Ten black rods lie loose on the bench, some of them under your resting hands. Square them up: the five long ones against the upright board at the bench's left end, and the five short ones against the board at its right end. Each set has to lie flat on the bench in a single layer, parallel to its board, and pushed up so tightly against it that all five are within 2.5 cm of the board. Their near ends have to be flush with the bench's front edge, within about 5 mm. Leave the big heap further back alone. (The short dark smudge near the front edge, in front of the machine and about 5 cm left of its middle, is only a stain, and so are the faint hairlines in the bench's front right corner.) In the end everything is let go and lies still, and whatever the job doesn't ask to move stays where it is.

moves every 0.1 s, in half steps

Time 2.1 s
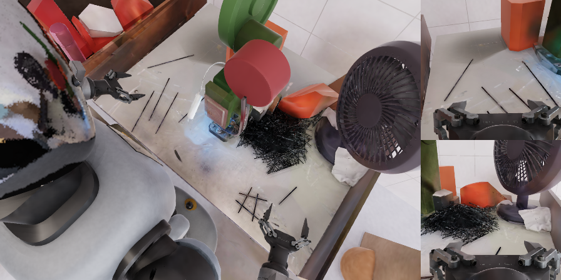C567 R560686274541528587591498458103e453640169 L437688383565559547555505417104e354652264

L503500501500502500500e498500504
L509496503504508502500e489500515
L519492504508514504500e475498531
L528490505511522505500e465494548
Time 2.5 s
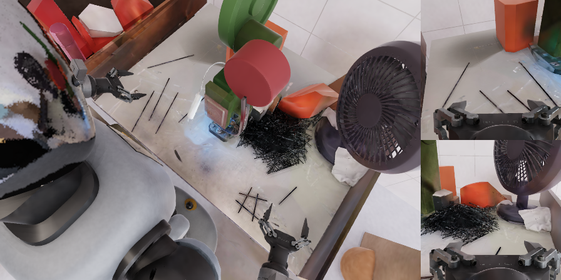C567 R560686274541528587591498458103e453640169 L439687384568559544549509413104e350652269

L537488504512530507500e458492565
L542490505516536509500e453488583
L547488502518540512500e449480595
L547492497520544515500e448472608
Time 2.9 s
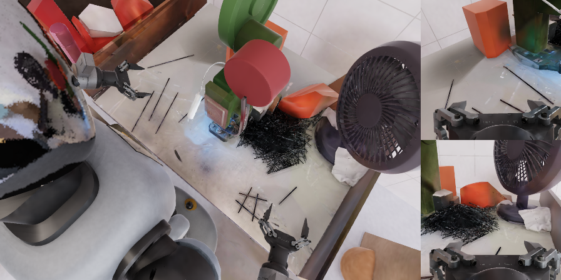C567 R560686274541528587591498458103e453640169 L448684384574560532523523405104e341648287

L546492493521550517500e451462620
L541498489521554520500e458452630
L535502488520556523500e466442637
L530508487521558524500e475430641
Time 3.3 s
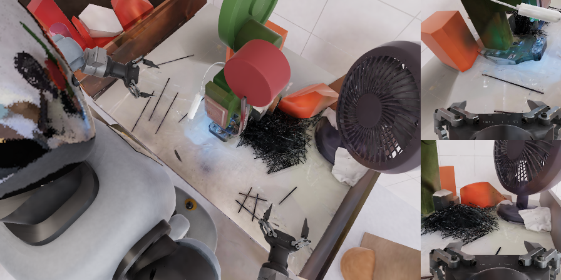C567 R560686274541528587591498458103e453640169 L456684382573567512481538409104e333637313

L518510488522558529500e487420640
L506514491521558531500e500410635
L497514495521558531500e512402630
L485516503521554534500e525396621
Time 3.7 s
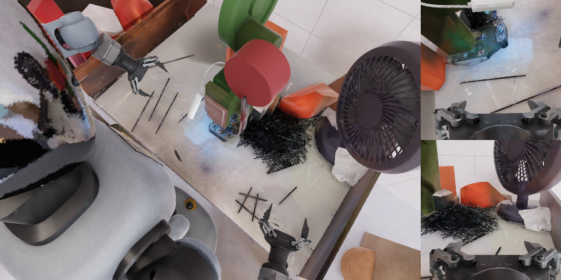C567 R560686274541528587591498458103e453640169 L456686380558581495438541433104e333618340

L477514509520554537500e536392613
L471508518520552537500e547392601
L466504528519546535500e553392585
L464498532519544535500e557396573
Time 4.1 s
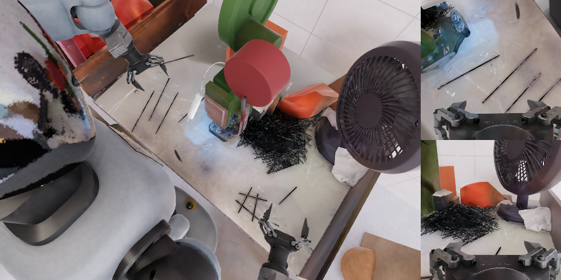C567 R560686274541528587591498458103e453640169 L449687384533594491410528467104e342597360

L462496533516540535500e561404560
L462488540517534532500e559410547
L468484541518530529500e555420535
L473484535513526525500e551434525
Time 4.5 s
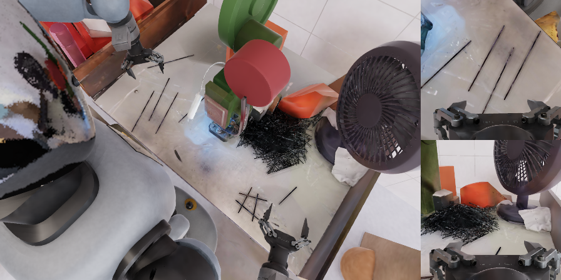C567 R560686274541528587591498458103e453640169 L442684391509600497401509493104e354579369

L479486529509520520500e542448519
L483488524507512514500e530462511
L487494513506506508500e518478505
L496496508e507492503
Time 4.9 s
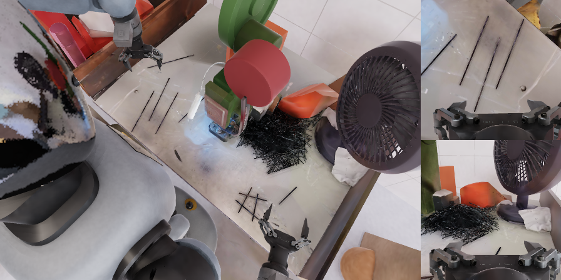C567 R560686274541528587591498458103e453640169 L440682395501600501400501501104e360572372

hold
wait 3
R499500503500498500500e505500497
R498496511498492497500e518500490
R493494522495484493500e536500482
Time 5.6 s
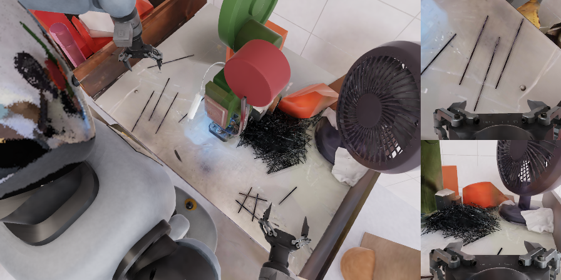C567 R560686276538528588592497461103e456640167 L440682396501600501400501501104e360572372

R490490531493476490500e555500474
R485488539491468487500e573498469
R480488545488462482500e593494466
R477490547484456480500e608488467
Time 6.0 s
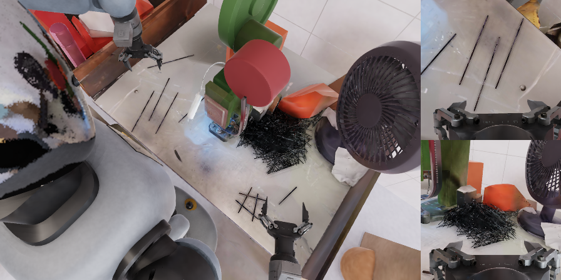C567 R556684283519532593598485485103e472638162 L440682396501600502400501501104e360572372

R472492548483452478500e623482471
R472492544481448476500e634474476
R467498537478444474500e644464484
R469502529474442472500e649454495
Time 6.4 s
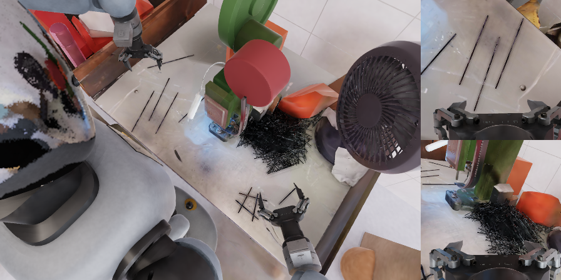C567 R549683291491546588592469525103e499632157 L440682396501600502400501501104e360572372

R471504522472442470500e651444508
R477506513471442469500e649434519
R485508503470442467500e646424533
R494508495467442467500e638416546
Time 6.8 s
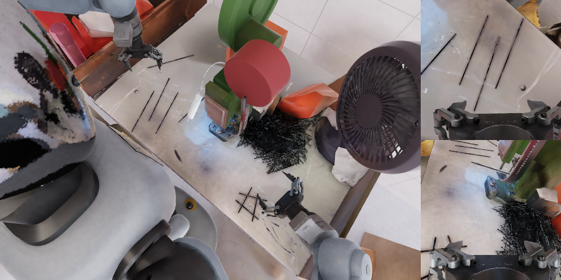C567 R544685292470567568564461566103e529618162 L440682396501600502400501501104e360572372

R504508488467444467500e629410557
R516504484468446464500e614404567
R526500482468450464500e598402573
R532494483469454465500e585404578
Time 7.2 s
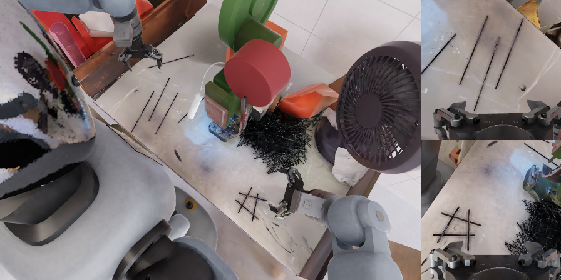C567 R547687288470588537525469592103e551599175 L440682396501600502400501501104e360572372

R540488485469458465500e570406581
R539488483470462467500e556410583
R544482487474466469500e542414576
R542478491476470473500e530426569
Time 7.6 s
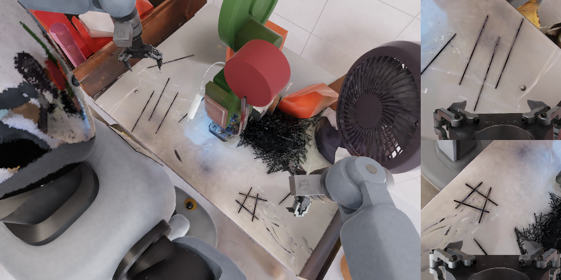C567 R555684284485598512494487599103e562581191 L440682396501600502400501501104e360572372

R537480494480474475500e520438561
R530480499486480480500e512450550
R522484497488486486500e508464536
R513490498493492493500e505480521
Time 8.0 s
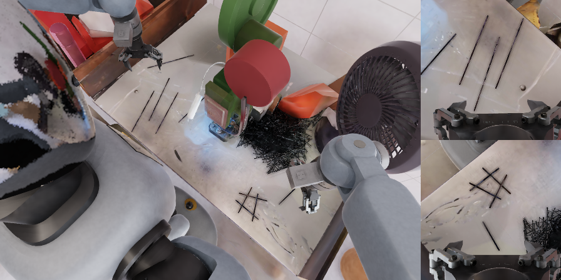C567 R561681284496600501481498598103e564572200 L440682396501600502400501501104e360572372

R507496503e501492509
hold
hold
hold
hold
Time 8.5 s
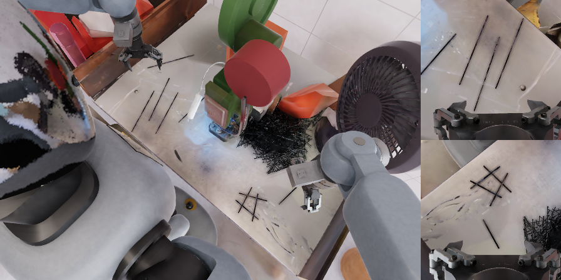C567 R562680284497600501480499598103e565571201 L440682396501600502400501501104e361572372

R489510495500510500460 L514510493500508500460
R476518490500520500460 L529518485500516500460
R442542479498542501460 L563540464498536501460
R418560472498560501460 L592558447498552501460
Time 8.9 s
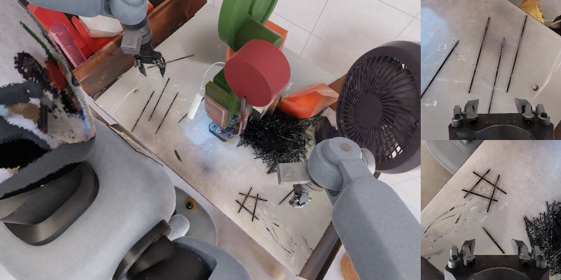C567 R555686282498600502504498600056e565573201 L450687392501600502402500519058e372568377

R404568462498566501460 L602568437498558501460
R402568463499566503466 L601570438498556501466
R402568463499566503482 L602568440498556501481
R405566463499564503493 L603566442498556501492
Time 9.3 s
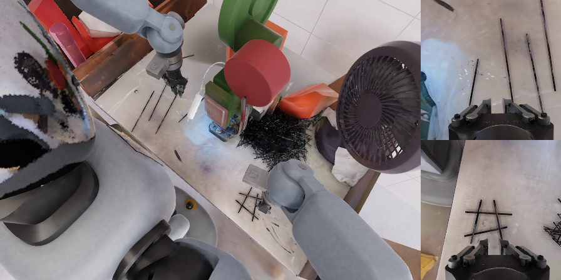C567 R536699278497600504550498586017e567574206 L472701380501600502418500558019e400567385

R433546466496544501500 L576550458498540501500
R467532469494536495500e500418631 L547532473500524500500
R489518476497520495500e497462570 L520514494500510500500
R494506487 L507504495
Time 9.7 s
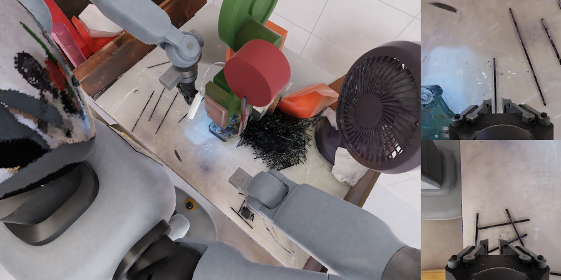C567 R529705274499600503566499575017e568562226 L481707375501600501429500570017e414570387

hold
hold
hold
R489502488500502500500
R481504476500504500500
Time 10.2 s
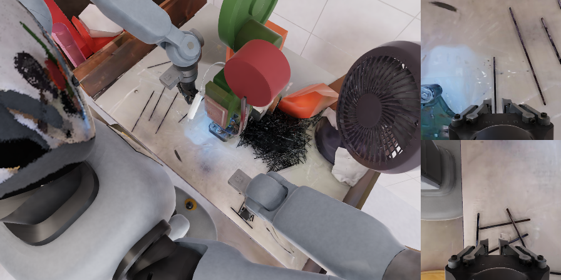C567 R529705273499600504567498574017e568562226 L481707375501600501429500570017e414570387

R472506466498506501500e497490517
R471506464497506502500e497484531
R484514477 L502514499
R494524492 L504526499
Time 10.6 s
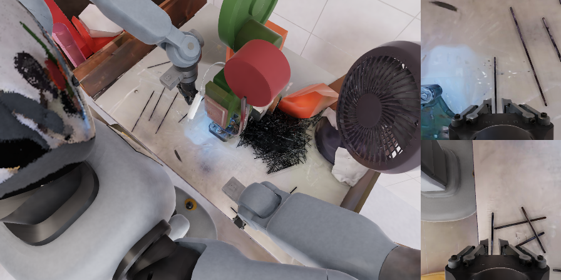C567 R524707268498600503569499572017e568561230 L481708375501600500428500570017e415571387

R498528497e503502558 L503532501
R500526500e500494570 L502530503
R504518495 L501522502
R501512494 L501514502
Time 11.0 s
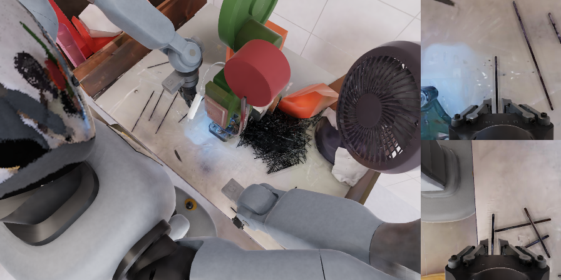C567 R524711268498600503569499572017e568561239 L481713375501600500428500570017e417574388

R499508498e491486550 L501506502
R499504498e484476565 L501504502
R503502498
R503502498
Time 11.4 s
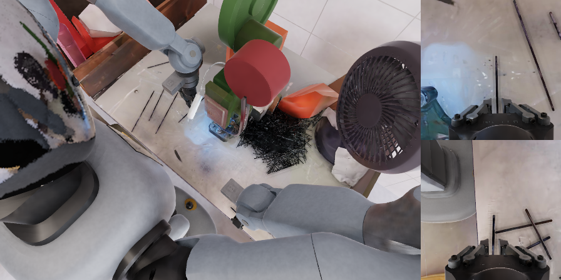C567 R524712268498600503569499572016e567558246 L481714375501600500428500570017e418574388

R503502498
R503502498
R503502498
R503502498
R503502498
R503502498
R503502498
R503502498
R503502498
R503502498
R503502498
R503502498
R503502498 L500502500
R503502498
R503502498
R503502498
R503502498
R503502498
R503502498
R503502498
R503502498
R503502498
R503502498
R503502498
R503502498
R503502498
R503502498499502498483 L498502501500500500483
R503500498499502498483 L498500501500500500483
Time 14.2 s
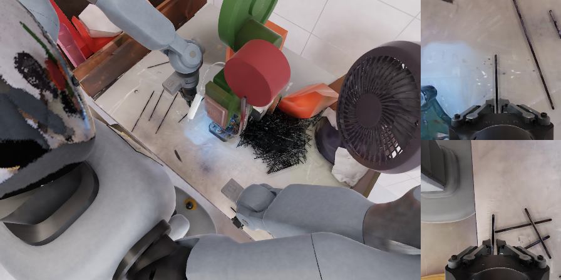C567 R524712268499600503570499572006e566557246 L482714375501600501429500570006e418574388

R501482497500500500491e477464530 L499482498500500500490
R499466498e463440530 L501464497
R503458498 L502454499
R501458497 L501452497
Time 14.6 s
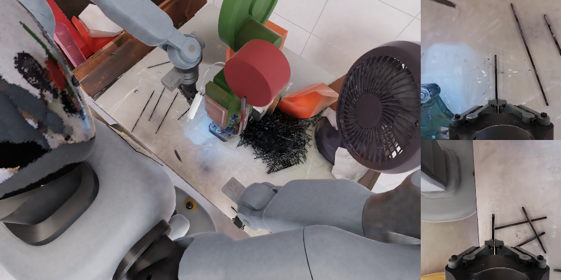C567 R524706268498600503569499572003e561549249 L481708376501600501428500570003e416571387

R500474500e477464501 L501470497
R500492500e486484512 L502488496
L499498496
L499498496
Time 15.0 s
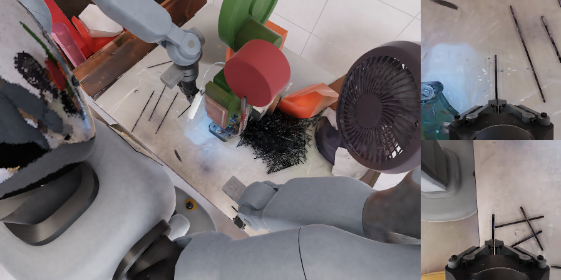C567 R524704268499600503569499572003e559545249 L482706376501600502428500570003e414569386

L499498496
hold
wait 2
R507500495500490500497 L482500502
R515500490500482500497 L467500505
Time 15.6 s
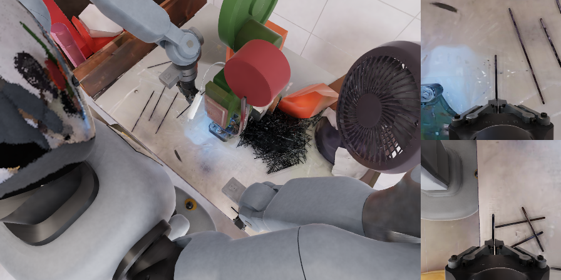C567 R525704267498600503566499575003e558545250 L480705376501600501429500570003e411569386

R536498475499460498497 L426500516500498500498
R552498467499440498497e468466527 L395500521
R562500460499434498497 L378500520498496501498
R564500459499436498497 L382500515
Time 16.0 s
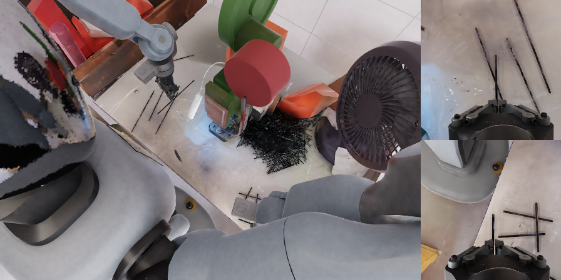C567 R533704260496600502528499596003e552539255 L459705381501600501428500569003e390570384

R564500456498436497497 L384500519500496500498
R564500459501434497497 L386500517
R562500460499434498497 L385498520499496498498
R563500457499436498497 L387498522499494498498
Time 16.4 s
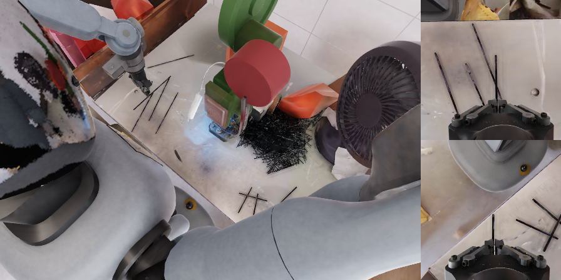C567 R545704252496600501479498598003e549538261 L435705385500600501426499567003e363575375

R562508460499436498497e509512506 L387508522499494498498e357584408
R562516455499436498497e518522502 L391518521e438472438
R561520461501434497497 L392520523501496497498
R564522459499434498497 L369516539504494502498e524370474
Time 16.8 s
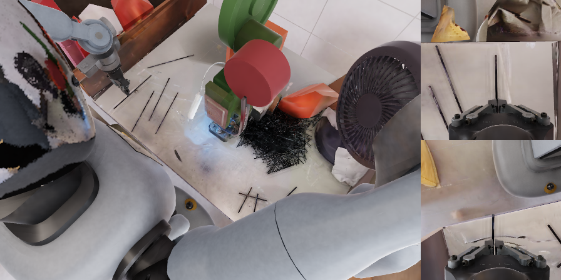C567 R557706243496600499436498576003e552542263 L414709388502600500425501566003e349574363

R546522468499454498497 L395518528501494502498e531408489
R535520481501472497497e518526502 L430518519
R512518492500488500497e515518494 L473518506
R508516497 L486518505e520492515
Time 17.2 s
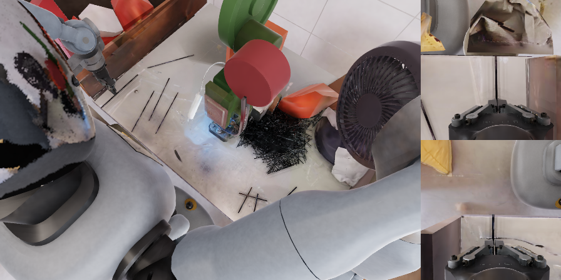C567 R562710239497600498423499564003e555547265 L402712391501600501424501565003e353563362

R502512503 L498512504e530486519
R502508503 L497508502
R502504503 L499504503
R503504501
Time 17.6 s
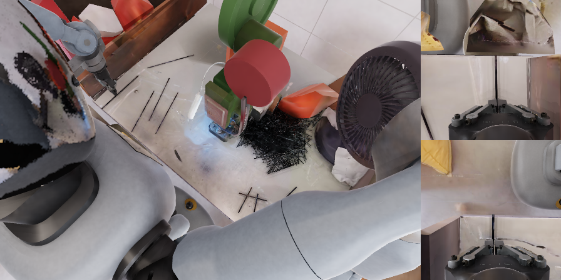C567 R562711239497600498423499564003e556549265 L402713391501600501424500565003e356562364

hold
hold
hold
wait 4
R501500502 L504500499
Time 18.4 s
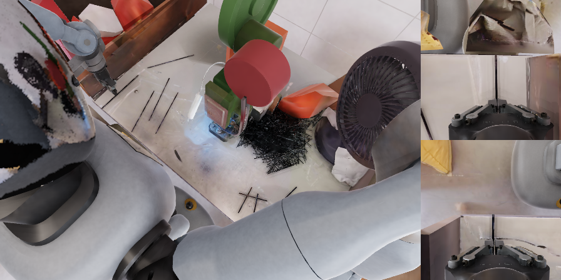C567 R563712239497600498423499564003e556549265 L402714392501600501424500565003e356562365

R503498501 L507500500
L506500498e515492507
Le515490507
hold
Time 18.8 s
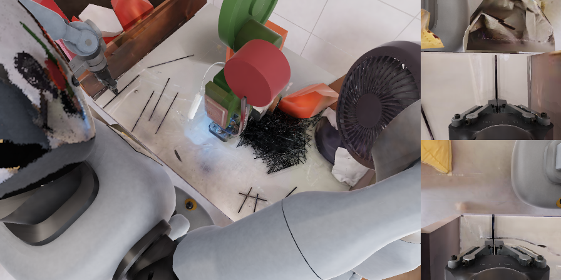C567 R563712240497600499423499564003e556549265 L403714392501600501424500565003e357562365

hold
hold
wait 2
R500500500500500500514 L500500500500498500515
R500500500500500500514 L500500500500498500515
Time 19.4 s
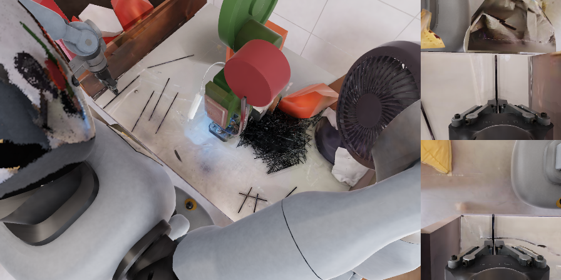C567 R563711239497600498423499564008e556549265 L403714392501600501423500564009e358562365

R500500500500500500511 L498500501501500502512
L498500501
L502500499
hold
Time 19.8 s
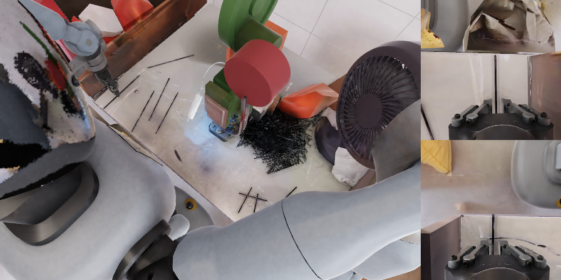C567 R563711239497600498423499564015e556548265 L403714392501600501423500564016e358561365

hold
R500488500 L499486498
R500474500 L499474498
R494466509500506500500 L512464511500504500500
R486466519500514500500 L525464519499508498500e543458507
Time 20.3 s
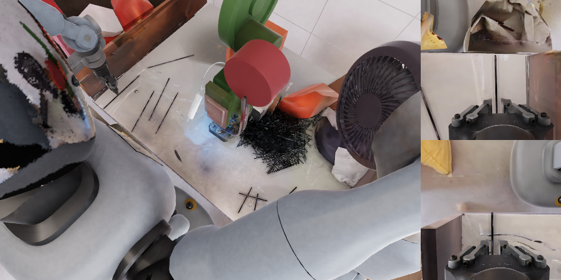C567 R563706240497600498425499566015e553544264 L404708392501600501424500566016e360558365

R468480546500534500500 L558476550502518499500e562478530
R455494569500550500500 L575494575501526502500
R443500580501554502500e495482475 L588502583500528500500
R445500579501552502500e501488470 L589502587502526499500e605502554
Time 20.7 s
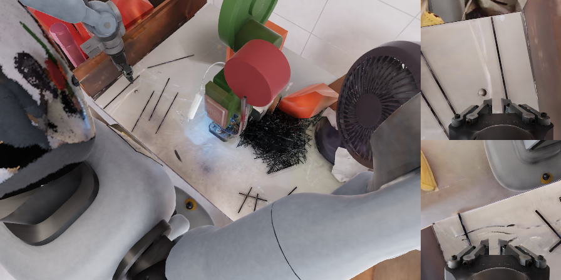C567 R555705253498600499454500589015e550539262 L421707405502600500437501578016e373558373

R443500580504552502500 L588500586501526502500e633488549
R445500579503552501500 L587500588502528503500
R447500578501554502500 L584502588503528501500
R447500578501554502500 L587500588503528501500e627510522
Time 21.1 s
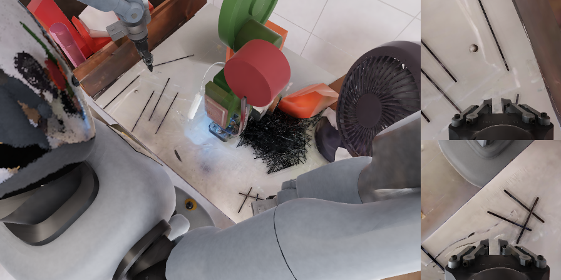C567 R544705270498600501493499600015e551539260 L440707420502600499455501589016e397559381

R448502577501554502500 L588500590503526501500e639510516
R444502574499552503500 L588498593504528502500
R460502554498536501500e521524495 L559500571503518501500
R474502537500522500500e519520492 L542498551503510501500
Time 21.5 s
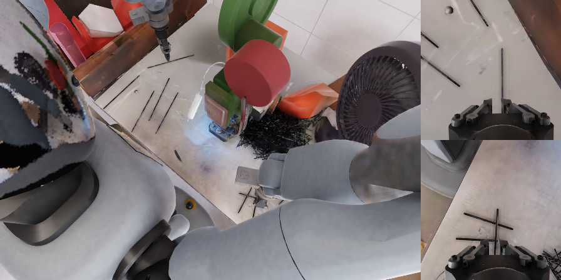C567 R536705283498600501525499597015e553543261 L456707434502600500470501595016e417562384

R487502516501512502500 L514498527e543502495
R493500505 L505498511e532494493
L495498506
L496498505
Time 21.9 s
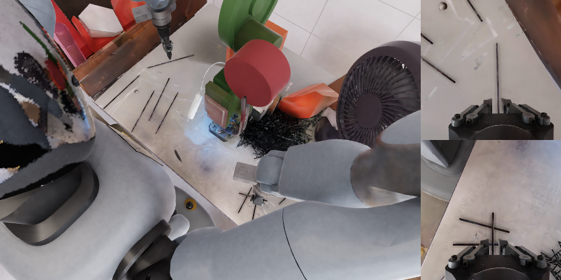C567 R535705284497600502528499596015e555544260 L457707435501600500471500596016e422563383

L499498506
L498498504
L498496504
L499498503
L499498503
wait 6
R503514501500498500500 L499512503
R506528498500496500500 L501526504
R505534497 L501536504
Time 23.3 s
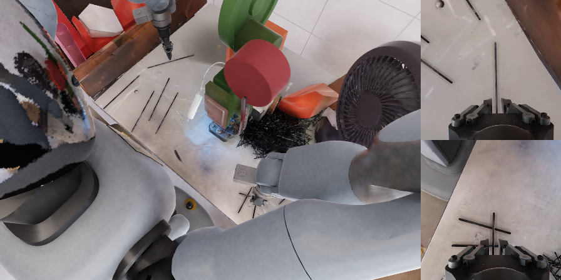C567 R535708284497600502526499596015e556547261 L457710436501600500471500596016e423565384

R503532498 L502534503e532520500
R503522501 L504522502e534510496
R504514502 L498512501
R504506502 L497508502
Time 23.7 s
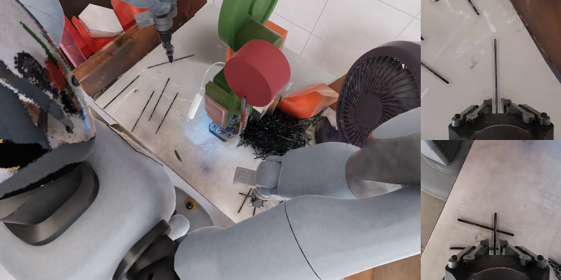C567 R535712283497600502527499596015e558550264 L457714437501600500471500596016e428567384

R504504502 L498506501
R502502503
R502502503 Le514498495
R502502503 Le514498495
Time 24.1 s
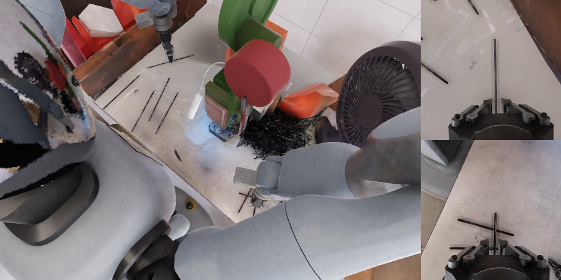C567 R535712283497600502526499596015e558550264 L457714437501600500471500596016e429567384

R504502502
R503502501
R501502502
R502502503
R502502503
R502502503
R504502502
R503502501
R501502502
R502502503
R502502503499498498484 L499500498500500500483
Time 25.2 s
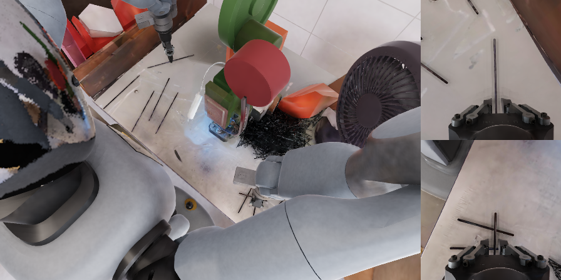C567 R535712283497600502526499597012e557550263 L457714437501600500471500596013e429567383

R502500503499498498484 L499500498500500500483
R503482501500500500491 L502482499500500500491
R503464501 L503464501
R501458502 L504450502
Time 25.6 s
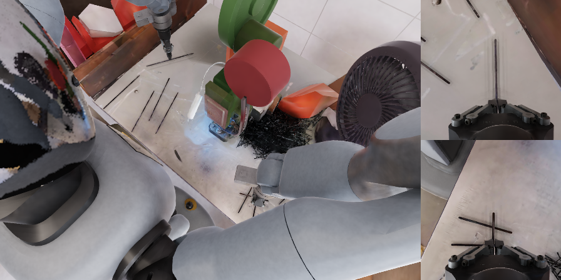C567 R536708283497600501526499597003e556547262 L457710437501600500471500596003e429565382

R499458503 L503448501e513460479
R500476500 L502468499e516474484
R501492502 L503488501
hold
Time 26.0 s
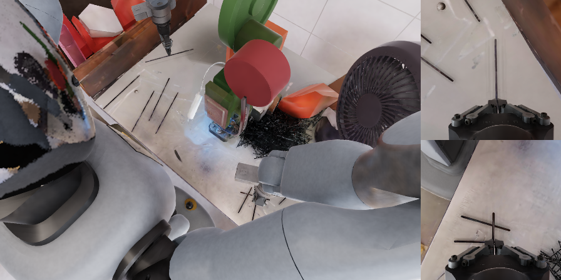C567 R536704283497600501526499597003e554542259 L457706437501600501471500596003e430560380

hold
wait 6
R508498490502490499498 L488498489500496500498
R514498478502480499498 L474498476500490500498
R532500444499460498498 L437500446500478500498
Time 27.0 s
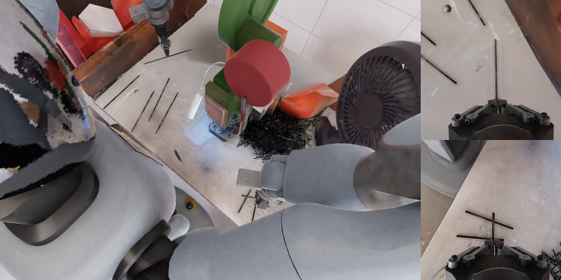C567 R538704280497600502514498599003e553541258 L454705434502600501466499594003e427557379

R546500422499442498497 L409502420500470500498
R554498409497436499497 L395504400496466501498e440446480
R553498411497436499497 L400504396496466501498e444452478
R556506411499438498497e505498479 L399510402498466501498
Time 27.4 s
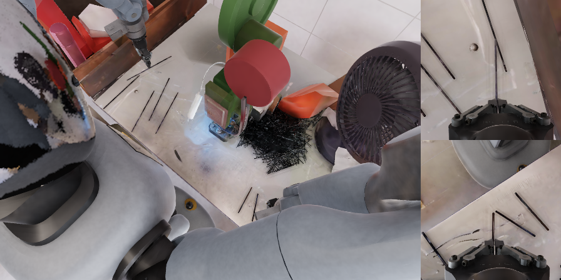C567 R548704263497600500466498594003e551538257 L434705418502600502444499583003e415548376

R556514411499438498497e515510480 L398520400498466501498
R557518413499438498497 L398526397497466502498
R557522410497436499497 L401524401496466501498
R543522432497456499497 L428520426497476499498e439500496
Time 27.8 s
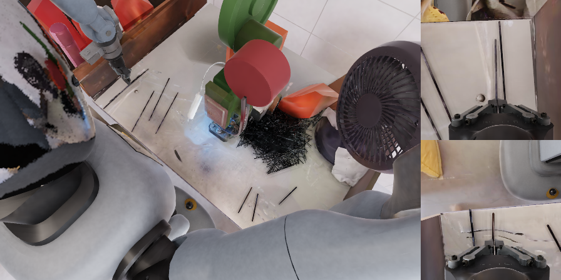C567 R559708246497600499428499570003e554542255 L414710400501600501426500567003e403545374

R530520455499474498497e520522494 L452518451498484501498e456506499
R513516484500488500497e516518491 L482516481500494500498
R505516494 L493516493
R503512501 L497512499
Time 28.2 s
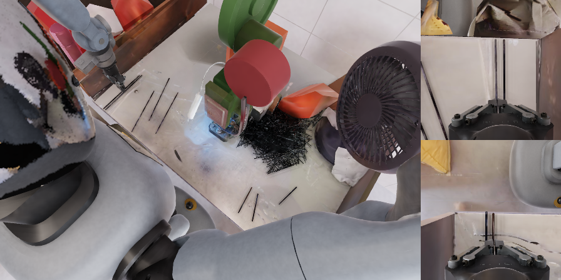C567 R561711242497600498423499564003e557545255 L410713395501600501423500564003e398547375

R502510499 L499508503
R503504501 L498504504
L498502504
L498502504
L498502504
L498502504
L498500504
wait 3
R500500500500498500514 L498500501500500500515
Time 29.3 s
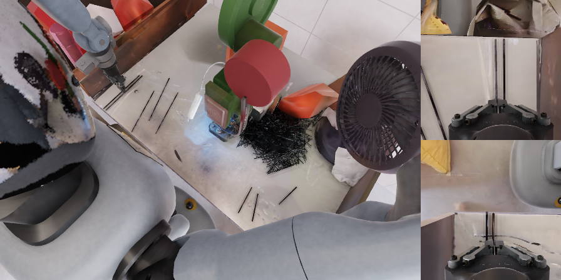C567 R561711242497600498423499564004e558546255 L410714395501600501423500564004e398548376

R500500500500498500514 L498500501500500500515
R500500500500500500512 L498500501500500500512
hold
hold
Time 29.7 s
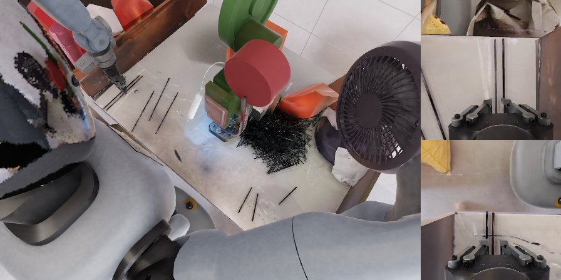C567 R561711242497600498423499564016e557546255 L410714395501600501423500564016e398547375

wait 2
R500488500 L500488500
R500474500 L500474500
R487466513 L518466490500498500500
R475466527500496500500 L534464479500494500500
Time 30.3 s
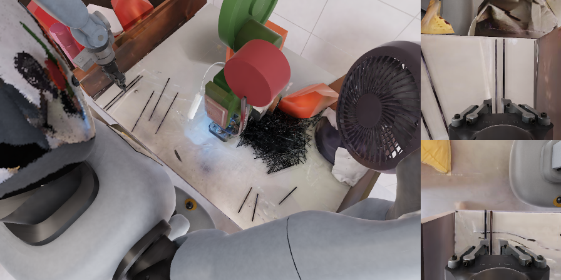C567 R560707244498600498423499563016e554542256 L411709395501600501422500562016e399544373

R444478563500492500500 L578476454500488500500
R420492591500490500500 L611490436498484501500
R401498604502486503500 L628500422497486499500
R401500599499486503500e492502527 L623502425497486499500e550514512
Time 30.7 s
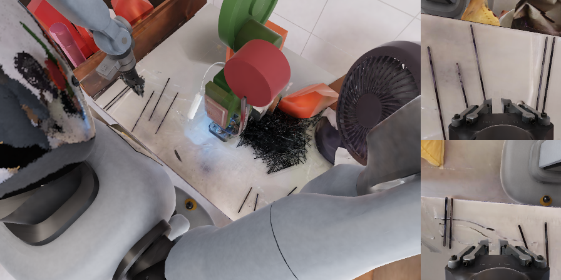C567 R547705262499600498419500558016e549539263 L433706384501600502414500552016e408542372

R404500600499486503500e497510524 L622502426497486499500e552520515
R401500604501486504500 L623502428500484500500
R429500573499490503500 L588502445500490500500
R454500546500492500500e513516505 L555502460498496501500
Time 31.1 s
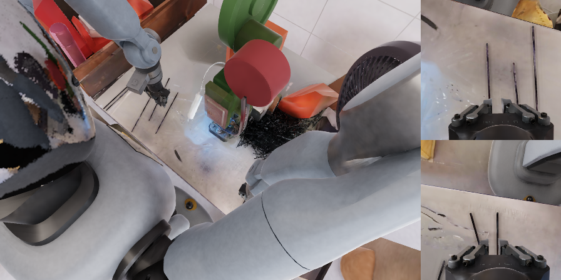C567 R531705279498600498415500552016e548541269 L453706373501600502410500543016e418545374

R481500518e520514486 L520502484
R487500506 L509502496
R498500497
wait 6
R500514500 L502514499
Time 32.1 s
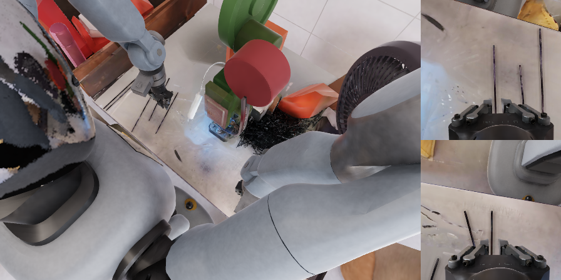C567 R529705280498600498414500551016e550543268 L455707371500600501409500542016e421546374

R502528499 L503528501
R504532499500498500500e528538502 L504534499
R506530501e529536497 L506532501
R502522503 L504522499
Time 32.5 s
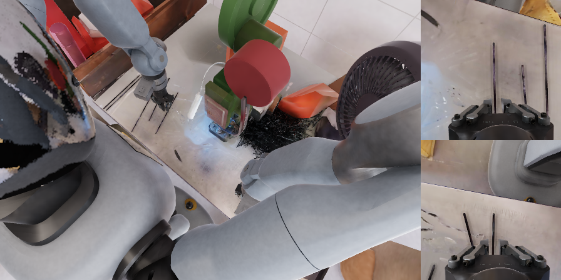C567 R530711279498600497414500551016e554549269 L455713372500600501409499542016e424551377

R502514503 L503512498
R503506505 L506504498
R502504503 L506504498
R502502503 L504504499
R502502503e507504493 L504502499
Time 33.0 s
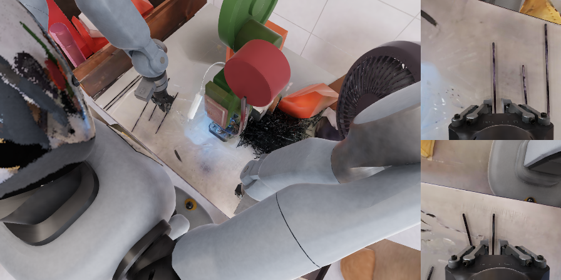C567 R530712279498600497414500550016e555550269 L455714372500600502409499542017e424552377

R502502503e507504493 L504502499
R502502503 L504502499
R502502503 L504502499
R502502503 L504502499
R502502503 L504502499
R502502503 L504502499
R502502503 L504502499
R502502503 L504502499
R502502503 L504502499
R502502503 L504502499
R502502503 L504502499
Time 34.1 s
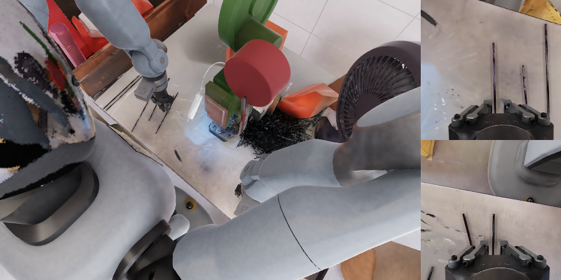C567 R530712279498600497414500551016e556551268 L455714372500600502409499542017e424552377

R502502503500500500483 L504502499499500498483
R502500503500500500483 L504500499499500498483
R504482502502500499490 L505480497499500498490
R502466503 L503462498
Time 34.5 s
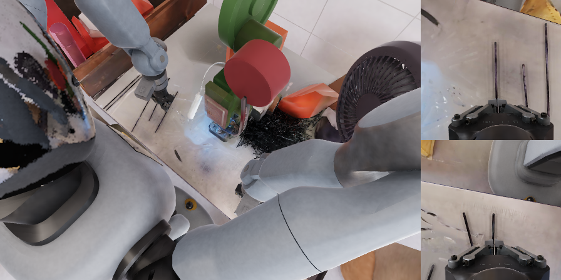C567 R530710280498600498414499550003e555549267 L455712372500600501409500542003e423550376

R501458502 L503454498
R501458502 L499456496
R501474502 L499474496
R501490502 L499490496
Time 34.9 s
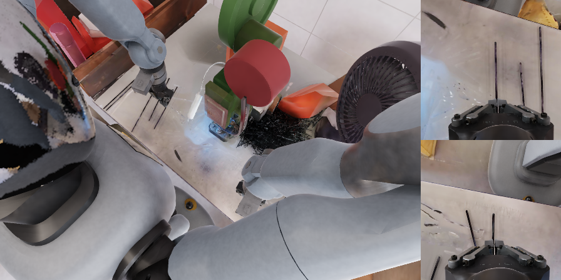C567 R530704280498600498413499550003e552543263 L456705372501600502409500542003e420545373

L498498494
L499498496
L499500496
L501500497
R511500488500502500498 L483500504500504500498
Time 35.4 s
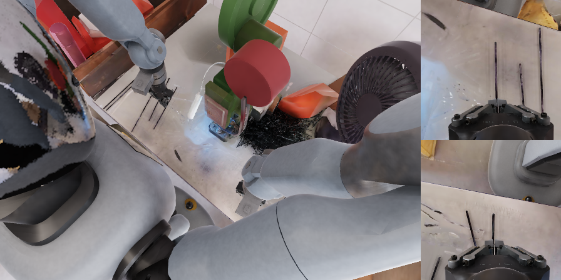C567 R530704280498600498414499551003e553542262 L455705372500600502410500543003e419545373

R522500475500504500498 L467500513
R549500440500508500498 L425498529499510498498
R569498414500510500498 L394498543499518498498
R581506399498514501498 L374508550498516501498
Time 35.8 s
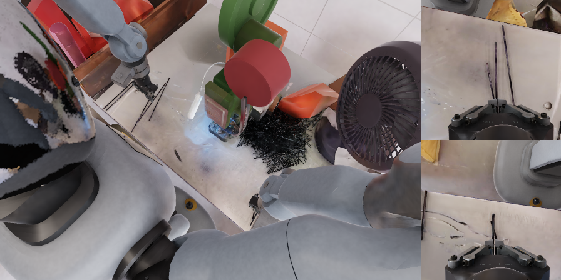C567 R540704267497600499416498555003e554541251 L439706380501600502415500552003e408544373

R582514403500514500498e518504417 L380516548498516501498
R586520402499514498498e519510424 L379520554498516501498e416514502
R583522402499514498498 L380520555500516500498e417516499
R565518429501510497498 L416518543502510499498
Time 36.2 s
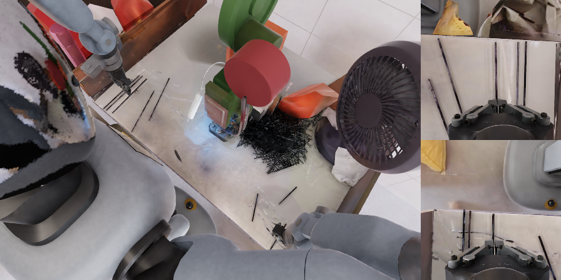C567 R554708248496600498421498562003e558542238 L415710390501600501422500562003e393546373

R544516455501508497498 L446514527500504500498
R523516484 L480514514
R513518494 L492516506
R503512501 L503512498
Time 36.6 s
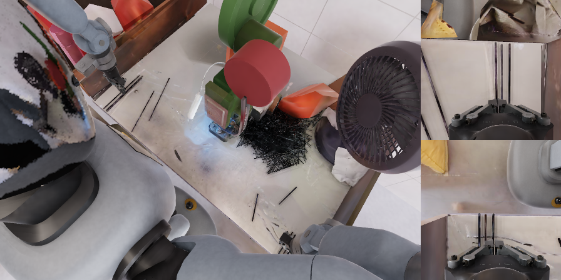C567 R558711244497600499423499564003e560545236 L411713392501600501422500563003e391548374

R503508501 L503506501
R504504502
R504502502
R504502502
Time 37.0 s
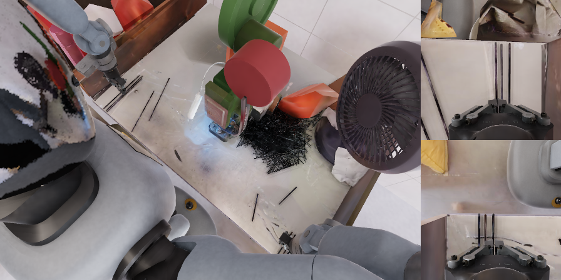C567 R558711244497600499423499564003e560546236 L411713392501600501422500563003e391549375

hold
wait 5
R500500500500500500514 L500500500500500500515
R500500500500500500514 L500500500500500500515
R500500500500500500512 L500500500500500500512
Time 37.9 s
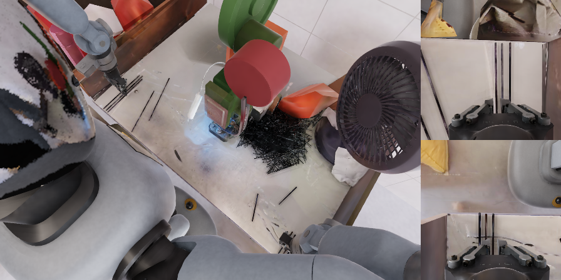C567 R559712244497600499423499564014e560546236 L411713392501600501423500563014e391549375

hold
hold
hold
hold
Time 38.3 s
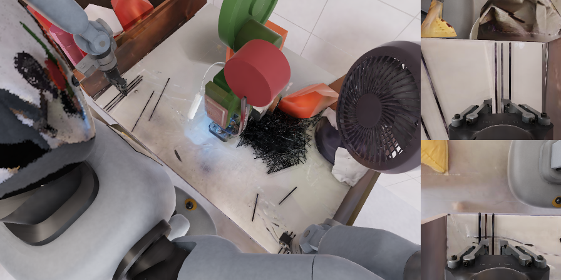C567 R559712244497600499423499564016e560546236 L411713392501600501423500563016e391548374

R500486500 L500488500
R500474500 L500474500
R503466515 L512464497500498500500
R505464528500504500500 L526462492500494500500
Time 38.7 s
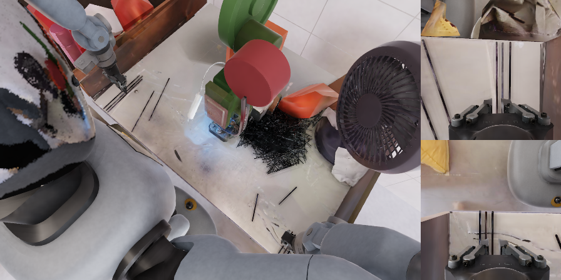C567 R559707245497600498424499564016e558542237 L412708393501600501421500562016e392545372

R512476567500508500500 L558476489500486500500
R518492597500512500500 L585492486500480500500
R525500611500510500500 L596500481498478501500
R526500608500512500500 L594502482498478501500
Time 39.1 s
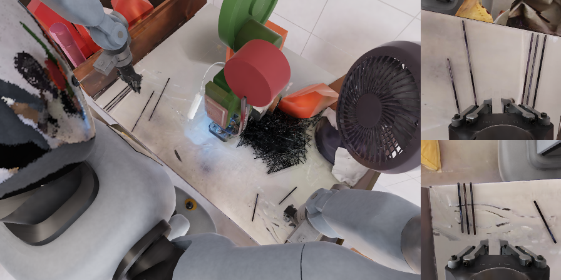C567 R562705264497600498430499571016e557542243 L429706390500600501413500549016e399545373

R527498610502512499500 L595500486500478500500e545516516
R527500610502512499500e509522545 L594500489500478500500e545516516
R521500580499508498500e508518533 L569500491500486500500
R513500551500504500500 L544500497500492500500
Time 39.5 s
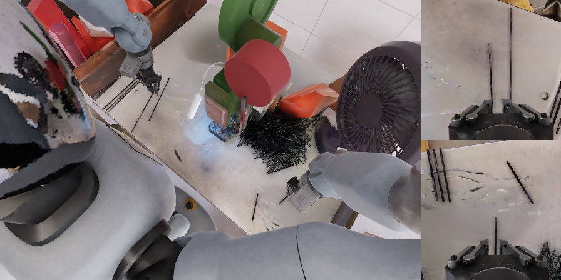C567 R567705282497600499435499576016e558545251 L444706388501600501407500537016e407547376

R505500521 L516502499
R502500506 L506500501
hold
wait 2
R499514498 L498514501
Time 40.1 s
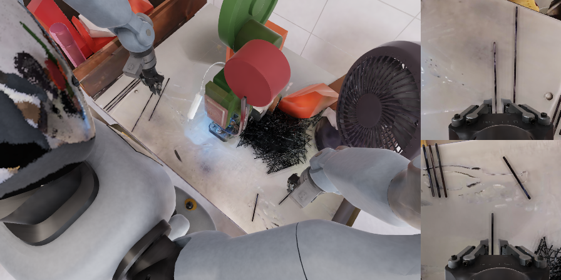C567 R567705284497600499435499576016e559546252 L446707388500600501407500536016e408548377

R500526500 L501528502
R502532499500502500500 L503534501
R503530501 L503532501
R501522502 L503522501
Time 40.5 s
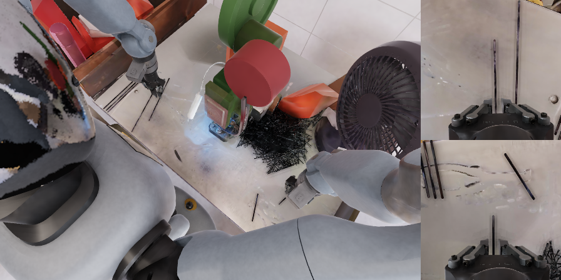C567 R567711284497600499436499577016e561550254 L446713388500600501406500535016e411552379

R501514502 L502514499
R502506503 L503506501
R503504501
hold
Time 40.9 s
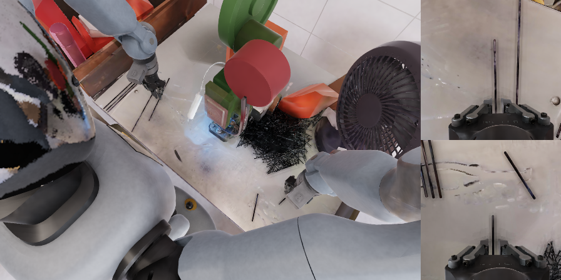C567 R567712284497600499436499577016e561551255 L446714388500600501407500536016e411553379

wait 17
L500488500
L500474500
L501464504
L502462506
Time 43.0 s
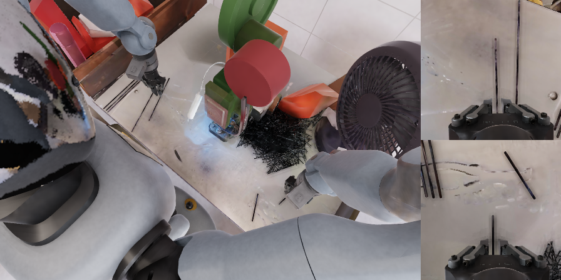C567 R567712284497600499436499577016e561551255 L447709389501600501407500536016e410550378

L502474511
L502484511
L499494506
L498496504
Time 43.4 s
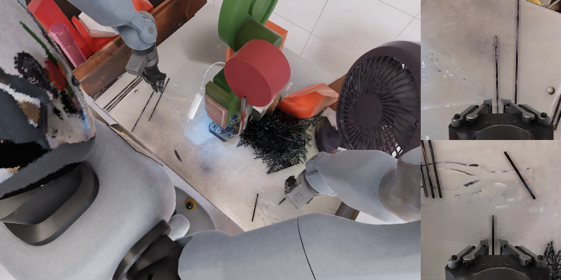C567 R567712284497600499436499577016e561551255 L448707390501600501407500536016e409548377

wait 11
L498502494
L495506486
L492508481
L491508480
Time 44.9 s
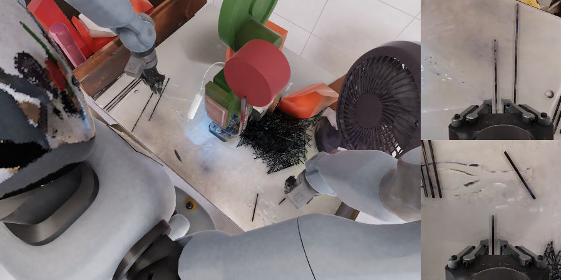C567 R567712284497600499436499577016e561551255 L446707388500600501407500536016e409549377

L495516486
L500526493
L502530499
L504528502
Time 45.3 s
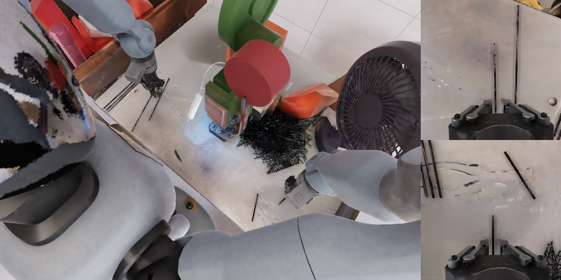C567 R567712284497600499436499577016e561551255 L445712386500600501407500535016e410551378

L504518502
L503512501
L504506502
L504504502
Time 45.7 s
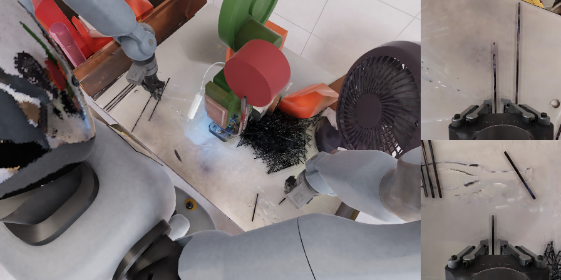C567 R567712284497600499436499577016e561551255 L445714386500600501406500535016e411553380

L504502502
L504502502
L504500502
L504500502
L504500502
L504500502
L504500502
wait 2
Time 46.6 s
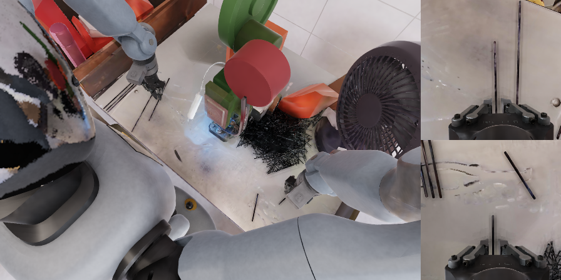C567 R567712284497600499436499577016e561551255 L446714387500600501407500536016e411553380

hold
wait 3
R502502499500500500483 L500500500500500500484
R502500499500500500483 L500498500500500500484
R502482499500500500490 L500482500500500500491
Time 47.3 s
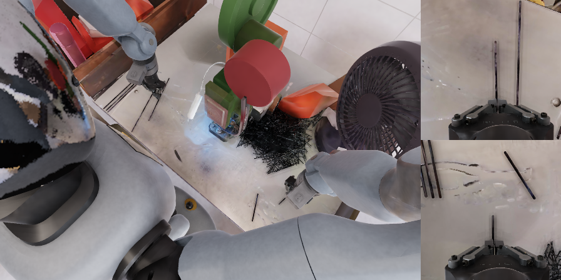C567 R567712284497600499436499577003e561551255 L446713387500600501407500536003e411553379

R503464501 L499464498
R503456501 L498456497
R500458500 L497456495
R500476500 L498474497
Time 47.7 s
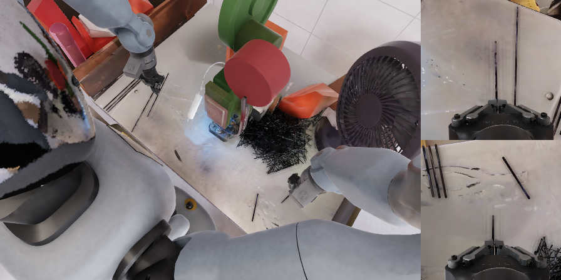C567 R567704284497600499436499577003e558546252 L447706387501600501407500536003e408547376

R502490499 L498492497
L494500495
L494500495
L495500496
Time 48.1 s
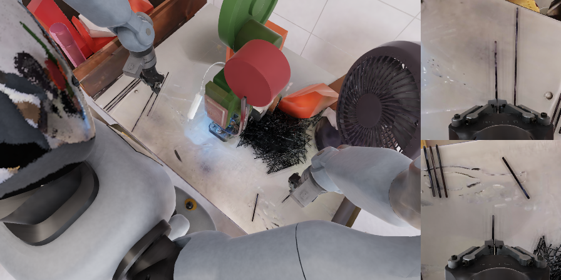C567 R567704284497600499436499577003e558545251 L446705387501600501407500536003e408547375

L496500498
L496500498
L496500498
L495500496
L496500498
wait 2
R495500486 L487500499500502500498
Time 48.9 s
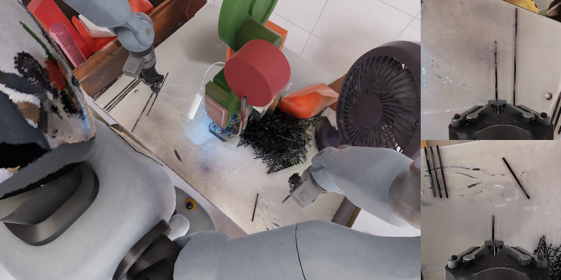C567 R567704283497600499436499577003e558545250 L446705387500600501407500536003e407546375

R491500472500496500497 L476500500500506500498
R480502439500492500497 L447500505500516500498
R471502411502488499497 L424500509500522500498
R461508393500488500497 L411508508500522500498
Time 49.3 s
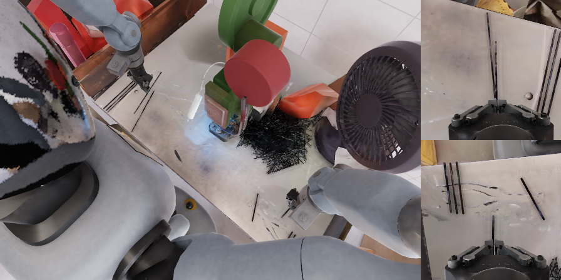C567 R564704270498600499430500572003e558543243 L434705389500600502412500548003e400546374

R459514395499488503497 L412516507500522500498
R462520398499486503497 L411520505498522501498
R464522398500488500497e506508445 L412522507497522499498e446512496
R471520425500492500497e508512458 L437520507499514498498e458514499
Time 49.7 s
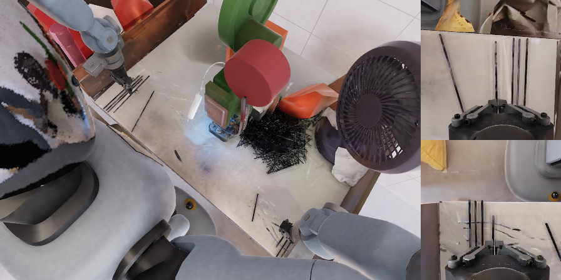C567 R558708250498600498424500565003e559544234 L417710390501600500421500561003e390547373

R479518451499496503497 L460518508500508500498
R494516480 L487514506
R497516492 L495516503
R501512502 L501512502
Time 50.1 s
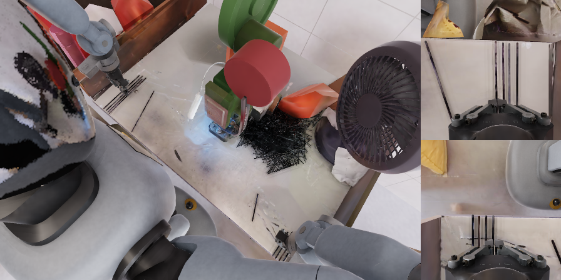C567 R556711245497600498423499564003e560546231 L414713390501600500423500563003e388549374

R502510503 L502508503
R503506501 L501504504
L501502504
L501500504
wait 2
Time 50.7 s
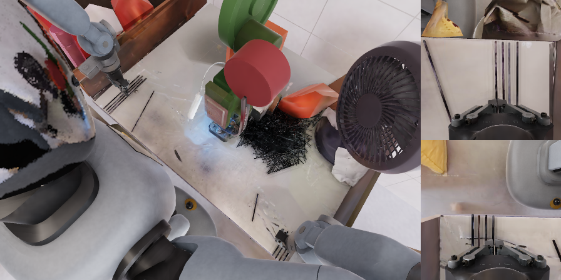C567 R556711245497600498423499564003e561547231 L414713391501600500423500563003e388550375

hold
hold
R500500500502500499514 L502500503502500499515
R500500500502500499514 L501500502502500499515
R497500499500500500511 L499500498500500500512
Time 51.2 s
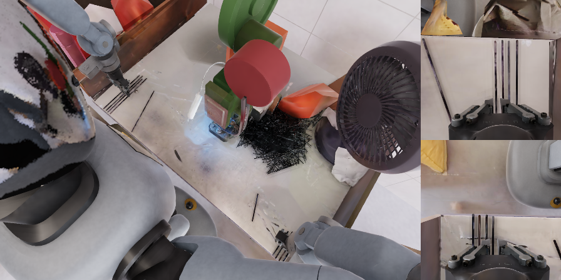C567 R556712245498600499423499564014e561547231 L414713391501600501423500563014e388550375

hold
hold
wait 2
R500486500 L501488497
R500474500 L501474497
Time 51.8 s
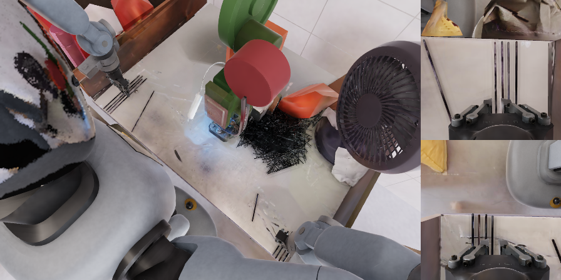C567 R556710245498600499423499563015e560546232 L414712391501600501423500563016e388549374

R490466514500494500500 L512466492500496500500
R480464528500490500500 L519464482500492500500
R458478565500474500500 L539478458500484500500
R439492595500462500500 L557492442500476500500
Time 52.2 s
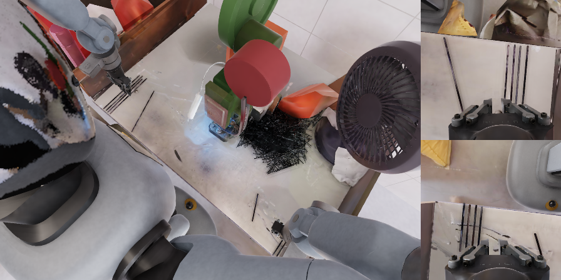C567 R551705255499600499415500553015e557541236 L419706386500600502416499555016e389544371

R422500606499458503500 L565500429499474498500
R423502604499458503500 L565500429497474499500
R444502574498468501500 L548500446497482499500
R463502545498480501500e502512535 L530500465500490500500e504512509
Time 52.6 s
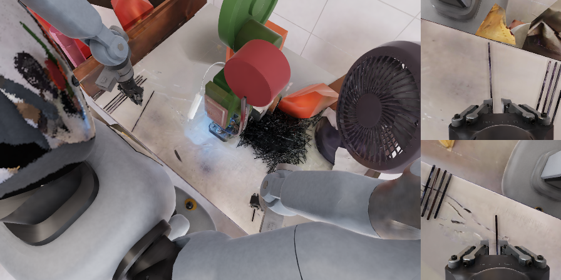C567 R540705273499600498405499530015e557543251 L429706375501600501409500541016e393546373

R482502517498492501500e506508508 L510502483e497510507
R495500506 L506502491
hold
hold
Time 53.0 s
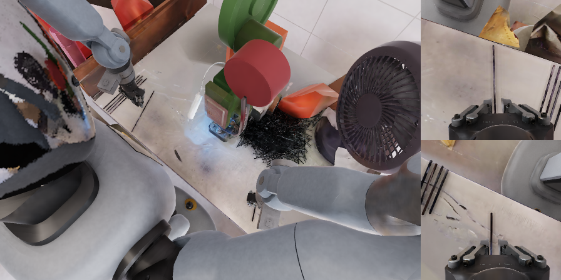C567 R538705274498600497404499528015e558545252 L430706374500600501408500540016e393547374

hold
R502514499 L503514501
R504528499 L504528499
R504532499 L503532501
R504530502 L504530502
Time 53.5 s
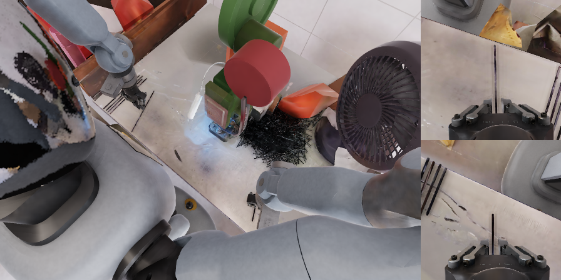C567 R539710274498600497404499528015e560548254 L431711373500600501408500539016e395551377

R501522502 L502522503
R501514502 L502514503
R501508502 L502508503
R501504502 L502504503
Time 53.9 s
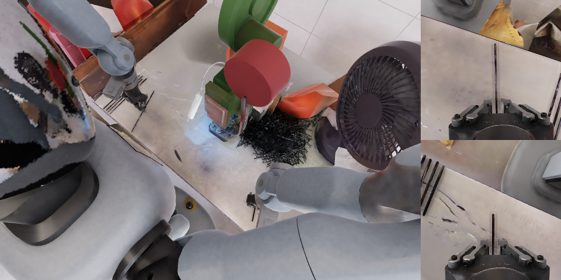C567 R539712274498600497404499529015e561551255 L431714373500600501408500539016e396554379

hold
hold
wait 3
R501502502502498499484 L501500502500500500483
R500502500502498499484 L501500502500500500483
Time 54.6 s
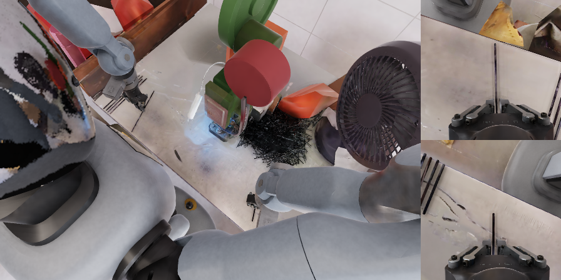C567 R539712274498600498404499528006e561551255 L431714373500600501408500539006e396553378

R499484498500500500491 L502482503500500500491
R499466498 L501464502
R500456500 L501456502
R500458500 L499456498
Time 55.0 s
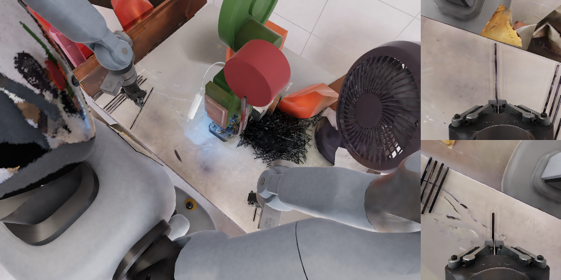C567 R539706274498600498404499528003e558546252 L431707374500600501408500539003e394549375

R499474498 L500474500
R500492500 L500490500
R499500496
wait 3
R507500485500506500497 L490500507500506500498
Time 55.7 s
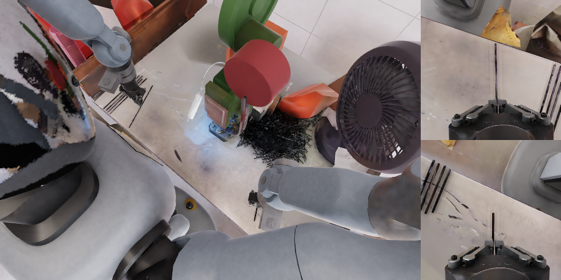C567 R539704274498600498404499529003e557543249 L431705374500600501408500540003e392546373

R515500473500510500497 L483500514500510500498
R535508442500526500497 L465508534500516500498
R552514416500538500497 L451516553501524497498
R559520402500542500497 L440522561502526499498
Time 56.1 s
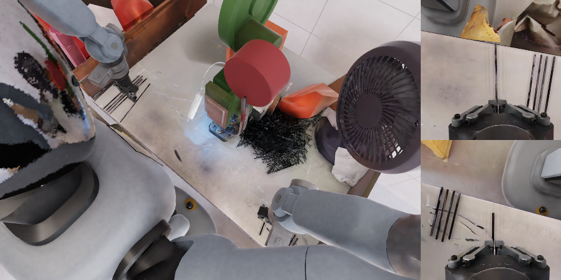C567 R546706260497600498412498547003e559544239 L423707380501600501416500554003e389546373

R563520404501542497497 L440522561501524502498
R549518430499532498497 L457520547500518500498
R531518457500520500497e507514461 L471518532502510499498e483518507
R518516483502508499497e510516476 L487518513
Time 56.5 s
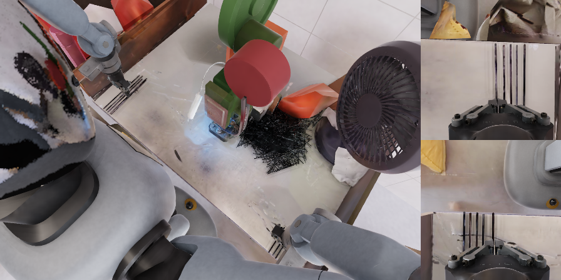C567 R553710248497600498422499563003e560546229 L416711388501600501422500563003e386549373

R507516493 L496518505
R503512501 L502512503
R501508502 L501508504
R504504502 L502504503
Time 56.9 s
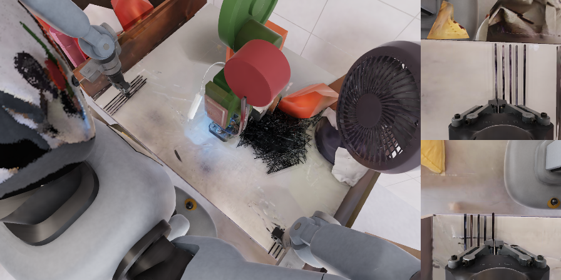C567 R553711248497600498423499563003e561548228 L415713388501600501423500563003e386551375

R504502502 L501502504
L502500503
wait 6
R500500500500500500514 L501500502500500500515
R500500500500500500514 L501500502500500500515
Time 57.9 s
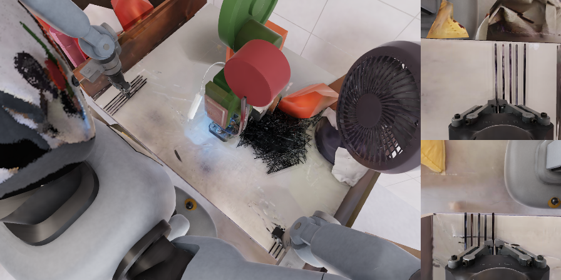C567 R554712248497600499423499563008e561548228 L416713388501600501423500563008e386551375

R500500500500500500511 L498500501500500500512
hold
hold
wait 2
R500488500 L500488500
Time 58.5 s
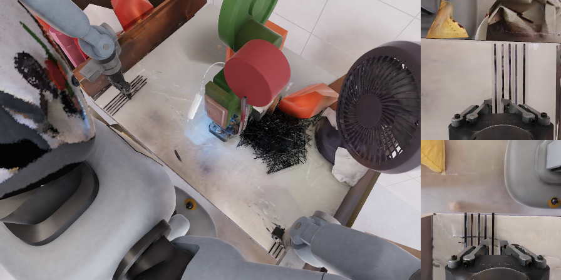C567 R554711248497600499423499563015e561548228 L415713388501600501423500563016e386551374

R500474500 L500474500
R499476498500510500500 L503476498500492500500
R497486499500520500500 L504486495500482500500
R496494501500540500500 L502494496500462500500
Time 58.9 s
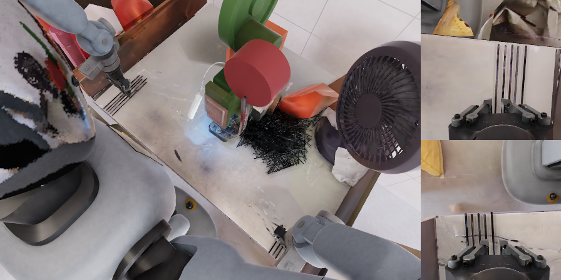C567 R554708248498600499430499572015e559545226 L416709388501600502416500554016e384548372

R495498503500556500500 L505498497501444502500
R495498506500562500500 L507500495501438502500
R494498509502562499500 L509500496502438499500
R494498509502562499500 L507500495502438499500
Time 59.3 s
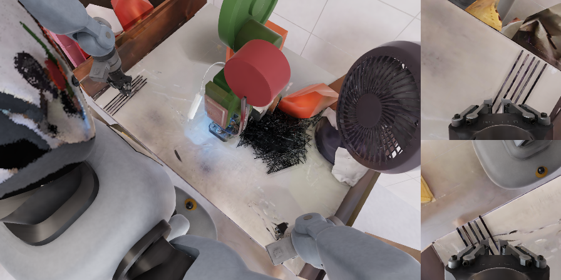C567 R553708248498600499469500595015e559548219 L415709388499600503401499511016e381550372

R493498507502564499500 L507498495500438500500
R496498508501564497500 L508498494500438500500
R493498507502562499500 L508500497502438499500e460526498
R492498510502562499500e499532442 L509500496502438499500e457530498
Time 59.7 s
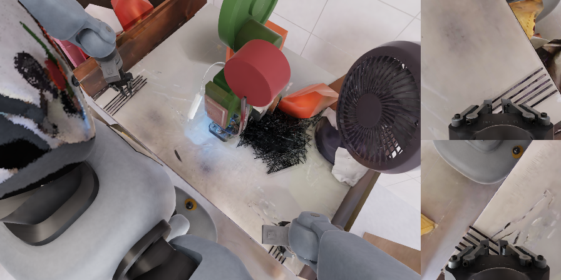C567 R551708250500600500516500599015e560552211 L415709387498600503406499465016e375554372

R494498509502564499500e498536441 L511500495500438500500
R493498512503564501500 L512498497500438500500
R494498509502562499500 L508498497503438501500
R496498508502544499500 L506498498503456501500
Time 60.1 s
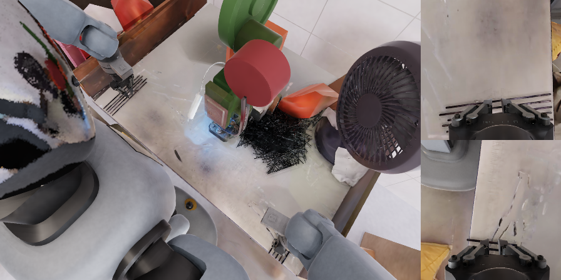C567 R550708251500600500557500582015e559559200 L416709385496600503430499428016e368559371

R496498508503526501500 L509498496501474497500
R501498504500512500500 L506500498499488498500
Re502496506
Re501494509
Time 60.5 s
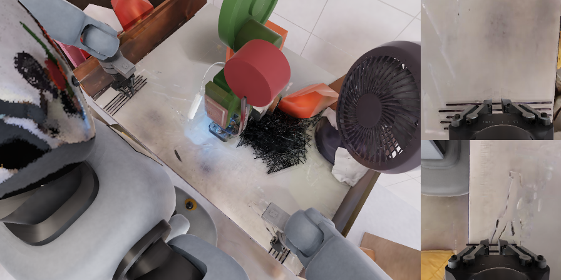C567 R550708252501600500563499577015e559561198 L417709385496600503436500423016e366561371

hold
hold
hold
hold
R498508501501500502531 L500508500500500500540
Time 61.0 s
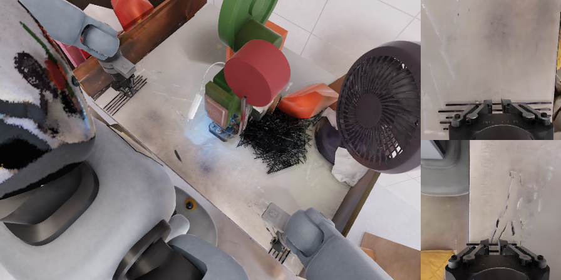C567 R550708252500600500563500577019e560561199 L417709385496600503436500423021e366561372

R498516501502500499531 L500518500500500500540
R500520500502500499522 L500522500500500500535
R499520498500500500506e511508517 L498522501500500500516e522502514
R503514501e511500524 L499514503502500499507e525494512
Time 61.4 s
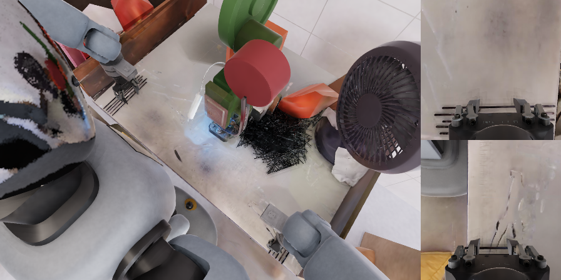C567 R550711252501600501563499577046e561563200 L417713385496600503436500423060e368563374

R500508500 L498508501
L499506498
R499504498 L501504497
R501504497e503492515 Le515492504
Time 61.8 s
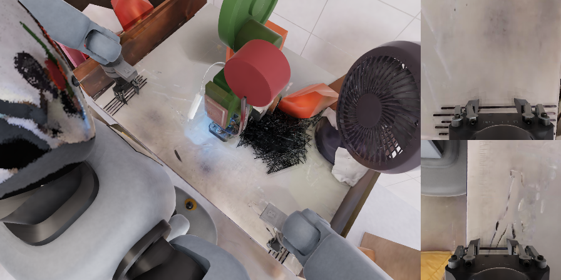C567 R550712253501600501563499577046e562563202 L417714385496600503436500423062e370563374

Re503492515 Le515492504
hold
hold
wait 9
R501500497 L499498498
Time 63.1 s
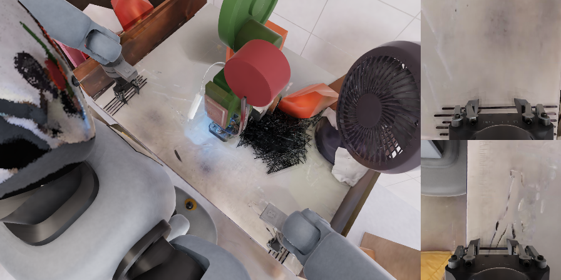C567 R550712253501600501563499578046e562561204 L417714385497600503436500423063e371561375

R501498497 L497496499
R506498491 L492496506
R514498485e496478515 L488496511e511484498
R521498485e496474519 L484498516e513484498
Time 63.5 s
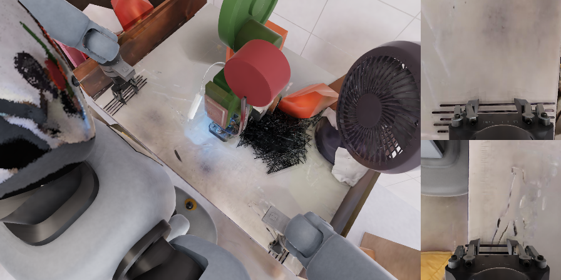C567 R551712251500600501563499578046e562559205 L415714385497600502436500423063e372560374

R523498484 L484498519
R519500485 L482498517
R520500486 L484496519
R521498485 L482498517
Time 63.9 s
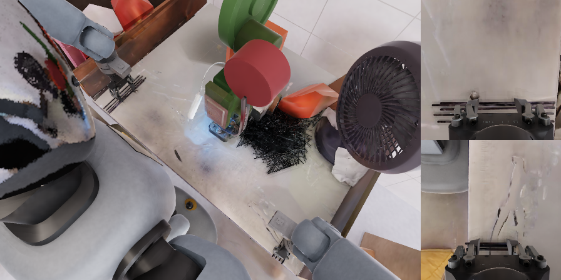C567 R555712248500600501563499577046e561557206 L412714388497600503436500423063e372558373

R523498484 L482498517
R521498485 L482498517
R521500485 L484498519
R521500485 L482498517
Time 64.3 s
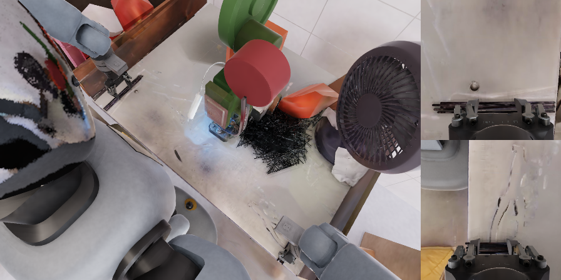C567 R558712245500600501563499577046e560555206 L408714391497600503436500423063e371557372

R521498485 L482498517
R521498485 L482498517
R521498485 L482498517
R521500485 L482498517
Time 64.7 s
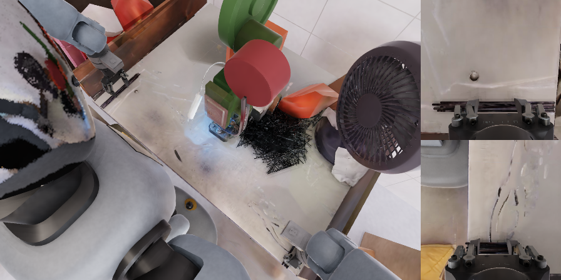C567 R562712242500600501563499577046e559554206 L405714394497600503436500423063e371557372

R521500485 L482498517
R521498485 L482498517
R523498484 L482498517
R523498484 L482498517
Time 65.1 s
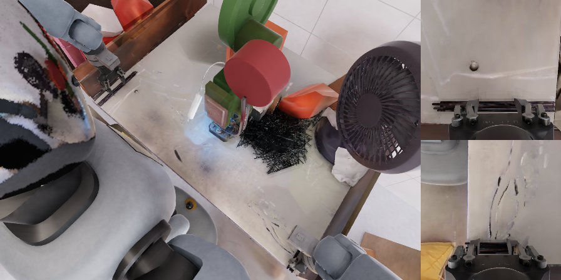C567 R565712239500600501563499577046e558553206 L401714396497600503436500423063e370556371

R521500485 L482500517
R520500486 L484500516
R518498488 L485498513
R517498489 L489498512
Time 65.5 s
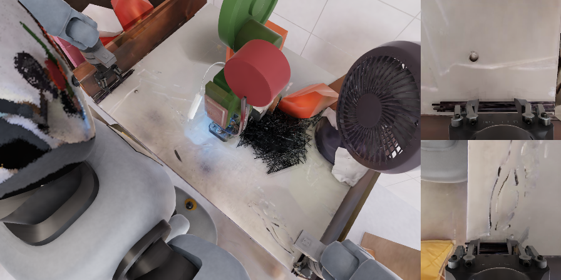C567 R569712237500600501563499577046e558552206 L398714399497600503436500423063e369556371

R512500492 L491500508
R507500495 L495500506
R507500495 L498500504
R507500495 L499498506
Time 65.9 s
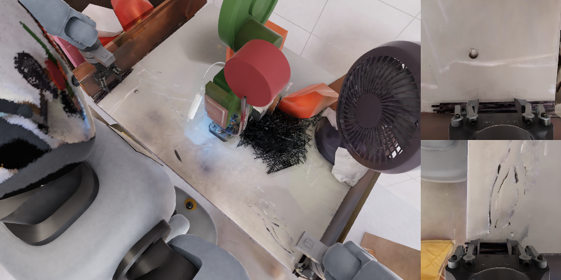C567 R569712236500600501563499577046e558552206 L397714399497600503436500423063e369556371

R507500495 L499498506
R507500495 L498498504
R507500495 L498498504
R505500497 L498498504
R505500497 L499500503
R505500497 L499500503
R505500497
R505500497
R505500497
R505500497
R505500497
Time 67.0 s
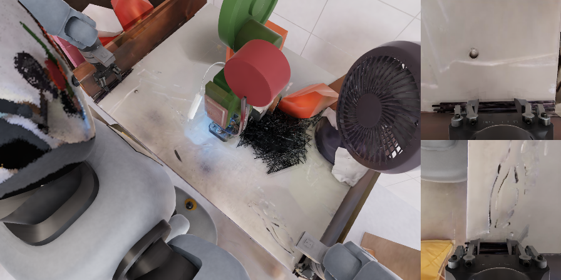C567 R569712236500600501563499577046e558552206 L397714400497600503436500423063e369556370

R505500497
R505500497
R505500497
R505500497
R505500497
R498498501 L505498497
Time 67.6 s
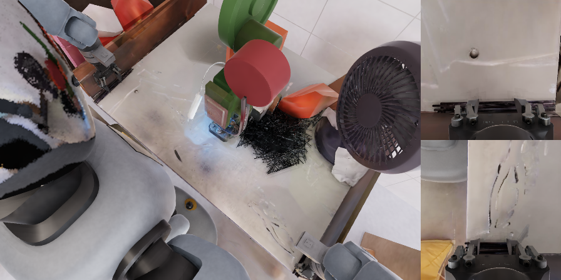C567 R569712236500600501563499577046e558552206 L397714400497600503436500423063e369556370

R495496506 L510496493
R491482508 L513482491
R488468511 L515470487
R476442504 L519442492
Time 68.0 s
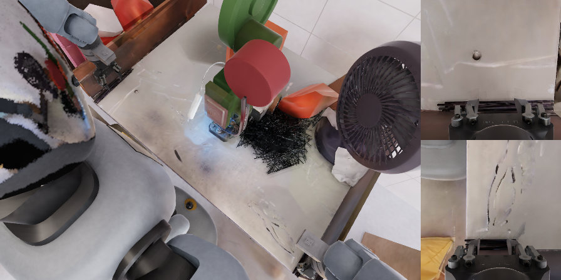C567 R569707237502600500564499577046e555547207 L398709399496600504437500423063e370552368

R466420497 L521420495
R465410488 L526408509
R464412483 L523412509
R469432487 L517432508
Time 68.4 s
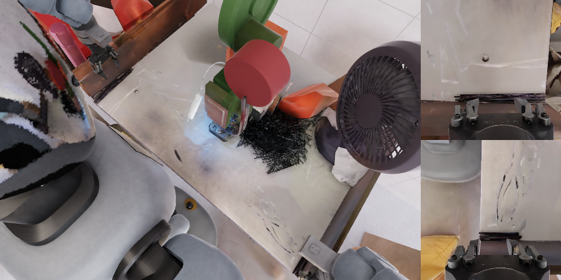C567 R565690233502600500563499577046e542532209 L402692402496600504436500423063e372541361

R477452494 L514452503
R483478500 L508478497
R488494503 L507492495
R486500505 L504500492
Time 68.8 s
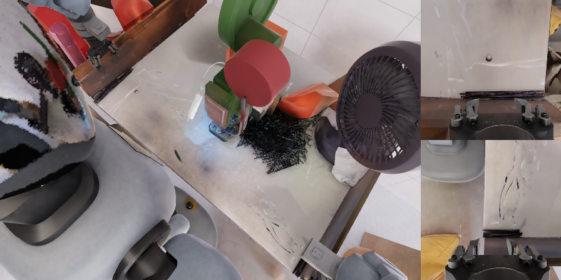C567 R564686232502600500563499577046e536527209 L402688403496600504436500423063e372538358

R487500506 L504500492
R489500505 L504500492
R489500505 L504500495
R489500505 L502500496
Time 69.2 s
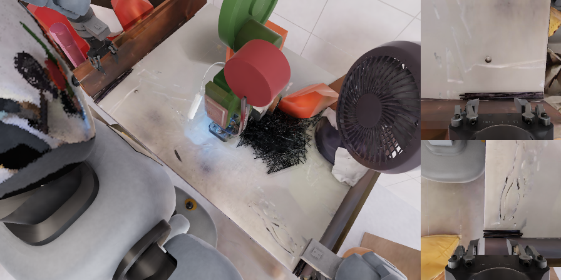C567 R564686232502600500563499577046e536527209 L403688402496600503436500423063e372538358

R489500505
R489500505
R490500507
R493500505
R497500502
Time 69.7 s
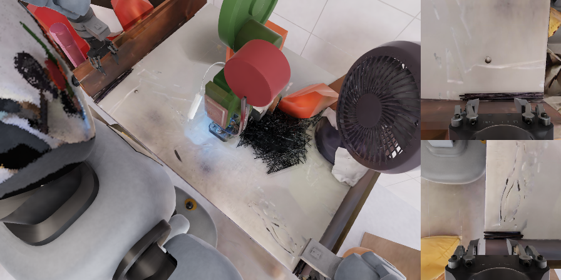C567 R563686232501600501563499577046e536527209 L403688402496600503436500423063e372538358

R497500502
R497500502
R497500502
hold
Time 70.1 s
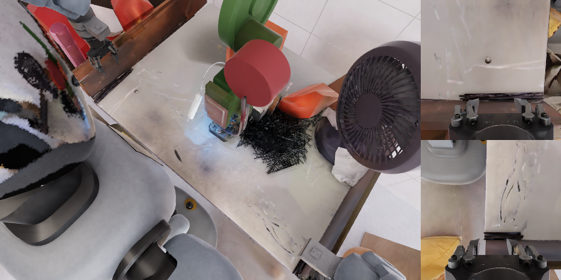C567 R562686232501600501563499577046e536527209 L403688402496600503436500423063e372538358

hold
hold
hold
hold
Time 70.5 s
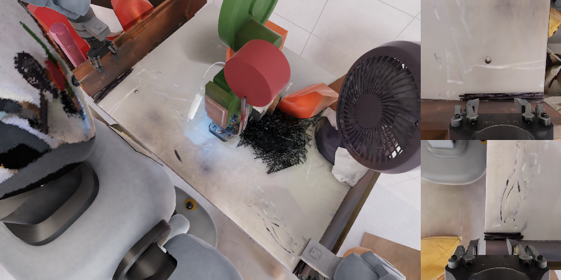C567 R562686232501600501563499577046e536527209 L403688402496600503436500423063e372538358

hold
hold
hold
hold
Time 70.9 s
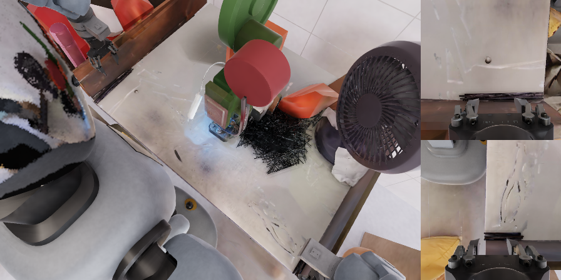C567 R562686232501600501563499577046e536527209 L403688402496600503436500423063e372538358

done
